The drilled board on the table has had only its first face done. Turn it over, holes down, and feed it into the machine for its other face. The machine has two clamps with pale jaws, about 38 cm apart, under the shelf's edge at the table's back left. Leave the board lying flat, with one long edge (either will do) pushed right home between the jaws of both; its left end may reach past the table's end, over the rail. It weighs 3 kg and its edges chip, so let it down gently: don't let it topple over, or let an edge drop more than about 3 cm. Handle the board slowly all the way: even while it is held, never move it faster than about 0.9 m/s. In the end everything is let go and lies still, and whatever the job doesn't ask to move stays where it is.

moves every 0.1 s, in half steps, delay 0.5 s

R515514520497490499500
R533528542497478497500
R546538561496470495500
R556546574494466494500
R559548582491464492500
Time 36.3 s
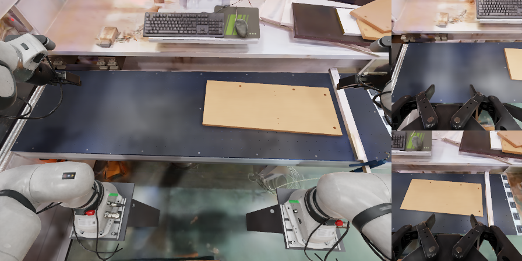C562 R628626356501588548600500498089e611578206 L378627365502588547600500496089e391576215

R561544583491464492500
R565544586492464490500
R568546585492462490500
R567544581494464487500
R569546580494464487500
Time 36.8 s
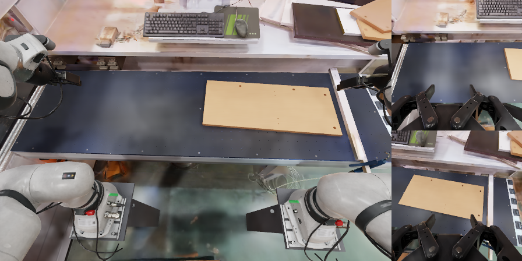C562 R633632361495588547599500511089e616572212 L378627365502588547600500496089e391576215

R569548580494464487500
R566548577494464489500
R566550579495464491500
R566552579495464491500
R565548575495466491500
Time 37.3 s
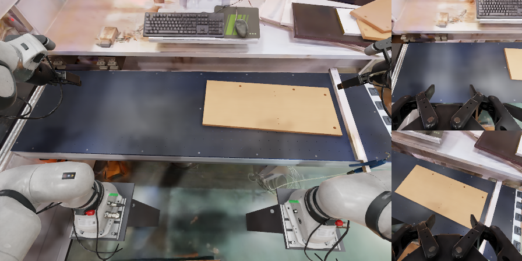C562 R642641373487590542595499533089e627560230 L378627365502588547600500496089e391576215

R567550575495464491500
R569552574494464489500
R568550570494466489500
R568552566494464487500
R566550558491466486500
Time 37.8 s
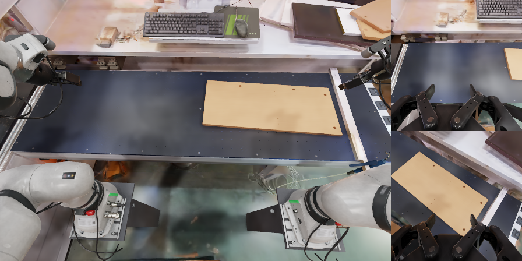C562 R652652383482592534585497553089e633554250 L378627365502588547600500496089e391576215

R559534552493472485500
R561530551493472479500
R562542553491468480500
R566558552490466484500
R571568548490466489500
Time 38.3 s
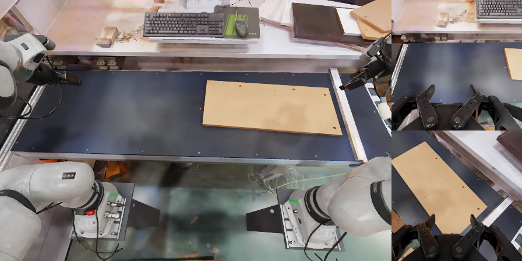C562 R661663392475592529572498570089e630552274 L378627365502588547600500496089e391576215

R573576547491466491500
R570576551491466492500
R565574554494468496500
R563574555494468496500
R563574555495466497500
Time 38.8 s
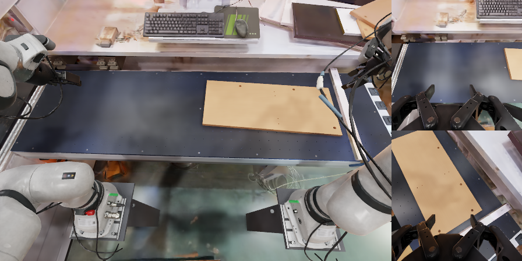C562 R669669400477595523558495581089e613557302 L378627365502588547600500496089e391576215

R560570554497468497500
R560570554497468499500
R557570551497470499500
R552564548498472501500
R539546540498478501500
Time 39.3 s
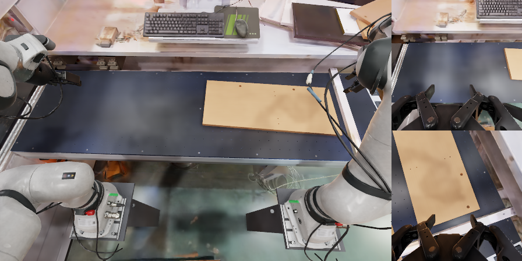C562 R681683406479597513541497591089e614569322 L378627365502588547600500496089e391576215

R531538536501482502500
R526530533501484502500
R523526532501484502500
R522522528501486502500
R521520525501488502500
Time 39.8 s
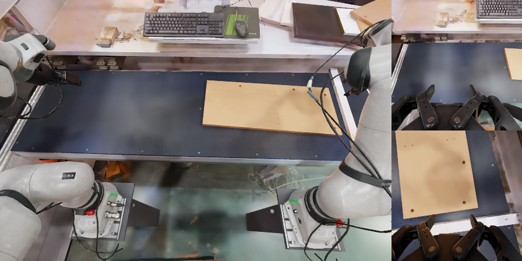C562 R690696411480598505524500597089e621582333 L378627365502588547600500496089e391576215

R518518521501488502500
R517516520501490502500
R516514518501490502500
R516512516501490502500
R513508515501492504500
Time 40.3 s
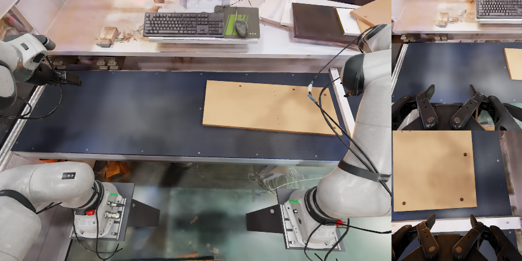C562 R694703414480598503517501599089e625590338 L378627365502588547600500496089e391576215

R508504512501492504500
R506500511501494504500
R504498511
R504498511
R503498509
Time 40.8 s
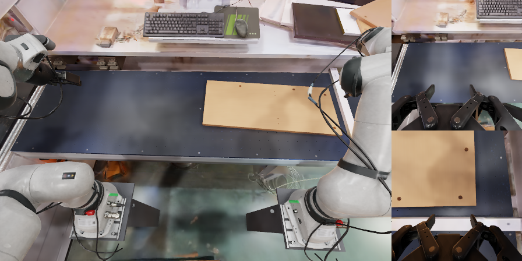C562 R697706416481598501513501599089e627593339 L378627365502588547600500496089e391576215

R504498507
R504500505
hold
hold
hold
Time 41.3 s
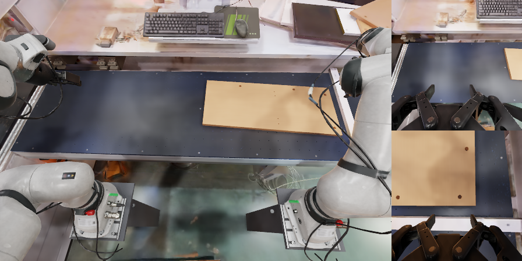C562 R697706416480598501511501599089e628595340 L378627365502588547600500496089e391576215

hold
hold
hold
hold
R499522498499500492500
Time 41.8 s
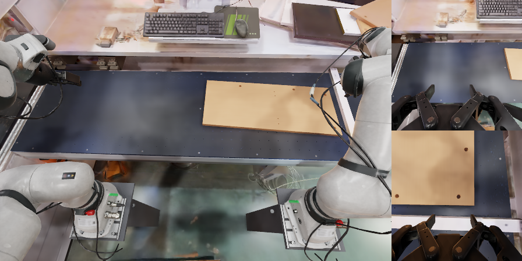C562 R698706417479598502510501600089e629596340 L378627365502588547600500496089e391576215

R499546498499500484500
R499566498498500475500
R497578497497500472500
R498574494496502476500
R500564494497504480500
R506550494499504484500
R510538492500506487500
R503522495501506491500
R492510496502506493500
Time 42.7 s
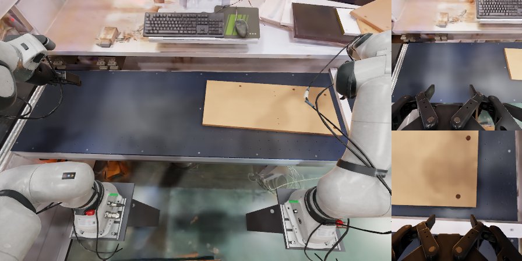C562 R697715418487599500508501600089e626599342 L378627365502588547600500496089e391576215

R481502500502506493500
R473498501502506493500
R466496501503504495500
R456494500
R441492499501502502500
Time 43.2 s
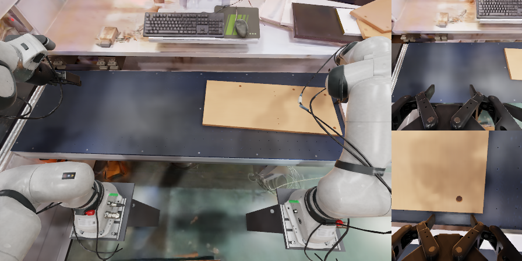C562 R696724418492600499507502600089e624603344 L378627365502588547600500496089e391576215

R426492499
R410492501502500506500
R398492498501500508500
R387492498501500510500
R380490494502500512500
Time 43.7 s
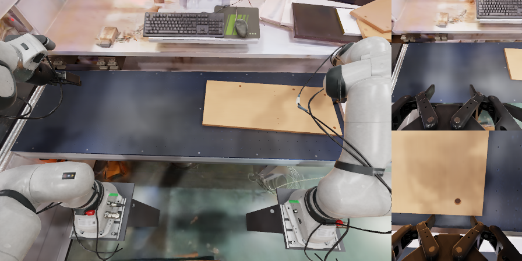C562 R695725419495600499508501600089e622603344 L378627365502588547600500496089e391576215

R373490492502498512500
R367488492502498512500
R361488489502498512500
R359488488501498510500
R379488486501500508500
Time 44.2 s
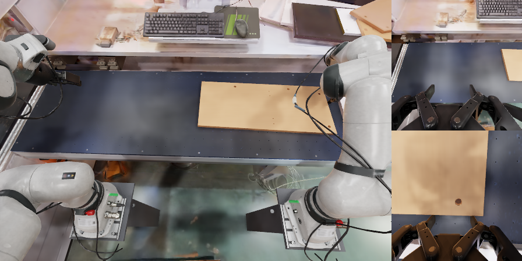C562 R686725421494600499507501600089e618601344 L378627365502588547600500496089e391576215

R380488483500500506500
R380488483
R384488482
R377490480501500504500
R369490481
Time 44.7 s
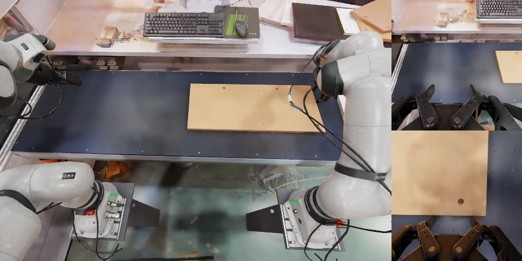C562 R669725422489599499503501600089e613596342 L378627365502588547600500496089e391576215

R375490479
R372488477499500503500
R372488475
R380488477
R378488475501500504500
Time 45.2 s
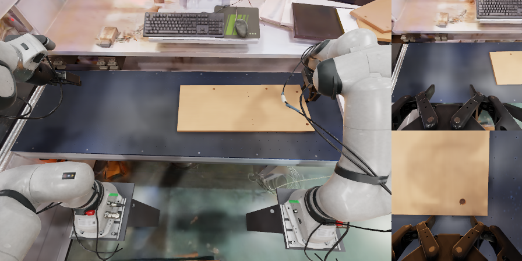C562 R653725423488599499501501600089e607592340 L378627365502588547600500496089e391576215

R375488474
R384488474
R379488473501500502500
R377488472
R383488472
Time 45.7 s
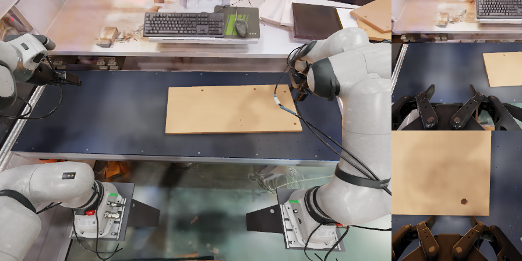C562 R636725423488599499498501600089e600589338 L378627365502588547600500496089e391576215

R380490470499500503500
R378490469
R387490470
R384490469501500502500
R382490470
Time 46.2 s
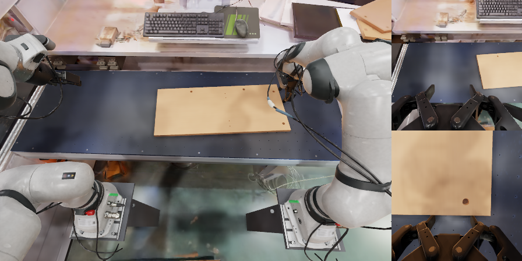C562 R619725423487599499496500600089e594587335 L378627365502588547600500496089e391576215

R388490468
R384490467500500500500
R388490468
R408490470
R416490471501500502500
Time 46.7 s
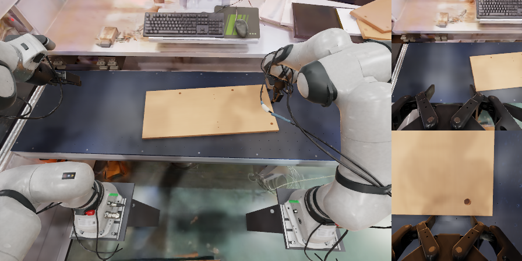C562 R602725422487599498494501600089e589585332 L378627365502588547600500496089e391576215

R427488472
R439488474
R442488473
R444490472
R449490473
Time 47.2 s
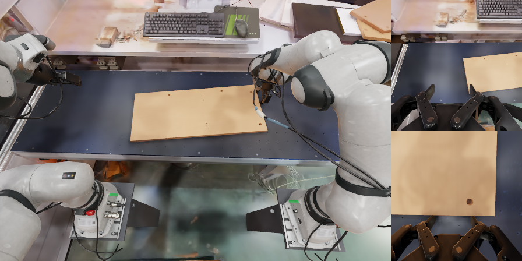C562 R586725421487599498492501600089e584585330 L378627365502588547600500496089e391576215

R462490475
R475490477
R485490480
R491490480
R496490480
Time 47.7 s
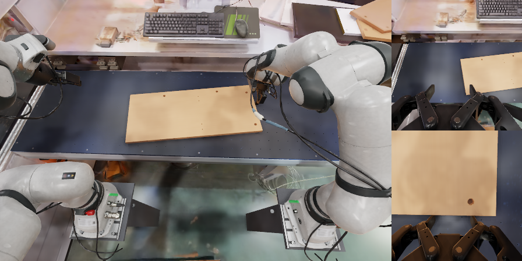C562 R580725420487599497491501600089e582585329 L378627365502588547600500496089e391576215

R496490480
R496490480
R496490480
R494490481
R494490483
R494492487
R495496491
R494498496
R493500498
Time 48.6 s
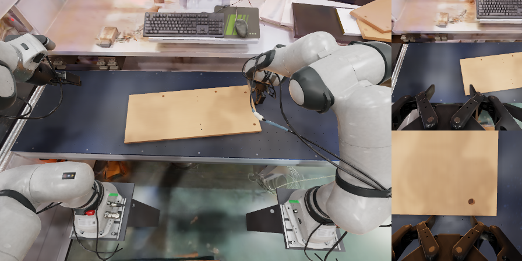C562 R579725419487599497491501600089e582584329 L378627365502588547600500496089e391576215

R494502500
R494504502
R494504502
R494504502
R494504502
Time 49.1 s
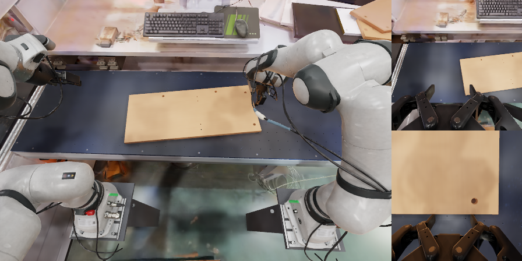C562 R579724417487599498492501600089e583582327 L378627365502588547600500496089e391576215

R494504502
R494504502
R494504502
R499504517
R504504530500498500500
R501504552
R500504570
R494510565
R494516552
R497520535499496496500
R497520522498496494500
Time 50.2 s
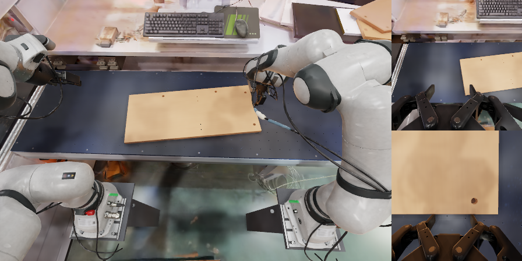C562 R579723418486599498492501600089e583582327 L378627365502588547600500496089e391576215

R496518512496496495500
R492518507496494495500
R486518503498494494500
R482518497498494494500
R475518494498494494500
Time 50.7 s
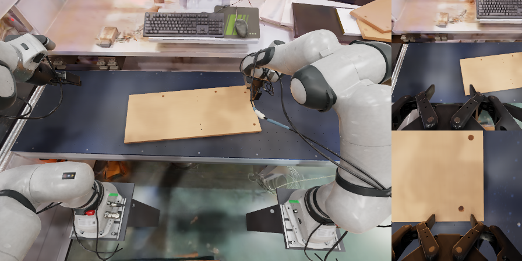C562 R573722424484599500493499600090e583585329 L378627365502588547600500496089e391576215

R472518491498496494500
R464518487500496494500
R460518482500496494500
R451518474500494494500
R446518470500494494500
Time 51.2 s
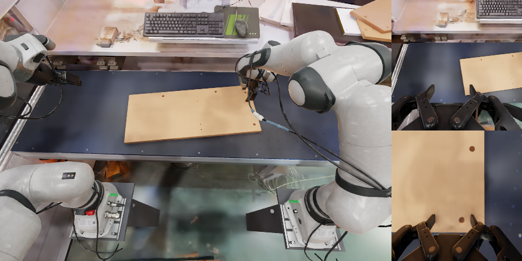C562 R565722423484599498491500600090e581585329 L378627365502588547600500496089e391576215

R471518476500496494500
R500500500500500500500
R500500500
R524502509
R534502514
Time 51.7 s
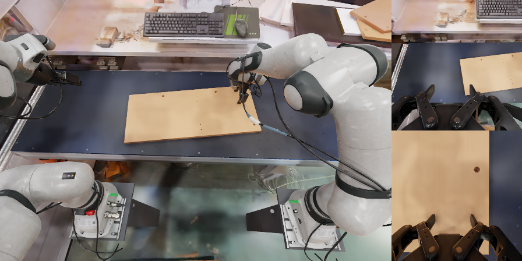C562 R552722419483598497490501600089e578585327 L378627365502588547600500496089e391576215

R536502513
R534502514
R532502513
R531502511
R531504511
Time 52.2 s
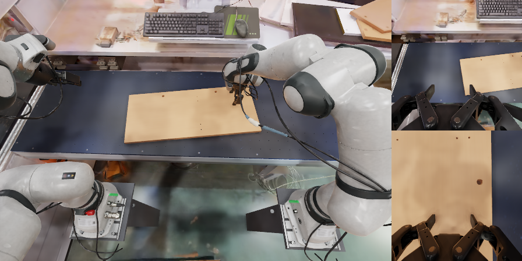C562 R546721417481598497491502600089e577584326 L378627365502588547600500496089e391576215

R528504509
R522504508
R514504504
R504504501
R500504500
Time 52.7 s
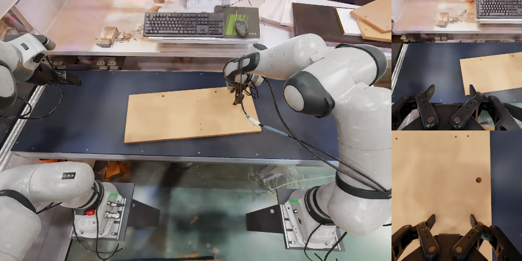C562 R548721418481598497492502600089e577584326 L378627365502588547600500496089e391576215

hold
hold
hold
R507488502
R518474503
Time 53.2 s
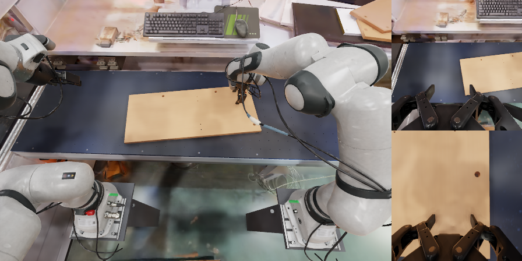C562 R551721419482598497491501600089e578584326 L378627365502588547600500496089e391576215

R540468512499502498500
R555462520501502496500
R572466526498502494500
R579470528496502495500
R559478518495502497500
R561484518495502497500
R566488516496500495500
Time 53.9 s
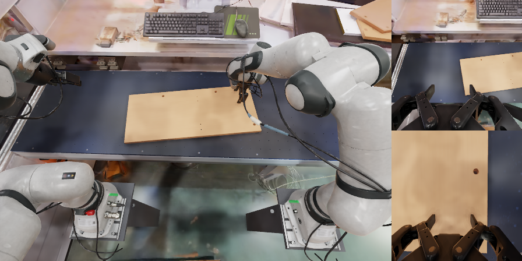C562 R554720420484599499490500600089e578584326 L378627365502588547600500496089e391576215

R554490511496500495500
R556500509496500495500
R550506504494500496500
R546512504494500496500
R534522501
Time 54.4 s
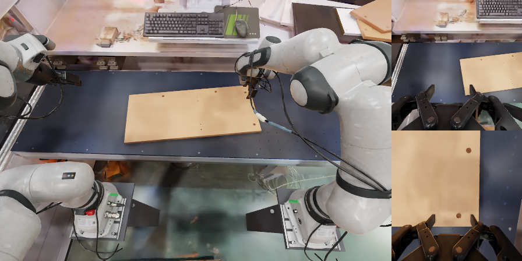C562 R568717426489599500492499600089e582583327 L378627365502588547600500496089e391576215

R519528500
R509530501
R503528503
R499520509
R496518512
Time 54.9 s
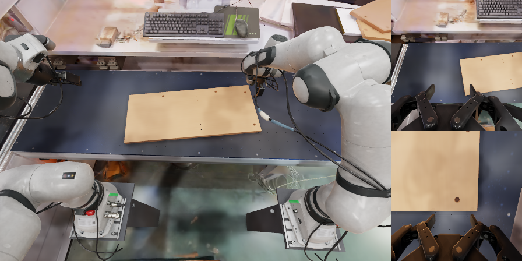C562 R579717427494600500491499600089e584583329 L378627365502588547600500496089e391576215

R494518515
R493520517
R493522517
R493518517
R493512517
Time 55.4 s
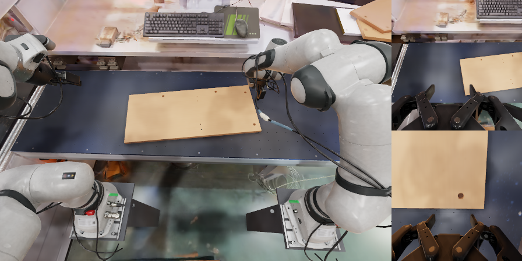C562 R582722425495600498491502600089e584585330 L378627365502588547600500496089e391576215

R493508517
R491504518502502506500
R494504515
R495504510
R496502506
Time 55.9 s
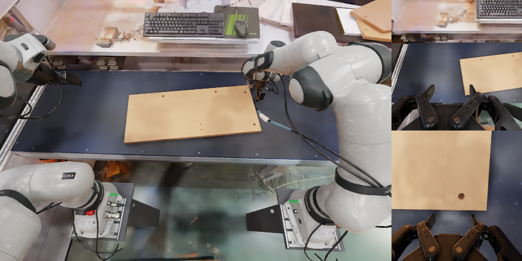C562 R582725425496600498491502600089e584587331 L378627365502588547600500496089e391576215

R494502502
R495500497
R497500497
hold
hold
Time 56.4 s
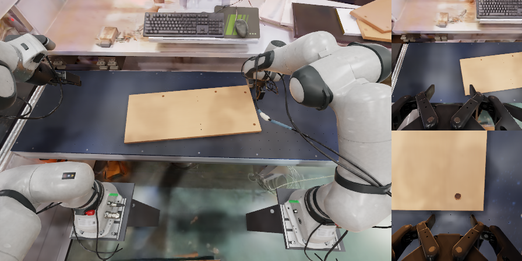C562 R581725427494600498491501600089e585588332 L378627365502588547600500496089e391576215

hold
R493498498
R484496497
R474496498
R468496498
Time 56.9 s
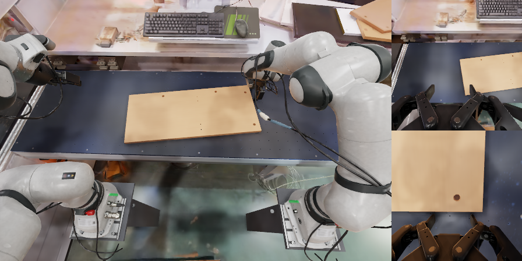C562 R581726428493600498492501600089e585588333 L378627365502588547600500496089e391576215

R463496498500500500500
R461496496
R449496492
R434496486499498498500
R420496480
R410498475
R403498469
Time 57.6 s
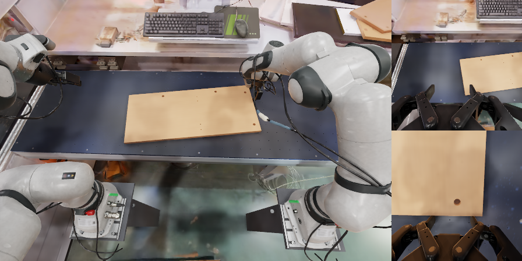C562 R578725427493600499491501600089e584588332 L378627365502588547600500496089e391576215

R400498466497498499500
R397498463
R393496458
R390496455
R387494451497498499500
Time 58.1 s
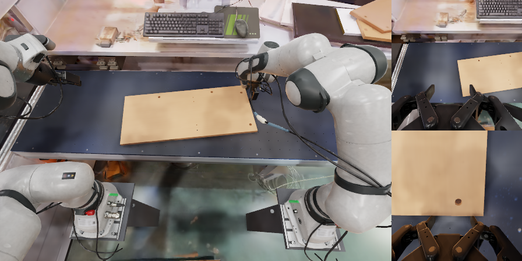C562 R571725426493600499489500599089e581588331 L378627365502588547600500496089e391576215

R408494457
R409492455
R409492455
R413492455
R403492450
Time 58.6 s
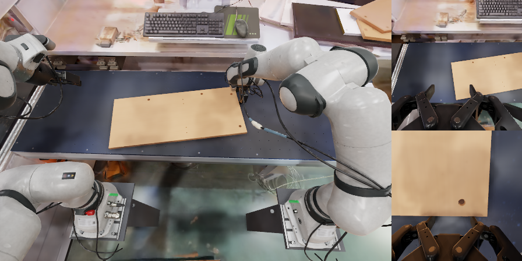C562 R555726422493600499488500599089e576589329 L378627365502588547600500496089e391576215

R396490448
R403490448
R398492448
R395492444
R403492450
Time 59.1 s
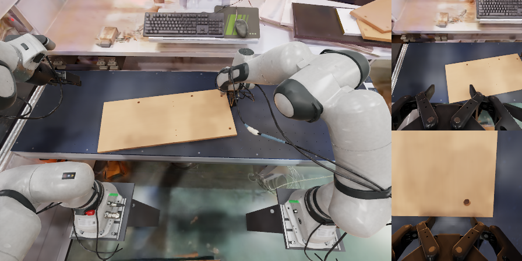C562 R541726416492600498487501599089e571589326 L378627365502588547600500496089e391576215

R401494449
R398494448
R406494453
R402496453
R399496449
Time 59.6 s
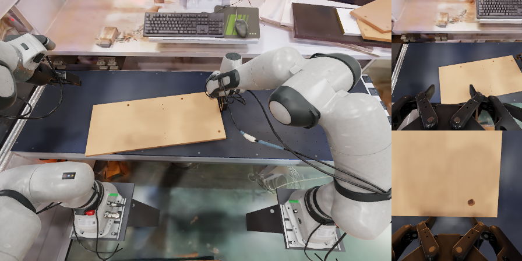C562 R526726409492600498487501599089e567589322 L378627365502588547600500496089e391576215

R404498454
R401498449
R398498448501502496500
R405498449
R402498446499504496500
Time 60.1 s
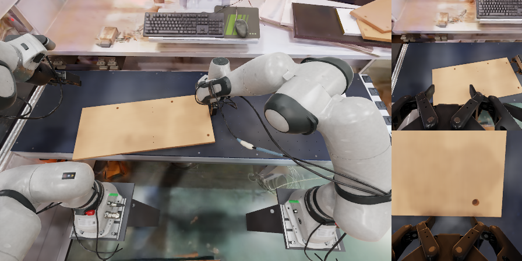C562 R512726401492600498487501599089e562589318 L378627365502588547600500496089e391576215

R401498443499504496500
R406498447499504496500
R405498443499506496500
R403498442499506496500
R406498445499506496500
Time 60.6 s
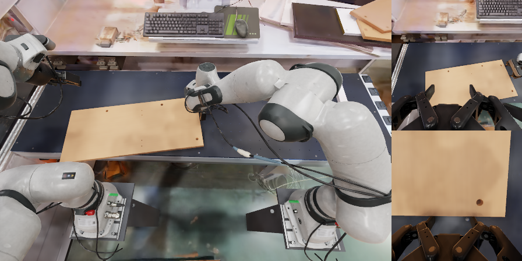C562 R497726394492600499487500599089e557591314 L378627365502588547600500496089e391576215

R403498444499506496500
R401498443499508496500
R404498448501508496500
R402498446501508496500
R399498445501508496500
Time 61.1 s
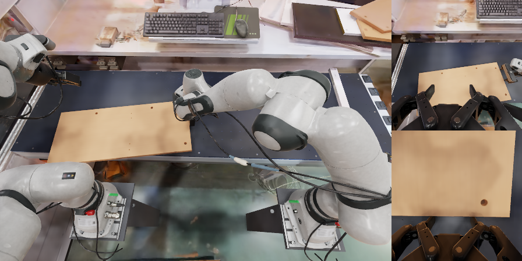C562 R483726385491600499489500599089e552593311 L378627365502588547600500496089e391576215

R421498459501506496500
R425498466501506496500
R431498470501506496500
R436498479501506496500
R439498487503504497500
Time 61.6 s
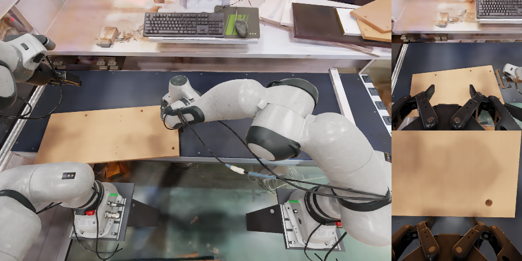C562 R469726375492600498492501600089e548597307 L378627365502588547600500496089e391576215

R468492492503504497500
R497486497
R525468500
R545452502
R567424505
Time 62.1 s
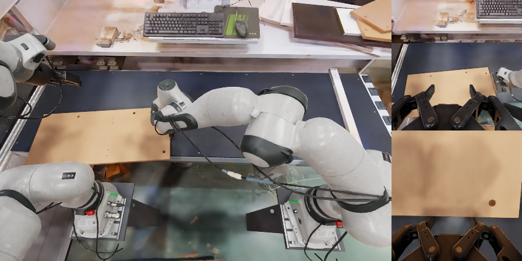C562 R458726370492600497494502600089e545602305 L378627365502588547600500496089e391576215

R584402506
R604390507501502504500
R620384504502502512500
R633388502502502518500
R639392492499504522500
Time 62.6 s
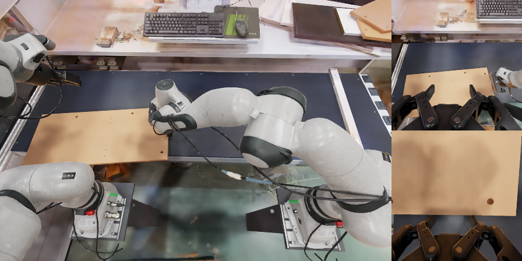C562 R457724370491600498495502600089e545600305 L378627365502588547600500496089e391576215

R642396482497504524500
R641398480497502524500
R640400478498502526500
R639400481500502525500
R637400482500502525500
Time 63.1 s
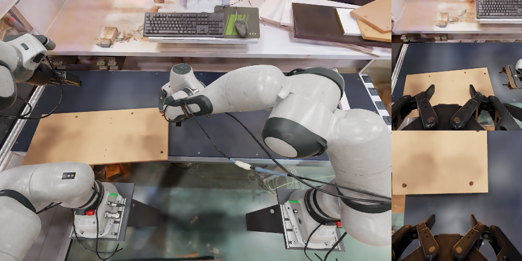C562 R471707377484599500498499600089e556583304 L378627365502588547600500496089e391576215

R635400480500502525500
R631402482502502525500
R628404480502502525500
R625406477499500523500
R622408474497500524500
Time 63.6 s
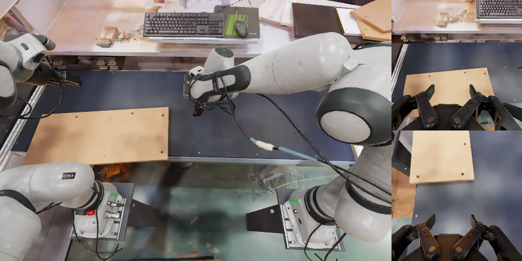C562 R493689381467594500501500600089e576565301 L378627365502588547600500496089e391576215

R620408475496500525500
R621410476496500525500
R616412476496498525500
R613414477496498527500
R577440472496498520500
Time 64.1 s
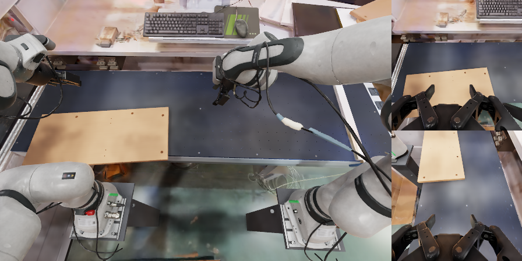C562 R516672385452587504505498600089e594555292 L378627365502588547600500496089e391576215

R542466467497498511500
R511488463496496506500
R494498464494494502500
R494502468494494502500
R494500470496496501500
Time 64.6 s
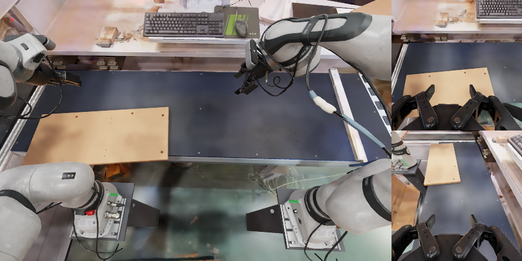C562 R538657388439579506508499600089e607550282 L378627365502588547600500496089e391576215

R498500475
R501498483
R501496489
R503496497
hold
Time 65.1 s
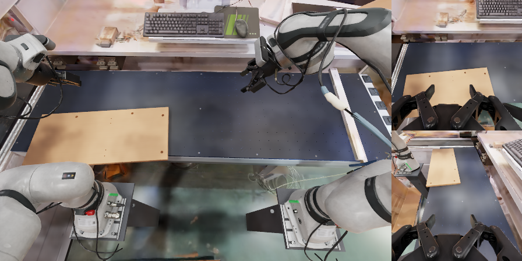C562 R541654386436577505507499600089e610550278 L378627365502588547600500496089e391576215

hold
hold
R503502503
R503502503
hold
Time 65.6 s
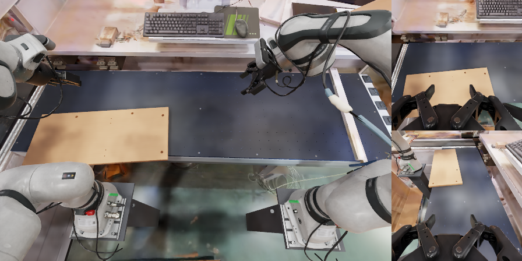C562 R541653383436577504506500600089e611549277 L378627365502588547600500496089e391576215

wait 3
Le498498501
L503502503499498498500e497496503
L506504506497494497500e492490509
L512506511496490493500e487482517
L520510516492486490500e479472526
L527512525492484488500e474462536
L532514532489480487500e470452548
L536516539487476485500e465444560
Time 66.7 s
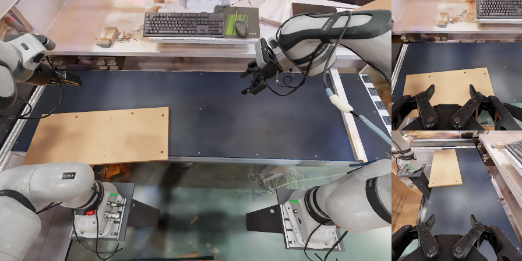C562 R541653383436577504507500600089e611549277 L378627365502588547600500496089e390576215

L538520544485474486500e464438569
L542522549485470486500e463434580
L545528552482468485500e464434588
L549532553482464485500e467434596
L554536554480462485500e472434604
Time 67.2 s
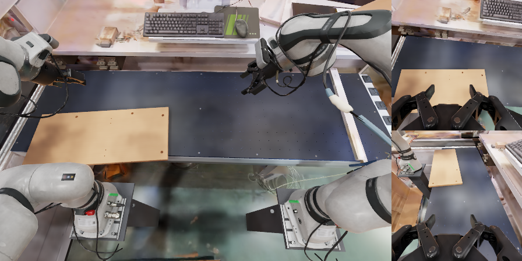C562 R541653383436577504506500600089e611549277 L381629367504590544600493506089e388573218

L559540556479460488500e474436612
L563546557479458488500e479440619
L568550557480456490500e485444625
L572556556478454492500e493448629
L575562555479454494500e501454635
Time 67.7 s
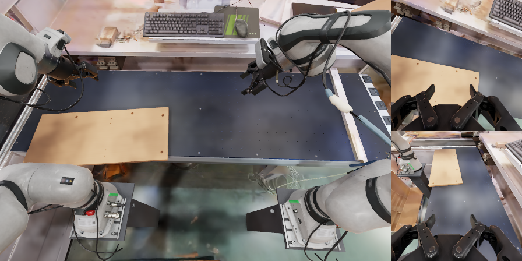C562 R541654383436577504506500600089e611549277 L390634373506593536595484526089e382564229

L579566554480452496500e510460636
L582572551480452498500e517468638
L583576546481452500500e527474637
L584580544484452503500e534482634
L585584539485450505500e544490631
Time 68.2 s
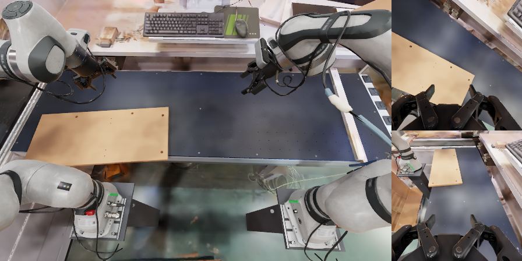C562 R541654383436577504506500600089e611549277 L403643380506597525583481552089e379555247

L585588535487452506500e551496626
L585590528488452508500e558504622
L584592525491454509500e561510614
L582592519493454511500e566516609
L581592515496456512500e569522599
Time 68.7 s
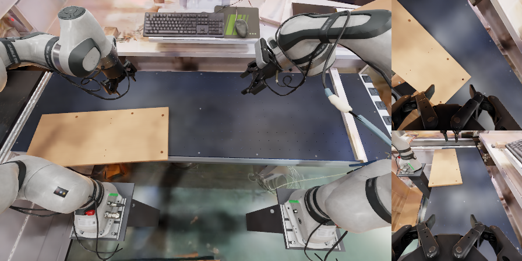C562 R541654383436577504506500600089e611549277 L419657384502599514563488577089e382550268

L577592510496458514500e573526592
L575590504498462513500e572530583
L570588502501464515500e573532575
L564584502503466514500e573534566
L556580502503468514500e570536557
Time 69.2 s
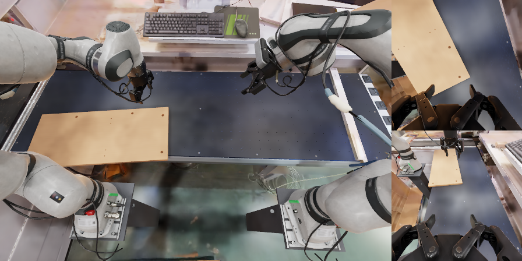C562 R541654383436577504506500600089e611549277 L435674385495600505537497593089e392550287

L547574501504470513500e565536550
L541568503504474511500e559534544
L535560503506478511500e552532535
L528550503505480509500e546528529
L523542505507484508500e537524523
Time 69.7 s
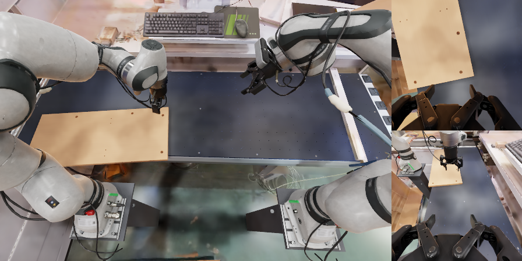C562 R541654383436577504506500600089e611549277 L449690381487599499514502599089e404555300

L517530507506488506500e531520517
L512520511506492504500e521514512
L506510513506496504500e513510508
L501504515505498503500
L501502515
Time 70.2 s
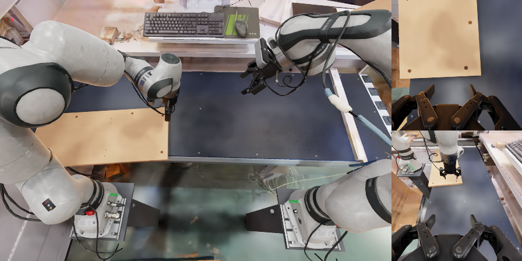C562 R541654383436577504506500600089e611549277 L456702378481598497498503600089e413560307

L500502513
L500502513
L499502511
L498502507
L499502504
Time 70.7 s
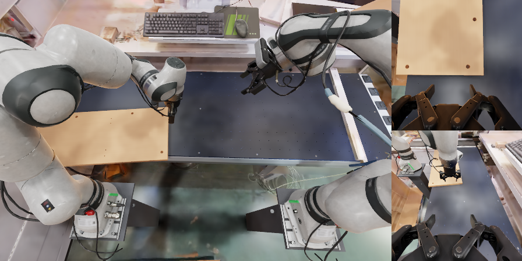C562 R541654383436577504506500600089e611549277 L458705378480598497494502600089e416562309

hold
hold
hold
hold
L500524500500500494500
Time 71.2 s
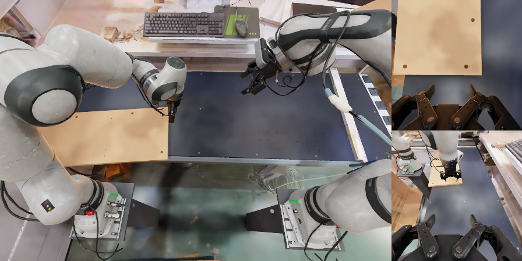C562 R541654383436577504506500600089e611549277 L458705379479598499494500600089e416562309

L500550500501500485500
L497570497500500481500
L492580490497500478500
L492576488496500480500
L496566487497502484500
L500552487496502489500
L502542487495502491500
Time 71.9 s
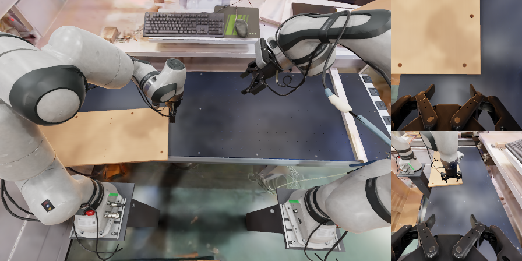C562 R541654383436577504506500600089e611549277 L459708381482598501494498600089e417563310

L496524487496502493500
L486510490496502493500
L477500489496502495500
L472496486496502495500
L466494480496502495500
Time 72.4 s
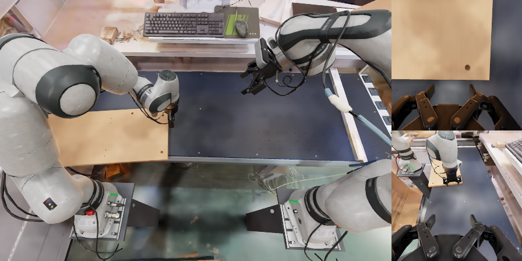C562 R541654383436577504506500600089e611549277 L457722380490599501493498600089e419568316

L462492475496502495500
L447490469496502495500
L433490463495502497500
L415490455493502498500
L404490448492502501500
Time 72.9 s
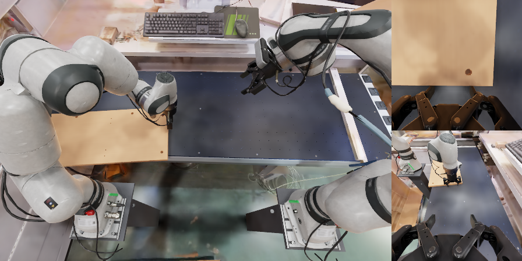C562 R541654383436577504506500600089e611549277 L455725381490600501493498600089e420569318

L394490443492502501500
L387488441492504501500
L380488437494504500500
L373486435494504502500
L395486444494504502500
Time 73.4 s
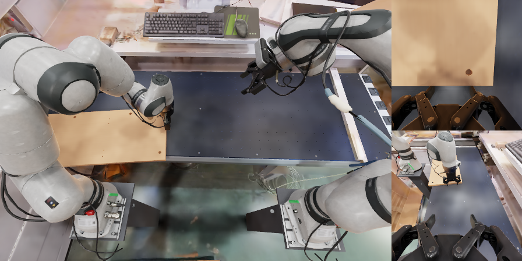C562 R541654383436577504506500600089e611549277 L451725380493600503494497600089e418568318

L394486443494504502500
L392486441496506501500
L404486448496506501500
L394488443496506501500
L389488440496506499500
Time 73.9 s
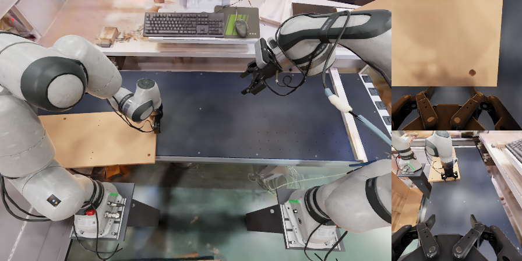C562 R541654383436577504506500600089e611549277 L437725374493600502494498600089e412565316

L402488446496506499500
L394488443494506500500
L390486442496508501500
L404486448496508501500
L401486444496508499500
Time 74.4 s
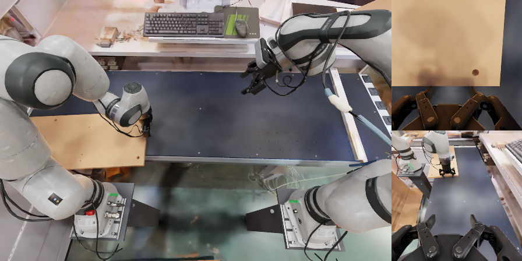C562 R541654383436577504506500600089e611549277 L425725369493600502495498600089e407562314

L401488444496508499500
L402488446496508499500
L404488448496506499500
L418488458497506499500
L432488466
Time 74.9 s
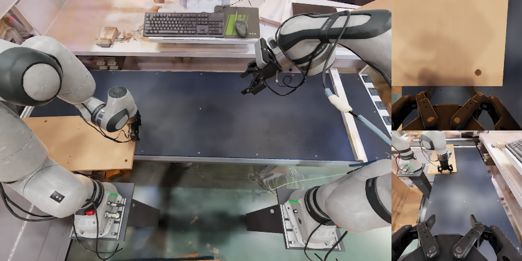C562 R541654383436577504506500600089e611549277 L411725363492600501497498600089e402560313

L469480477
L501474485
L508448493
L508424499
L480416511497512497500
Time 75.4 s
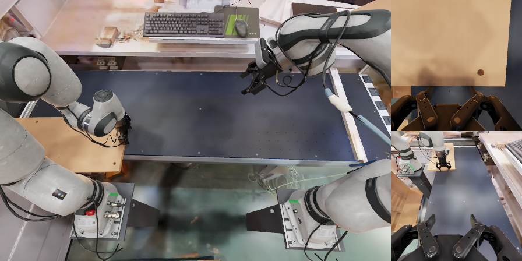C562 R541654383436577504506500600089e611549277 L398725358492600501499499600089e397558312

L452418520497518492500
L448438513497518491500
L431456508497518491500
L425472502497518491500
L422478501497518491500
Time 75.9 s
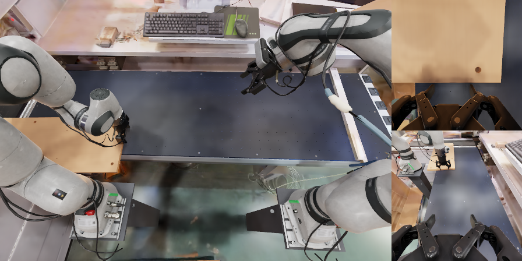C562 R541654383436577504506500600089e611549277 L397721359492600501501500600089e394556308

L416482501495518491500
L414482501494520489500
L413482504496520489500
L410484503497520491500
L410486501499518492500
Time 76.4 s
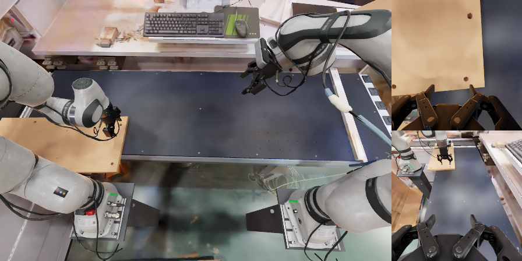C562 R541653383436577504506500600089e611549277 L386712364495600502511499599089e388552299

L411488500500518494500
L438492498499514496500
L437496496499514496500
L432498498499514496500
L417498498499516496500
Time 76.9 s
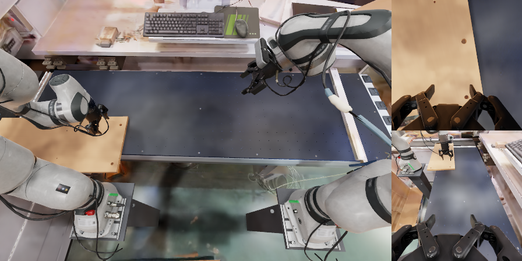C562 R541653383436577504506500600089e611549277 L368710366499600501522499598089e384552299

L434498497499512496500
L432498498499512496495
L430498498499514496495
L420498499499516496500
L438500498499512496500
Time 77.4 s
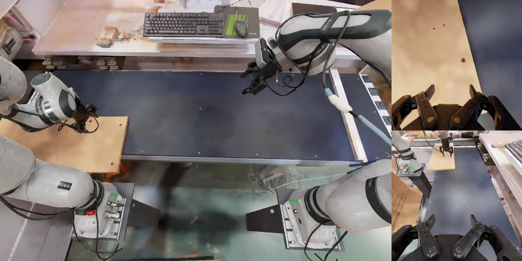C562 R541653383436577504506500600089e611549277 L353709368499600503530497595089e381553299

L434500497501514496500
L430500498500516494500
L420498499502518493500
L439500499500514494500
L438496498506510494495
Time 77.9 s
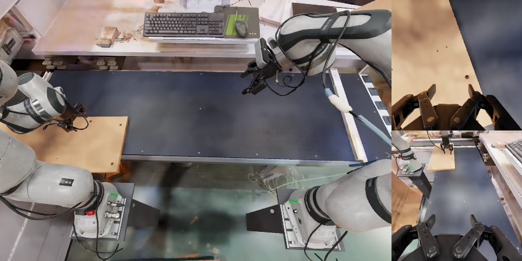C562 R541653383436577504506500600089e611549277 L338708369497600505537497593084e378554302

L437494496514506491495
L445494493516504490500
L446490472521496489500
L451486455526490489500
L457482447528488489500
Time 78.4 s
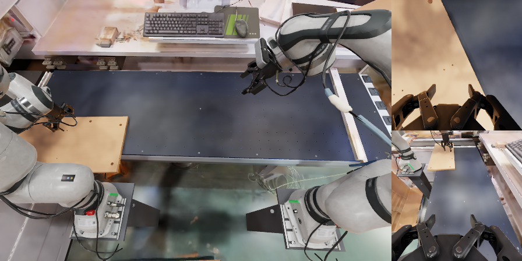C562 R541653383436577504506500600089e611549277 L323707369497600506544496590084e375555305

L464476436528488490494
L472470429530488490494
L483466423532488489495
L498468444527492491500
L504466442527492491500
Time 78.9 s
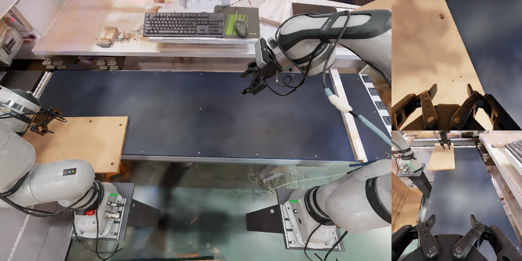C562 R541653383436577504506500600089e611549277 L309706364500599517541485590079e371556305

L504464437528492490500
L501466426532490489500
L504468442529492492500
L508470441532490494495
L509470440534488493495
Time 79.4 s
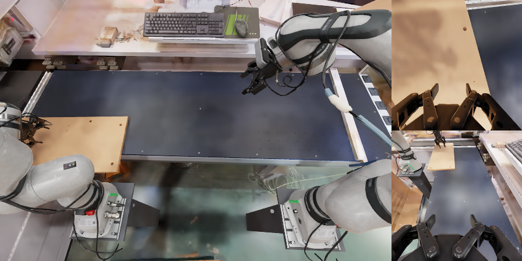C562 R541653383436577504506500600089e611549277 L299704350500596529531472591073e367555298

L510472429537486492495
L512476422546486491500
L516478421552488491500
L517480444545492496500
L518490446544494498500
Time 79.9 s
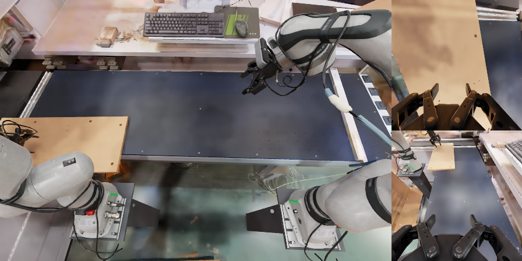C562 R541653383436577504506500600089e611549277 L295701336501591540523460589070e366553290

L516500448546494497500
L515508451541494497500
L510522442543492496500
L505530439545492496500
L497528454535494499500
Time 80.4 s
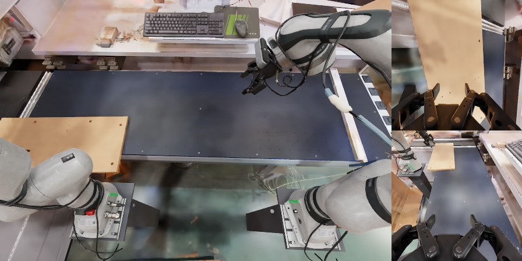C562 R541653383436577504506500600089e611549277 L296700319503580559512441580068e364553282

L496542461537492498495
L494546477542492499495
L495540491536494501500
L493546498530496501500
L489542510524498503500
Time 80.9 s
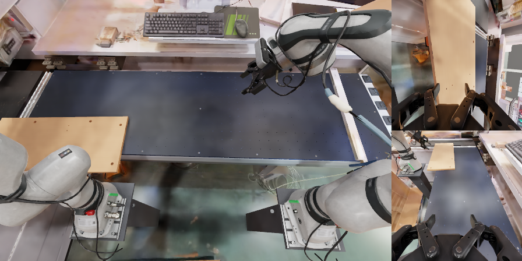C562 R541653383436577504506500600089e611549277 L300701307503563578505422562068e352557284

L485534518523498505500
L485526518521498506500
L484520516519496506500
L484516514517496507500
L484512514515494508500
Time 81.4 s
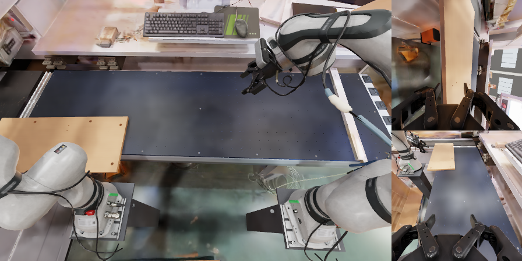C562 R541653383436577504506500600089e611549277 L302709301503547588499412547063e332571288

L484510514515494508500
L484508514516494509500
L481502513514494510500
L481498513511494509500
L480492511511494509500
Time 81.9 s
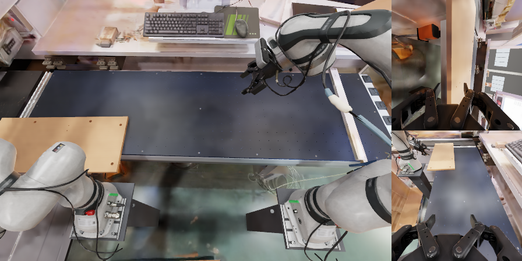C562 R541653383436577504506500600089e611549277 L303715302505541591497409541063e323581288

L479490513509494509500
L479488513509494509500
L481488513509494509500
L486490509507496508500
L491492505506496504500
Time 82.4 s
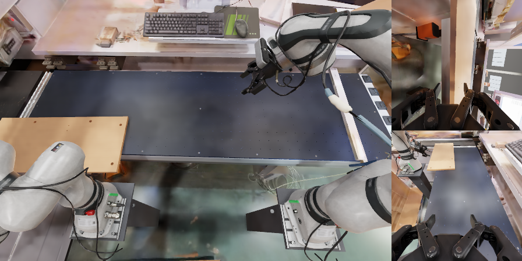C562 R541653383436577504506500600089e611549277 L303718302505538592497408538063e320585287

L494496502
hold
hold
hold
hold
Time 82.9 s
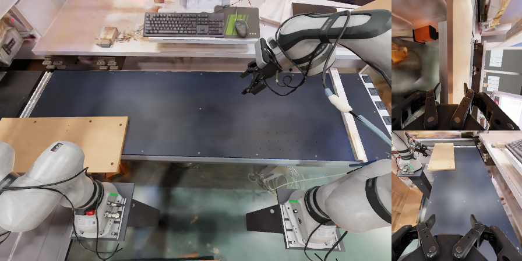C562 R541653383436577504506500600089e611549277 L301717303502535594499406535063e319585286

L503508522
L503516541
L506524557498498501500
L510530562
L515532556493500498487
L516530547493500498487
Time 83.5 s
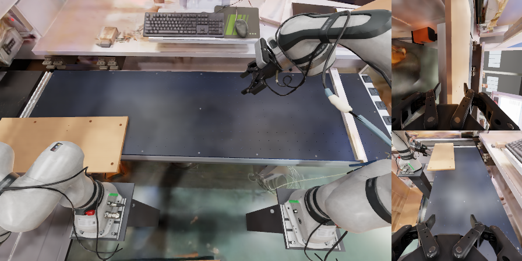C562 R541654383436577504506500600089e611549277 L301716303500534594500406534063e319586286

L514522529493500498468
L512516511494500500479
L510512499494500500480
L509502501496500499491
L510496505
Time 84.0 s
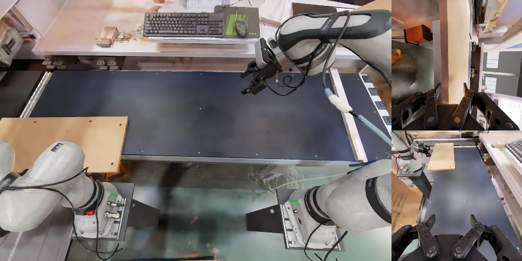C562 R541654383436577504506500600089e611549277 L300719314499531595500405531056e319587289

L510496505
L510496505
L510496505
L510496505
L510496505
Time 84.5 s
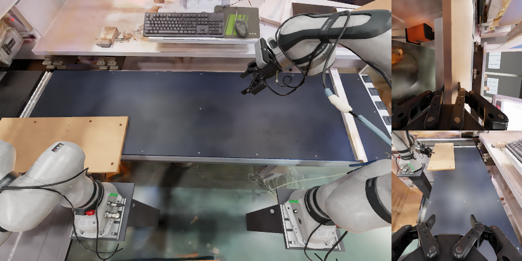C562 R541654383436577504506500600089e611549277 L300722316498533594499406533031e319588291

L508496504
L505496503498502501470
L503496501498502501470
L502496499500502500470
L499496498
L499496498
L499496498
L499496498
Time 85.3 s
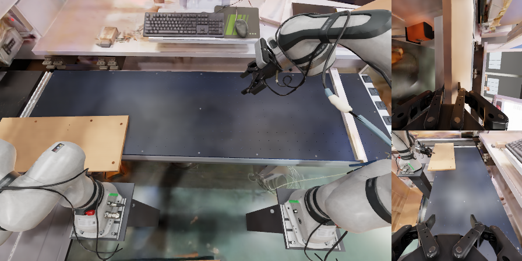C562 R541654383436577504506500600089e611549277 L301722316498534594499406534031e319587292

L499496498
L499496498
L499486498
L499476496
L499464496
L499454496
L498446494500500500490
L498438494
L497430492
L495424491503494501490
L492418488503494501490
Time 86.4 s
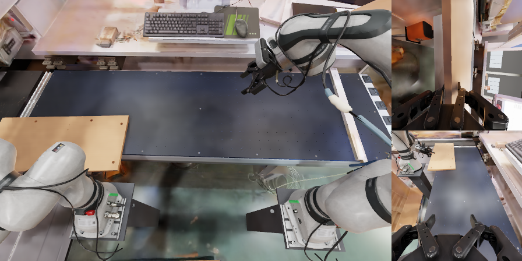C562 R541654383436577504506500600089e611549277 L302721317500535594499406535031e321585292

L490412484501492502490
L487406479501492502490
L482402477501490502490
L478398473499490503490
L476396472499488503490
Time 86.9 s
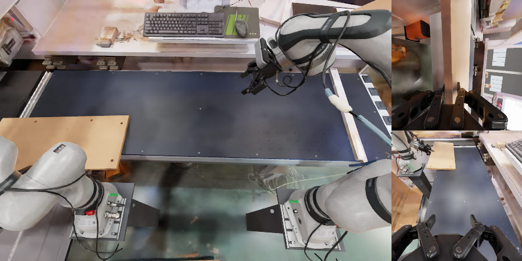C562 R541654383436577504506500600089e611549277 L303714316503539592500408539029e327578292

L474394473497488503490
L472392473497488505490
L470390472496488506490
L469390470496488506490
L468390467494486506490
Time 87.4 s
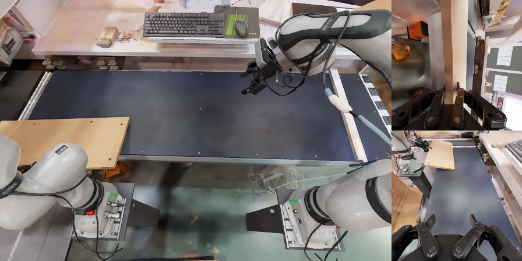C562 R541653383436577504506500600089e611549277 L305705312505545589500410545026e338567289

L466390463494486506490
L465388463490486508490
L463384464488486508490
L461380479482486508490
L462376494478486510490
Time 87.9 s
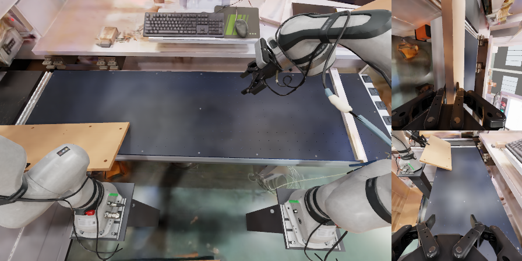C562 R541654383436577504506500600089e611549277 L306694307506554584500416554024e357555278

L460376513474486511490
L461380528472486511490
L463388540472486510490
L465394547471486508490
L466404556473486507490
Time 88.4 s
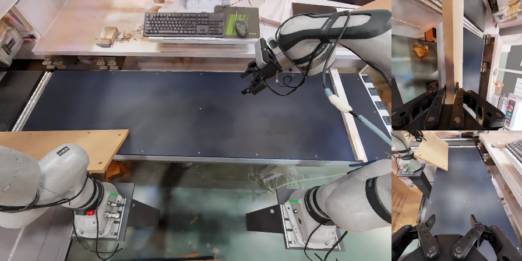C562 R541654383436577504506500600089e611549277 L306682302507566575500425566023e382551261

L467412564474486504490
L467420570476486504490
L467428578478488503490
L466440562484490501490
L467446570485490499490
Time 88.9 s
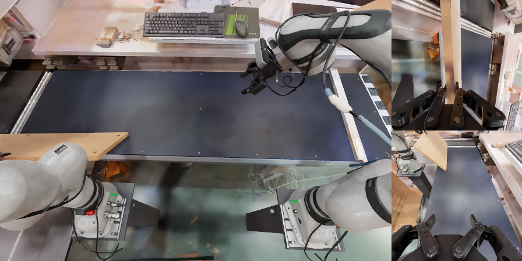C562 R541654383436577504506500600089e611549277 L305668311504580559503441580022e404554255

L467450578482492497490
L468456570487492498490
L468458582484494497490
L469462590480494496490
L468466582484494495490
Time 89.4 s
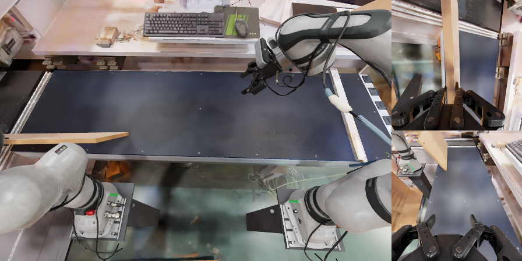C562 R541654383436577504506500600089e611549277 L305659323500589545503455589021e410555257

L470468592478494492490
L470468601476494491490
L469472590478494491490
L470474601476492497490
L470476607473490503490
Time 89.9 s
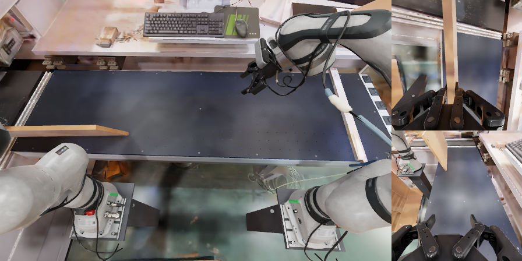C562 R541654383436577504506500600089e611549277 L305654334497594535503465594020e408553260

L470478594478490503490
L471482602477490508490
L470484607473492509490
L472486594479492507490
L472488594479492507490
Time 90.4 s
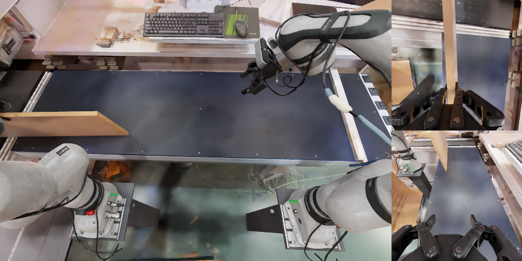C562 R541654383436577504506500600089e611549277 L305651346494598519503481598020e402551267

L474490585480492504490
L474490580480492504490
L475490570484492503490
L475490563485492501490
L475492557489494499490
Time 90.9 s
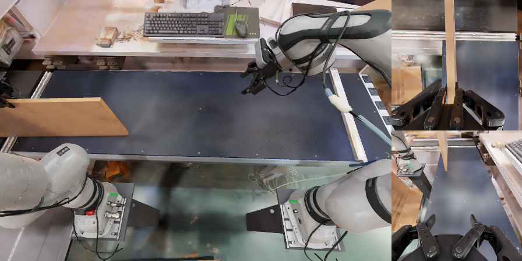C562 R541654383436577504506500600089e611549277 L304650361483598502503498600020e395549276

L475492551489494499490
L475492546491494499490
L477492544491494499490
L476490542491494499490
L476490542491494499490
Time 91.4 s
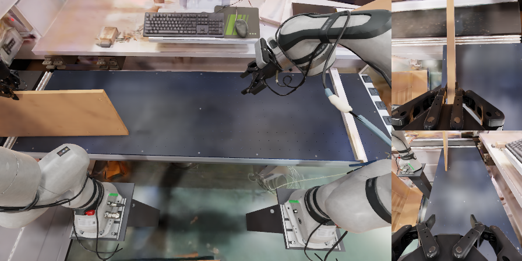C562 R541654383436577504506500600089e611549277 L304650370475596491502510600020e388549283

L477490537493494498490
L477490531497494497490
L479488524499494496490
L478488522498496494490
L477488520498496494490
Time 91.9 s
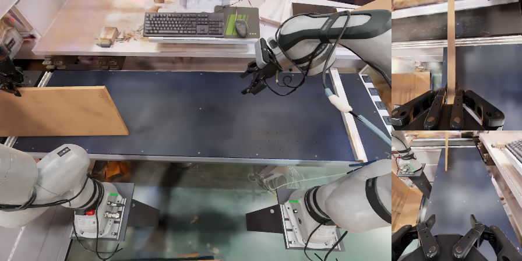C562 R541654383436577504506500600089e611549277 L303650375472595486501515599020e384550287

L477488520498496494490
L479488520501496496490
L478488516
L481486513
L484486510
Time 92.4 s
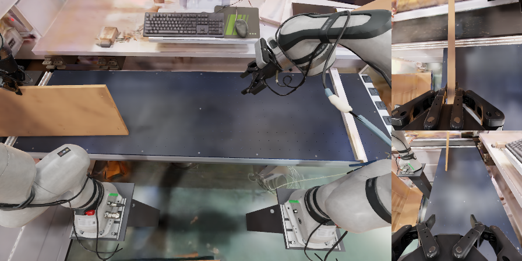C562 R541654383436577504506500600089e611549277 L303651377471594484501517599020e382550289

L488486508
L492486507
L496486506
L499486504
L504486505
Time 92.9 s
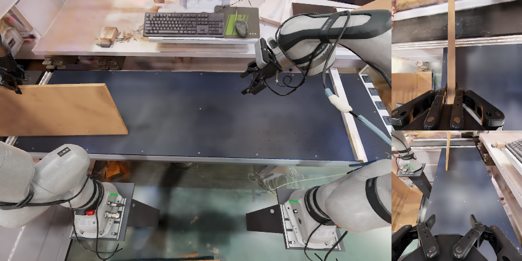C562 R541654383436577504506500600089e611549277 L302651378473595482500518598020e379551291

L506486504
L506486504
L506486504
L506486504
L506486504
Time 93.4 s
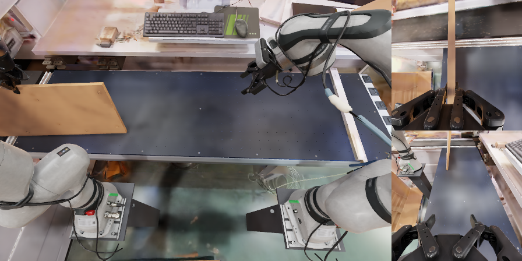C562 R541654383436577504506500600089e611549277 L300651378473595483499518598020e378551292

L505488503
L505488503
L505488503
L505488503
L503488503
L503488501
L502490499
L501490497
L501490497
L501490497
L499498509491500505490
L497506522483500512490
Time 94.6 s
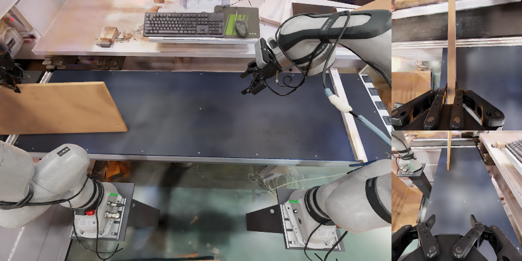C562 R541654383436577504506500600089e611549277 L300650379474595483499517599020e378551292

L494512538476500516490
L489520554473500520490
L500500500500500500490
L500500500500500500490
L499494477
L497492467
L499490458
L499486452
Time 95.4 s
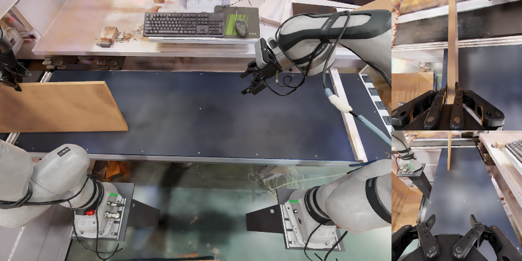C562 R541654383436577504506500600089e611549277 L302650381471593478500522597020e376552294

L501484447
L500480443
L499478441
L498476444
L498474444500502506490
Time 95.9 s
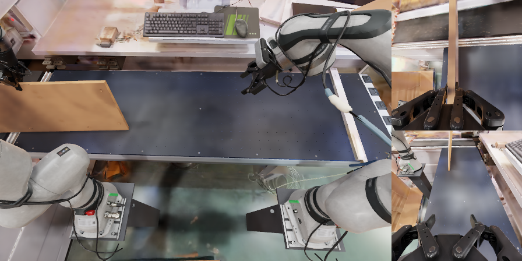C562 R541654383436577504506500600089e611549277 L302649381473594479499521598020e376552294

L497472446500502506490
L497472446502504506490
L495472447502504506490
L496474455502504506490e543494465
L495478466500502506490
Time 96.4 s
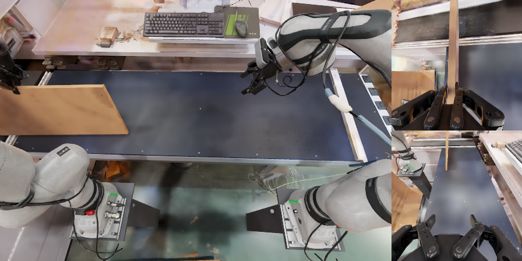C562 R541654383436577504506500600089e611549277 L303649375475594478499522598020e380551291

L494482475501502508490
L494484481502502506490
L492486482502502506490
L490486484502502506490
L490486484502502506490
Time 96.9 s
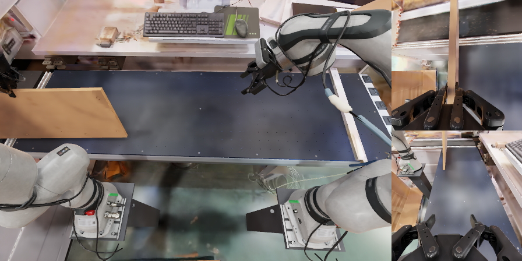C562 R541654383436577504506500600089e611549277 L303646369475594479499522598020e384550287

L490484482502502506490
L490484482500502506490
L490488484500502506490
L489492485500502506490
L489496487500502506490
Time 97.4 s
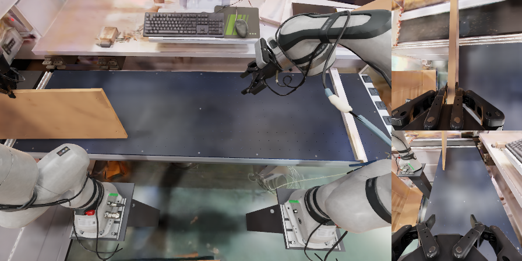C562 R541654383436577504506500600089e611549277 L304646369475594479499522598020e385550286

L489498487500502506490
L488500489503502508490
L489502491503502508490
L487502492501502508490
L489500491500502506490
L486498490500502506490
L487498492500500506490
L485500492500500506490
L485502492500500506490
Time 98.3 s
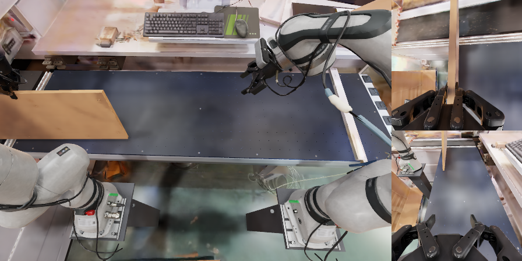C562 R541654383436577504506500600089e611549277 L304648369475594479500521598020e385550286

L485500492500500506490
L485500492500500506490
L485500492500500506490
L485498492500500506490
L485498492500500506490
L485498492500500506490
L485498492501500508490
L485496492501500508490
L485498492501500508490
L485498492500500506490
L485498492500500506490
L487498492500500506490
L489498493500500506490
L491498492
L493498492
L495498491
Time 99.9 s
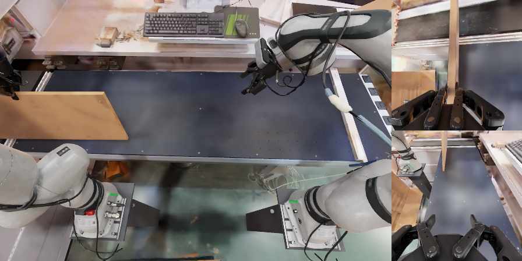C562 R541654383436577504506500600089e611549277 L304649369474595480500521598020e385550286

L495498491
L495498491
L495498491
L497498491
L497498492
L497498492
L497498492
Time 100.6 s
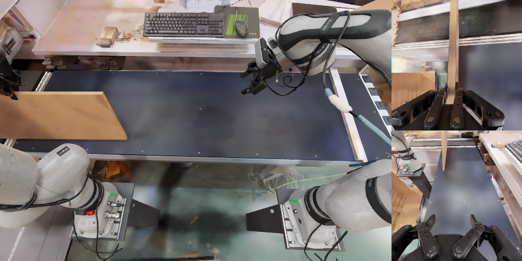C562 R541654383436577504506500600089e611549277 L303649369473594480501521598020e385550286

L497498492
L497498492
L497498492
L500500494
L500500494
L500500494
L500500494
L500500494
L500500494
L501500496
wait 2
L497496503499502504490
L495492510499504509490
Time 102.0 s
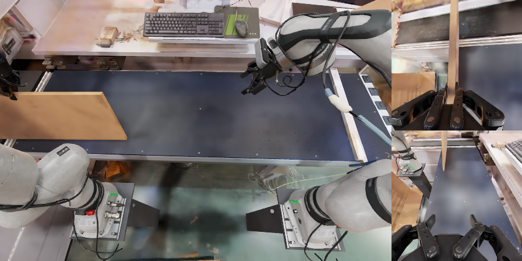C562 R541654383436577504506500600089e611549277 L302649368472594480500521598020e385550286

L496492518496506512490
L498492526493506511490
L502496537491506511490
L500500500500500500490
L500500500500500500490
L501498489
L502496480
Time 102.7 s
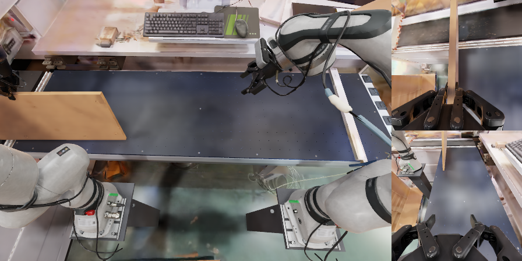C562 R541654383436577504506500600089e611549277 L301649368469593480500521598020e385550286

L503494472
L505492465
L506490462
L508488461
L509486463501504496490
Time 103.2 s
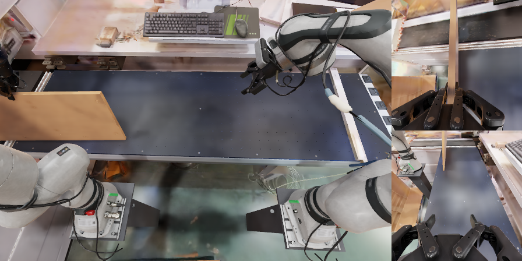C562 R541654383436577504506500600089e611549277 L301649368466592479500522598020e386550286

L509482465501506496490
L510482467501506496490
L509480470501506496490
L509478470501506496490
L508476472503506495490
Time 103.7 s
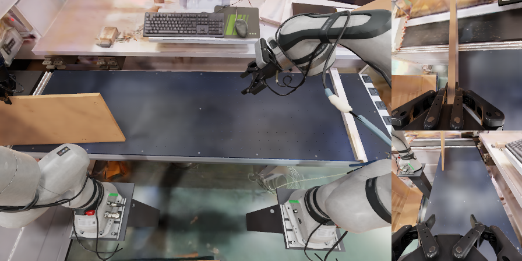C562 R541654383436577504506500600089e611549277 L300649362466592478497522598020e388549283

L506476481503508495490
L506478492503508495490
L506480500503508495490
L506482506503506495490
L506484511503506495490
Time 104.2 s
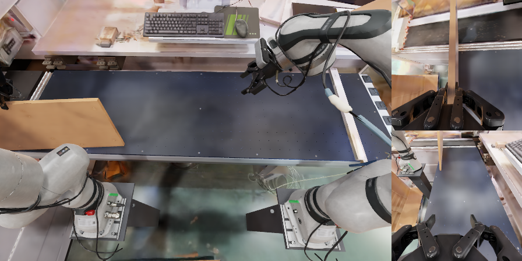C562 R541654383436577504506500600089e611549277 L300648355466591477497523597020e392549280

L506484511503506495490
L505484509503506495490
L505482509503506495490
L504482511503506495490
L505482515503506495490
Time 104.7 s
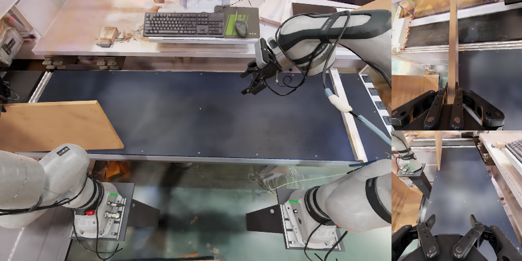C562 R541654383436577504506500600089e611549277 L300648353466591478497523597020e394549278

L504482518503506495490
L504482520501506496490
L505482521501506496490
L504482526501506496490
L506482530501506496490
L504482532501506496490
L503482535501506496490
L502482537503504495490
L499482536503504495490
L499484534503504495490
L500486532501504496490
L501486529500502494490
L501486529500502494490
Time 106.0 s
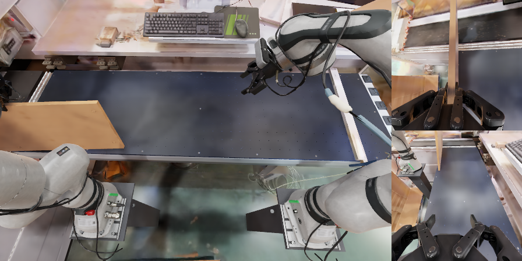C562 R541654383436577504506500600089e611549277 L301648354466591478498523597020e395549278

L501486527500502494490
L501486527500502494490
L501486527500502494490
L501484527500502494490
L501484527500502494490
L501484527500502494490
L500484525500502494490
L500486525500502494490
L500486525500502494490
L500486525500502494490
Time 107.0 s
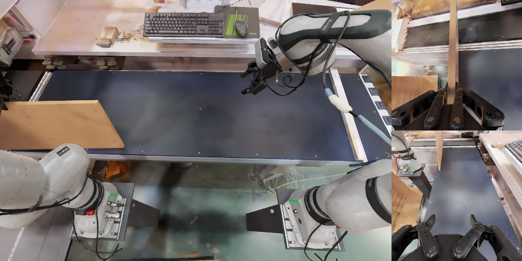C562 R541654383436577504506500600089e611549277 L301647355466591479499522598020e394549278

L501486529500502494490
L502486531500502494490
L503486533500502494490
L502488537500504494490
L503490539500504494490
L503490539500502494490
L503492539500502494490
L503492539500502494490
L503494541500502494490
L503494541498502494490
L504496543498502494490
L502496544498502494490
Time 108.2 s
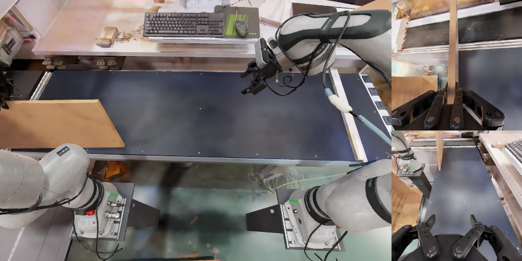C562 R541654383436577504506500600089e611549277 L301648357466592479500522597020e393549279

L502496544498504494490
L502500544497504492490
L503500546496502493490
L503502547494502494490
L503504547490502495490
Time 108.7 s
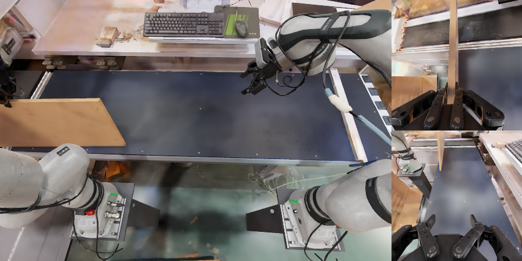C562 R541654383436577504506500600089e611549277 L302649359466592479500522598020e392549281

L503506547489502497490
L503508547489502497490
L501508548487502500490
L501510546487502500490
L503510546487500500490
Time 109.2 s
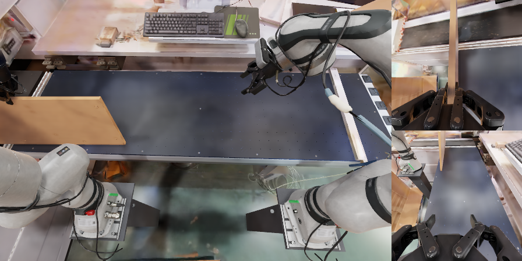C562 R541654383436577504506500600089e611549277 L302649363466592479501523597020e389549283

L503512546487500500490
L502512544485500501490
L502514544485502501490
L502514544485502501490
L502516544485502501490
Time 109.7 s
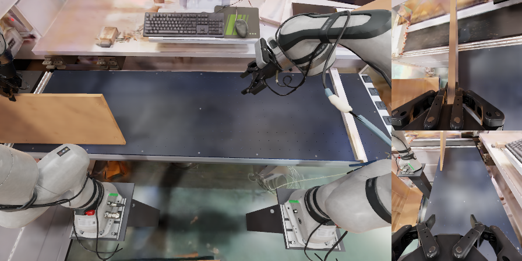C562 R541654383436577504506500600089e611549277 L302650368463590475502528596020e385550287

L503516541485502501490
L503518541484502501490
L504520543482502502490
L506522542482502502490
L506526544480502503490
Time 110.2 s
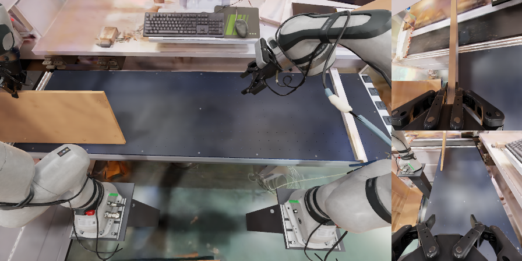C562 R541654383436577504506500600089e611549277 L301650372460587470502533594020e380551291

L506528544478504503490
L507530546478504503490
L507534546476504504490
L508538548474504504490
L508542548472506505490
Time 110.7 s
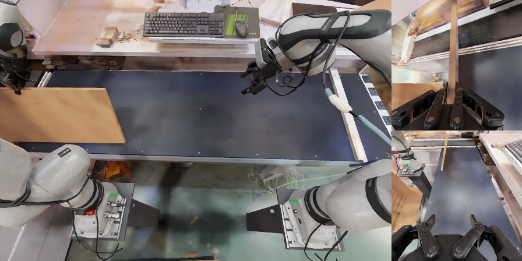C562 R541654383436577504506500600089e611549277 L301652378455583466502539592020e375553297

L508546550470506506490
L509550552468506506490
L509554552466506505490
L510560554465506501490
L511566553462504500490e467592616
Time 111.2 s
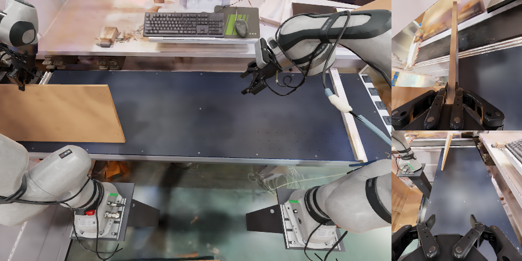C562 R541653383436577504506500600089e611549277 L301653385449577461501546589020e369557305

L511576551459502497490e472608623
L511584551454500494490
L511594547451500493490
L512600542451500493490
L512606536453500492490
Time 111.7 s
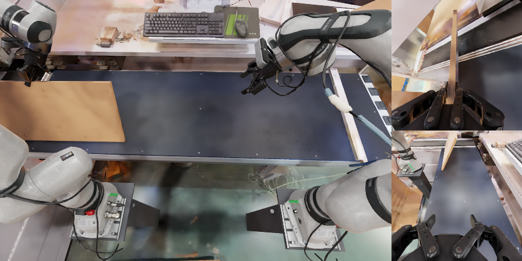C562 R541653383436577504506500600089e611549277 L300657394443568454501556583020e363565317

L513610532455500492490
L513606521460500492514
L515600512465498491500
L514606504469498489525
L514614497469498489524
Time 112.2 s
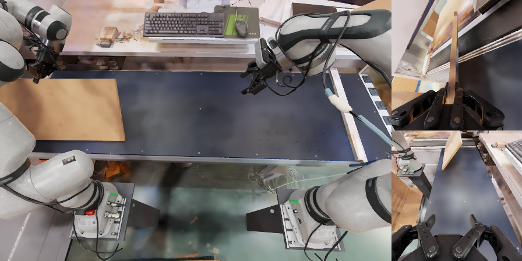C562 R541653383436577504506500600089e611549277 L300664404442559445500568573020e360579333

L515618487469498489537
L516622480472498491527
L518628471472498491539
L519632468473498490529
L523638469473500490522
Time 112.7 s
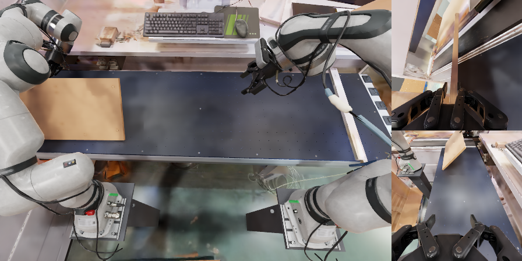C562 R541653383436577504506500600089e611549277 L299670411441553439499575566035e361594344

L527644474475500489513
L531644479475500489500
L533642478475500489500
L532624477477500489500
L532618475477500489500
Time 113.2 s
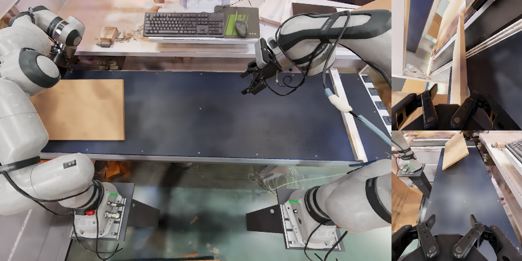C562 R541653383436577504506500600089e611549277 L297679414441552438499576565082e361603348

L533612472477500489500
L532604468477500489500
L532604468475500489500
L531602466475500489500
L531602466476500491500
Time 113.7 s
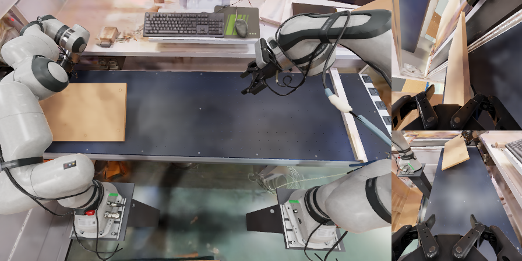C562 R541653383436577504506500600089e611549277 L296689416441551437499577564090e361612351

L532596462476500491500
L532594462476500491500
L531594460476500491500
L533596459475500489500
L533592459475502489500
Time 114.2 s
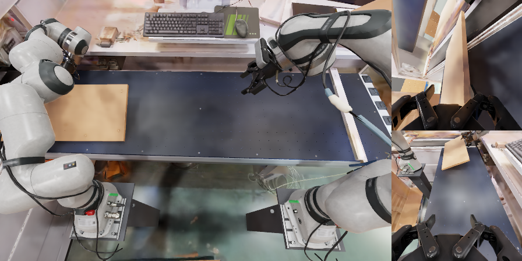C562 R541653383436577504506500600089e611549277 L296693417442552437499577564090e362617352

L532588458476502491500
L532584458476502491500
L532582458476500491500
L532582458476500491500
L532582458476500491500
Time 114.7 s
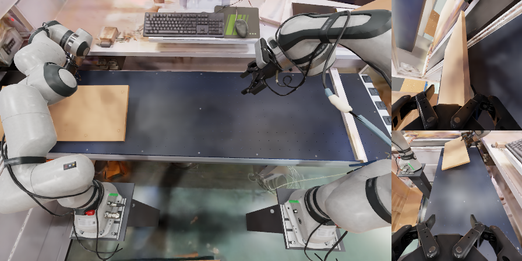C562 R541653383436577504506500600089e611549277 L296696418442552437499576565090e362621353

L532576458476500491500
L528562463481498494500
L520542472487498494500
L511520484494498496500
L502500493
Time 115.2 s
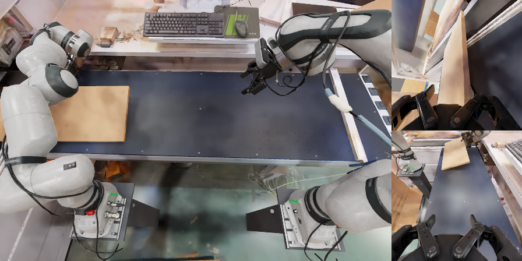C562 R541653383436577504506500600089e611549277 L296698418442551437500577563090e362623353

L497488499
L497486499
L497490499
L498494501
L498496501
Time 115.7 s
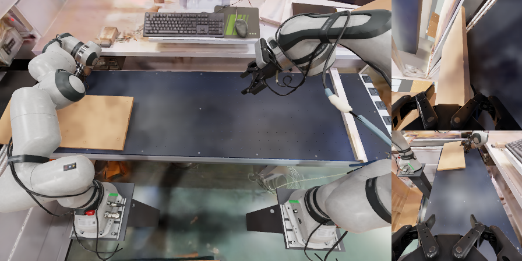C562 R541653383436577504506500600089e611549277 L301709413442546433503583555090e364629354

hold
hold
hold
hold
L498504501
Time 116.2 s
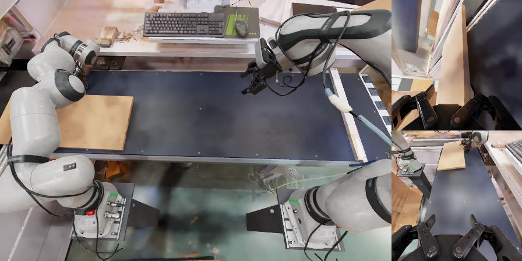C562 R541653383436577504506500600089e611549277 L301707413444547432503583556090e364629354

L498504501
L498504501
hold
hold
hold
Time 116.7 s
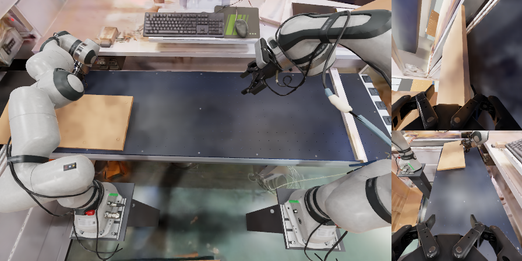C562 R541653383436577504506500600089e611549277 L300707413444548432503583556090e364628354

hold
L499502498
L499506498
L499508498
L499512498
L501514497
L502516499
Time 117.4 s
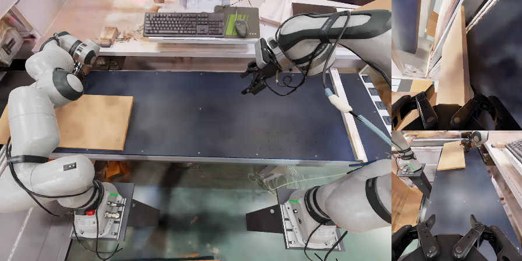C562 R541653383436577504506500600089e611549277 L300707413444548433504583556090e364627354

L502518499
L503520497
L503522497
L503526497
L503526497
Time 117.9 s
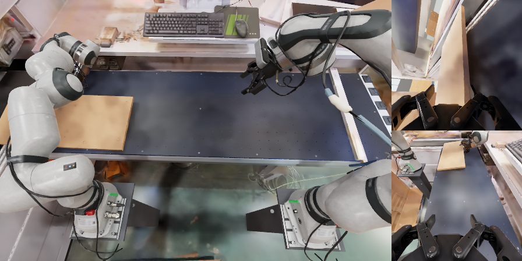C562 R541653383436577504506500600089e611549277 L300708413443548433503583556090e363627354

L503524497
L502520499
L502516499
L502514499
L502514499
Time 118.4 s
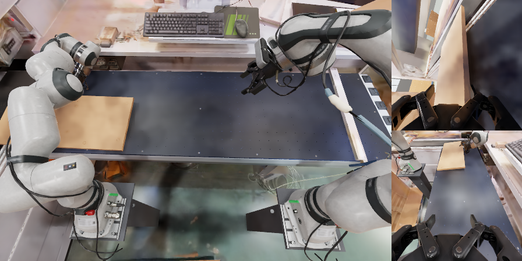C562 R541653383436577504506500600089e611549277 L300710412443548433503583556090e363627354

L502514499
L503512501
L501508502
L501504504
L501498504
L501494504
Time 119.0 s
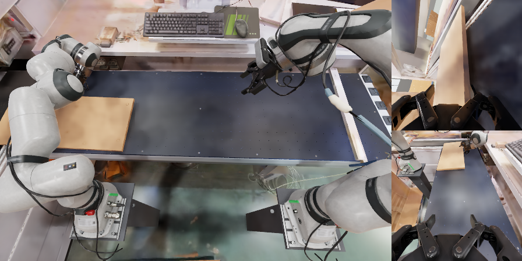C562 R541653383436577504506500600089e611549277 L301711412443548433503583556090e363628354

L501492504
L501492504
L501494504
L501496502
hold
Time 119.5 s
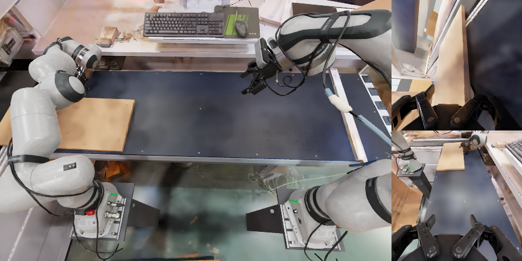C562 R541653383436577504506500600089e611549277 L301713412443548433503583556090e363630354

hold
hold
L503502503
L504502507502500499500
L506502513506500500500
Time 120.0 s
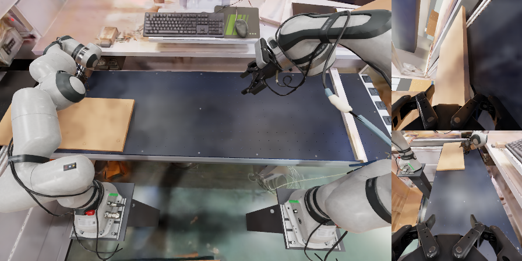C562 R541653383436577504506500600089e611549277 L301712412443548433502583556090e364631354

L508502516510500499500
L511504521516500499500
L515508527523500499500
L521508531534498499500
L530522534540500495500
L535544530548500492500
L539556521554500490500
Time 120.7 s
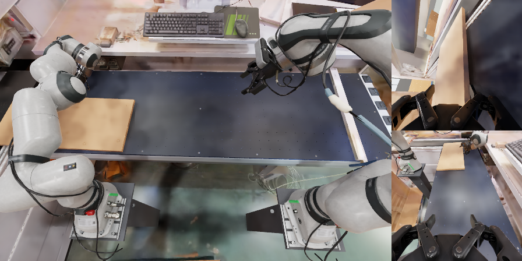C562 R541653383436577504506500600089e611549277 L301712413443548433503582557090e364630354

L538544506555498488500
L538524494557498487500
L539494472557500487500
L539472453557500487500
L541484421540514482500
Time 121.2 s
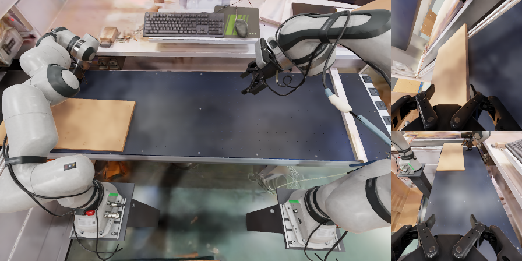C562 R541653383436577504506500600089e611549277 L301705422440557443500571571090e362620353

L540504394526528477500e482330377
L543530376516538472500e491352379
L546544367508544468500
L545546365506546466500
L546540367505548465500
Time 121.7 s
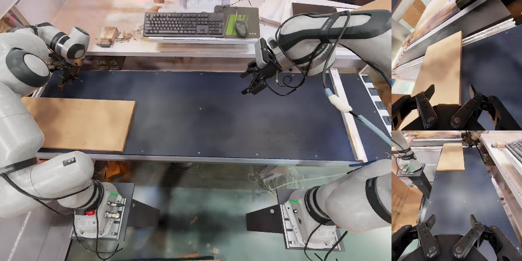C562 R541653383436577504506500600089e611549277 L300699425440571464502547589090e356598343

L547536370505548465500
L550530373505548465500
L554528377505548465500
L556526378505546465500
L557526380505546465500
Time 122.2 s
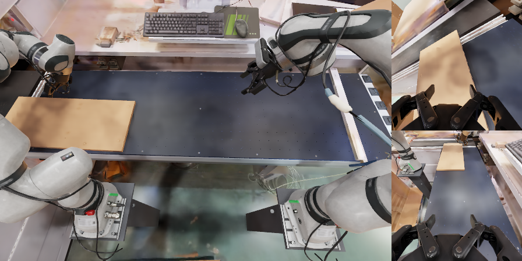C562 R541653383436577504506500600089e611549277 L298697409442579482529541586090e353575325

L556524382508546466500
L557524386508544466500
L555522387508542466500
L557518418509528472500
L556520420511524471500
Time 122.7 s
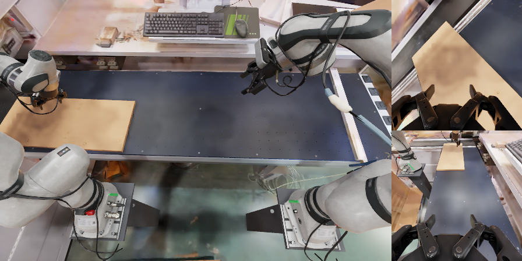C562 R541653383436577504506500600089e611549277 L296698390451587496561538570090e354563308

L556520422511524471500
L556522428512522473500
L547524419513522475500
L544526416513524477500
L542526423512520479500
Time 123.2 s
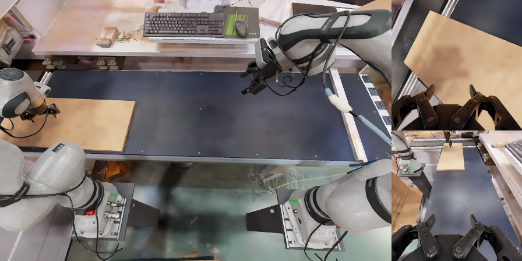C562 R541653383436577504506500600089e611549277 L295700371463593505583531547090e357557297

L536530418512522479500
L532534420512524479500
L529530435513518483500e490500465
L527538441513522481500e469508458
L526546451511524482500
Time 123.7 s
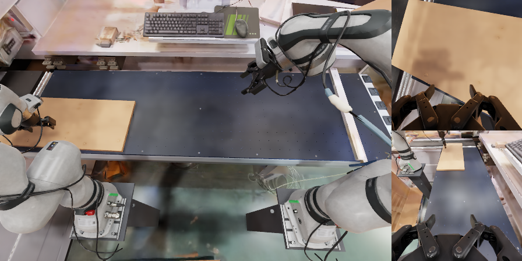C562 R541653383436577504506500600089e611549277 L297703356477597509594519527090e358555290

L525542468511516484500
L525550481511510484500
L524552496512504485500
L522550503510502486500
L519548506509500489500
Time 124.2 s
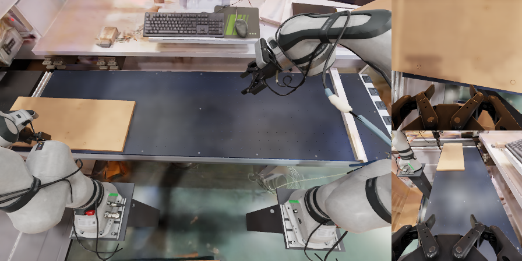C562 R541653383436577504506500600089e611549277 L298707341491599511599509505090e356555283

L516538509509496491500
L516534511508494493500
L516530511508490493500
L516530511509490495500
L517530513509488495500
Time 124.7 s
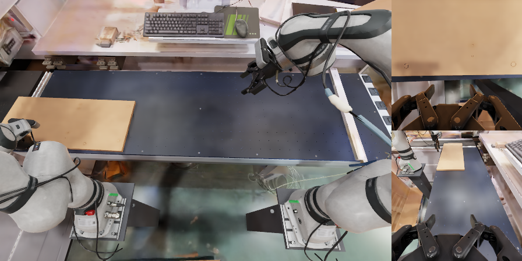C562 R541653383436577504506500600089e611549277 L299714335499599512600502491090e349558279

L517532513509488495500
L518530515509488497500
L516524516509486497500
L516518518511484496500
L515512518512484498500
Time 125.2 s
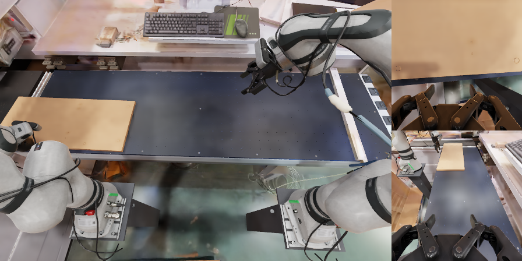C562 R541653383436577504506500600089e611549277 L299718334502599512599500486090e344561278

L516510516512484498500
L516510516510484499500
L516510516510484499500
L517510513510484499500
L512506511508488499500
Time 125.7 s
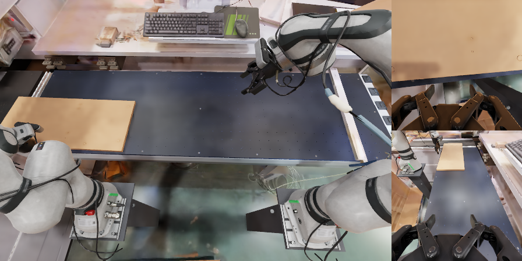C562 R541653383436577504506500600089e611549277 L299721334503599511599499484090e341563279

L506502506506492500500
L501496504
L498494501
L497494499
L497496499
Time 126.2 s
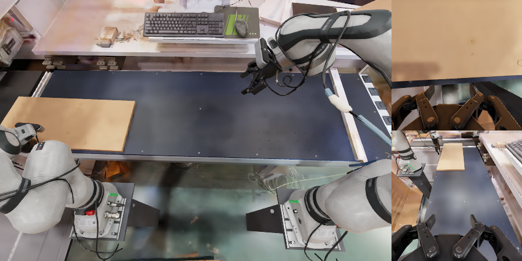C562 R541653383436577504506500600089e611549277 L301722335503599514599498489090e340564278

L499496498
L500496500
L500496500
L502496499
hold
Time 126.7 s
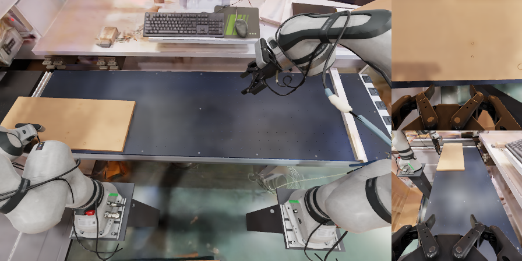C562 R541653383436577504506500600089e611549277 L301723336503599517600499492090e339564278

hold
L501498496
L499498496
L499498496
hold
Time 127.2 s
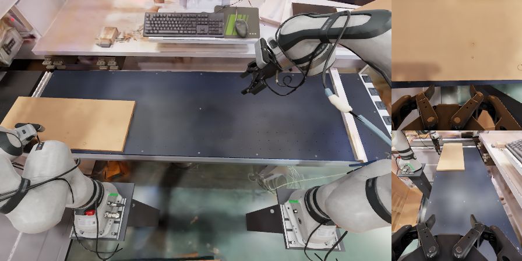C562 R541653383436577504506500600089e611549277 L301722336503598517600499492090e339564278

hold
hold
hold
hold
L498504501
L496508501
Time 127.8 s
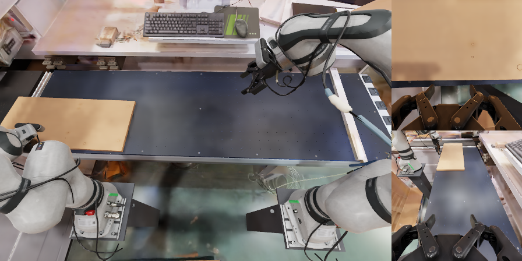C562 R541653383436577504506500600089e611549277 L301722336502599517600499492090e340564278

L495512504500498500500
L493516504
L492518507500496500500
L491520511
L490516514
L489514516503494501500
L491514516504494501500
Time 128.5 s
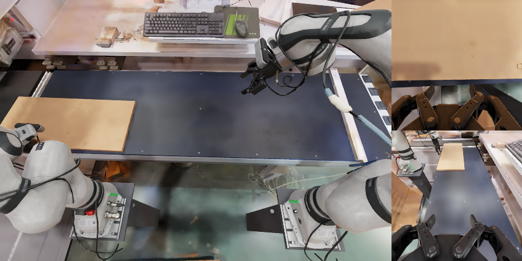C562 R541653383436577504506500600089e611549277 L301722336502599517600499492090e340564278

L491512516504494501500
L492512515
L492512515
L494512515
L496512512
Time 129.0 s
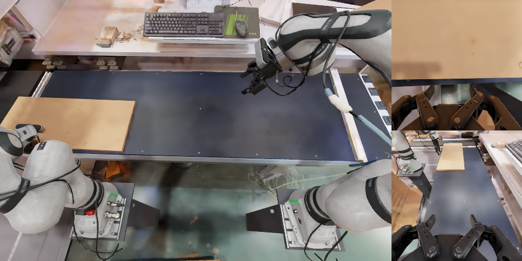C562 R541653383436577504506500600089e611549277 L301723335502599515600499492090e339564279

L496508508
L497504503
hold
hold
L501496496
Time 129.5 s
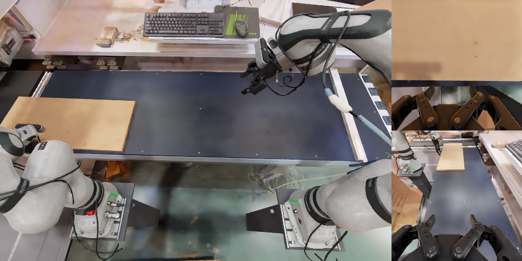C562 R541653383436577504506500600089e611549277 L300724336502599517600499494090e338565280

L501496496
L501496496
L501496496
L501496496
L501496496
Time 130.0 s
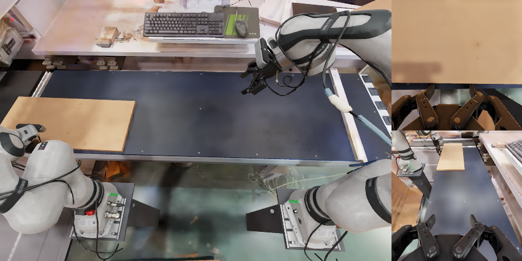C562 R541653383436577504506500600089e611549277 L300725337502598518600499495090e337566280

L501496496
L501496504
L502494512499502503500
L503496522
L502498531
L501500535
L499502540
L499502555
L500502570
L500504582
L501506592
L502508601502498499500
L502512607
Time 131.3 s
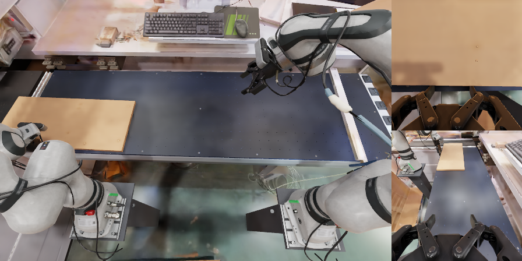C562 R541653383436577504506500600089e611549277 L300725339501599517600500494090e337566282

L503512615
L503514621
L503514628
L503514634
L503514636503496497500
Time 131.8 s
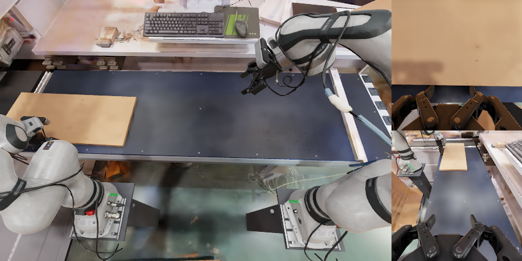C562 R541653383436577504506500600089e611549277 L300724348500599516600501494090e337567288

L504514638503496497500
L504514638503496495500
L504514638503496495500
L504516638504496494500
L505516640504496494500
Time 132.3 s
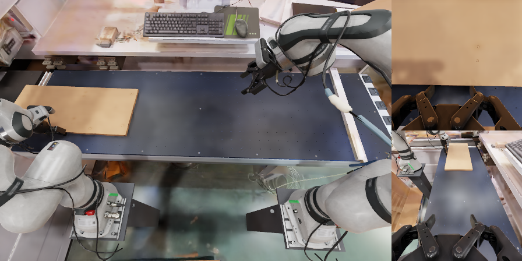C562 R541653383436577504506500600089e611549277 L300724364499599516600502494090e336570296

L505516640504494494500
L506516639503494495500
L507516641503494495500
L507516641503496495500
L507514635504496494500
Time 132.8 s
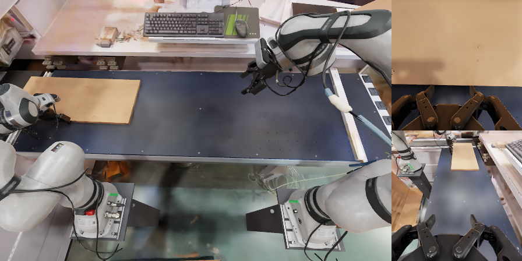C562 R541653383436577504506500600089e611549277 L300724382499599516600502494090e335574305

L506514626505496496500
L508514611504496494500
L508514601503496495500
L508514588503496495500
L510514579503496495500
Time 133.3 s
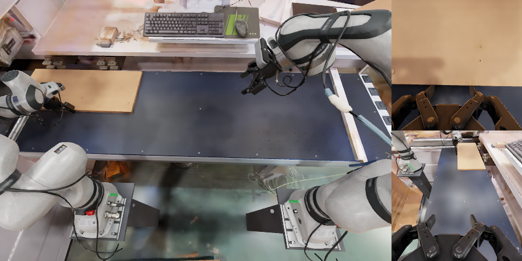C562 R541653383436577504506500600089e611549277 L301724401499599515600502495090e335580313

L510514573503498495500
L508512575507498496500
L510510575509498495500
L510510575509500497500
L511506551511500496500
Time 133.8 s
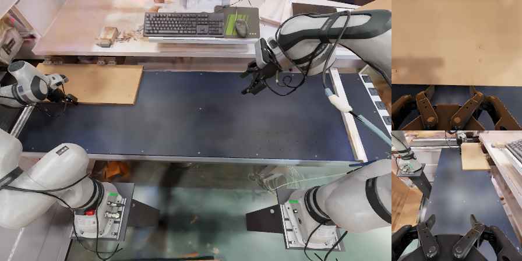C562 R541653383436577504506500600089e611549277 L301724413499599515600502496090e334585319

L511502532511500496500
L511500520511500496500
L510500516511500496500
L510498505509500497500
L511496496507502496500
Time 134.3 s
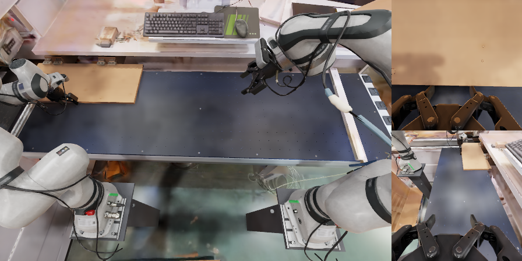C562 R541653383436577504506500600089e611549277 L300725414499599512600501497090e334587320

L513494489505502496500
L516494484
L518494479
L519496475
L521496474
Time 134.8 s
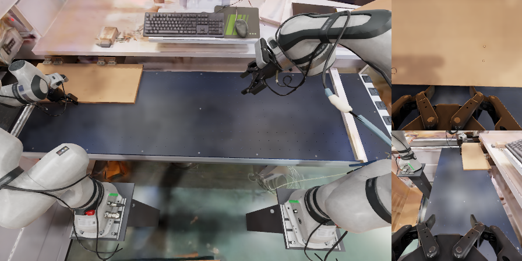C562 R541653383436577504506500600089e611549277 L300725414499599515600502498090e334587320

L520498477
L520498483
L520498489
L521498493
L520498496
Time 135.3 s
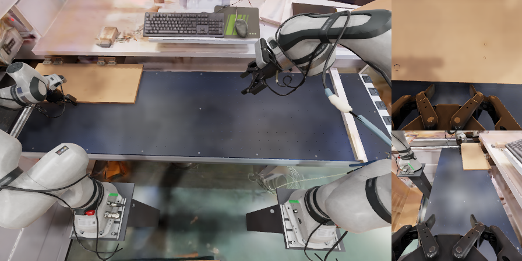C562 R541653383436577504506500600089e611549277 L299724412498599517600502498090e334585318

L517498494
L509498497
L503500497
hold
hold
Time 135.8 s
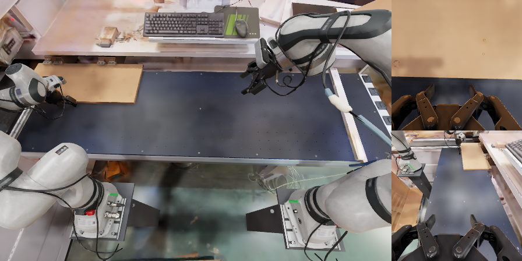C562 R541653383436577504506500600089e611549277 L300724410499599517600502498090e334584317

hold
hold
L501476491
L500450481
L502418468
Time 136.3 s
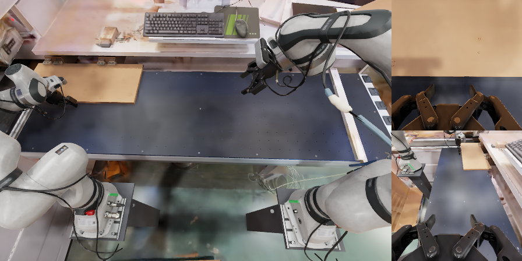C562 R541653383436577504506500600089e611549277 L301724409500599517600500496090e334583316

L502394455
L507380445
L511374439
L518372439494500502500
L522370440494500502500
L518410452494500502500
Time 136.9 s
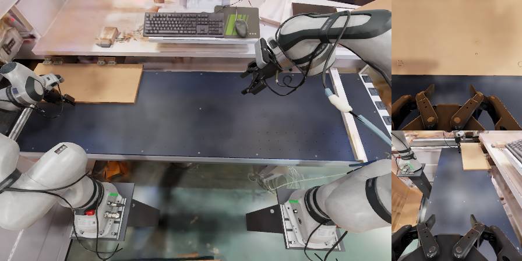C562 R541653383436577504506500600089e611549277 L301717409501598519600500497090e336579313

L513446464492500503500
L509480476494500500500
L506498487
L503502495
hold
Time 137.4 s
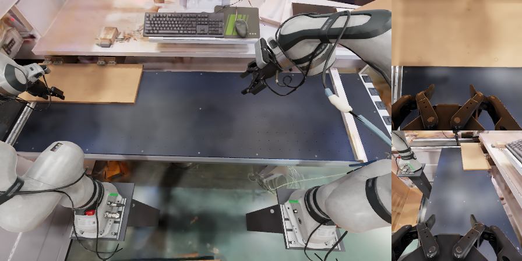C562 R541653383436577504506500600089e611549277 L303695402501598520600500497090e345566302

hold
L497496505
L497496505
L496496508
L497498505
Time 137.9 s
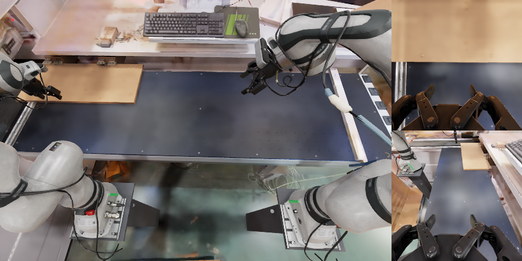C562 R541653383436577504506500600089e611549277 L304690398500598518600501497090e351561299

L497500505
hold
L501504502
L501504502
L501504502
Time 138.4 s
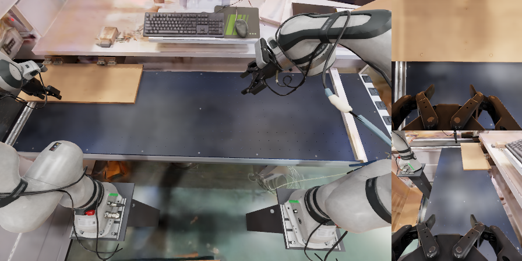C562 R541653383436577504506500600089e611549277 L304690398500599517600500497090e351561299

hold
hold
hold
hold
hold
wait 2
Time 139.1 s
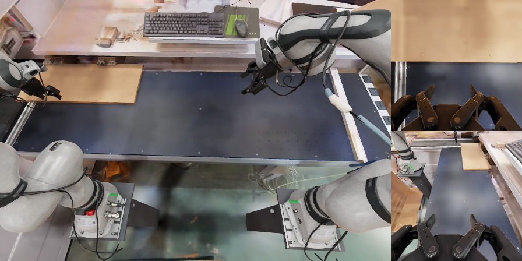C562 R541653383436577504506500600089e611549277 L304690398501599517600500497090e350561299

hold
hold
hold
hold
hold
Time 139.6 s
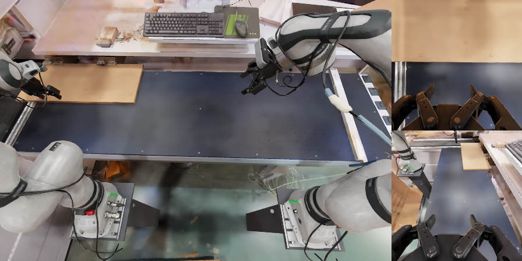C562 R541653383436577504506500600089e611549277 L304690398501599517600500497090e350561299

hold
hold
hold
hold
hold
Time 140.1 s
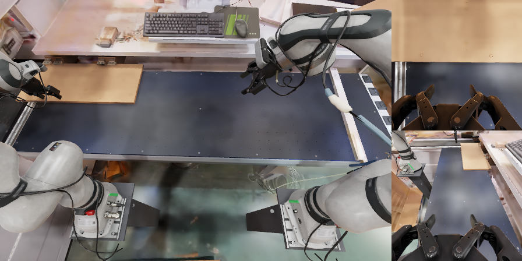C562 R541653383436577504506500600089e611549277 L304690398501599517600500497090e350561299

done
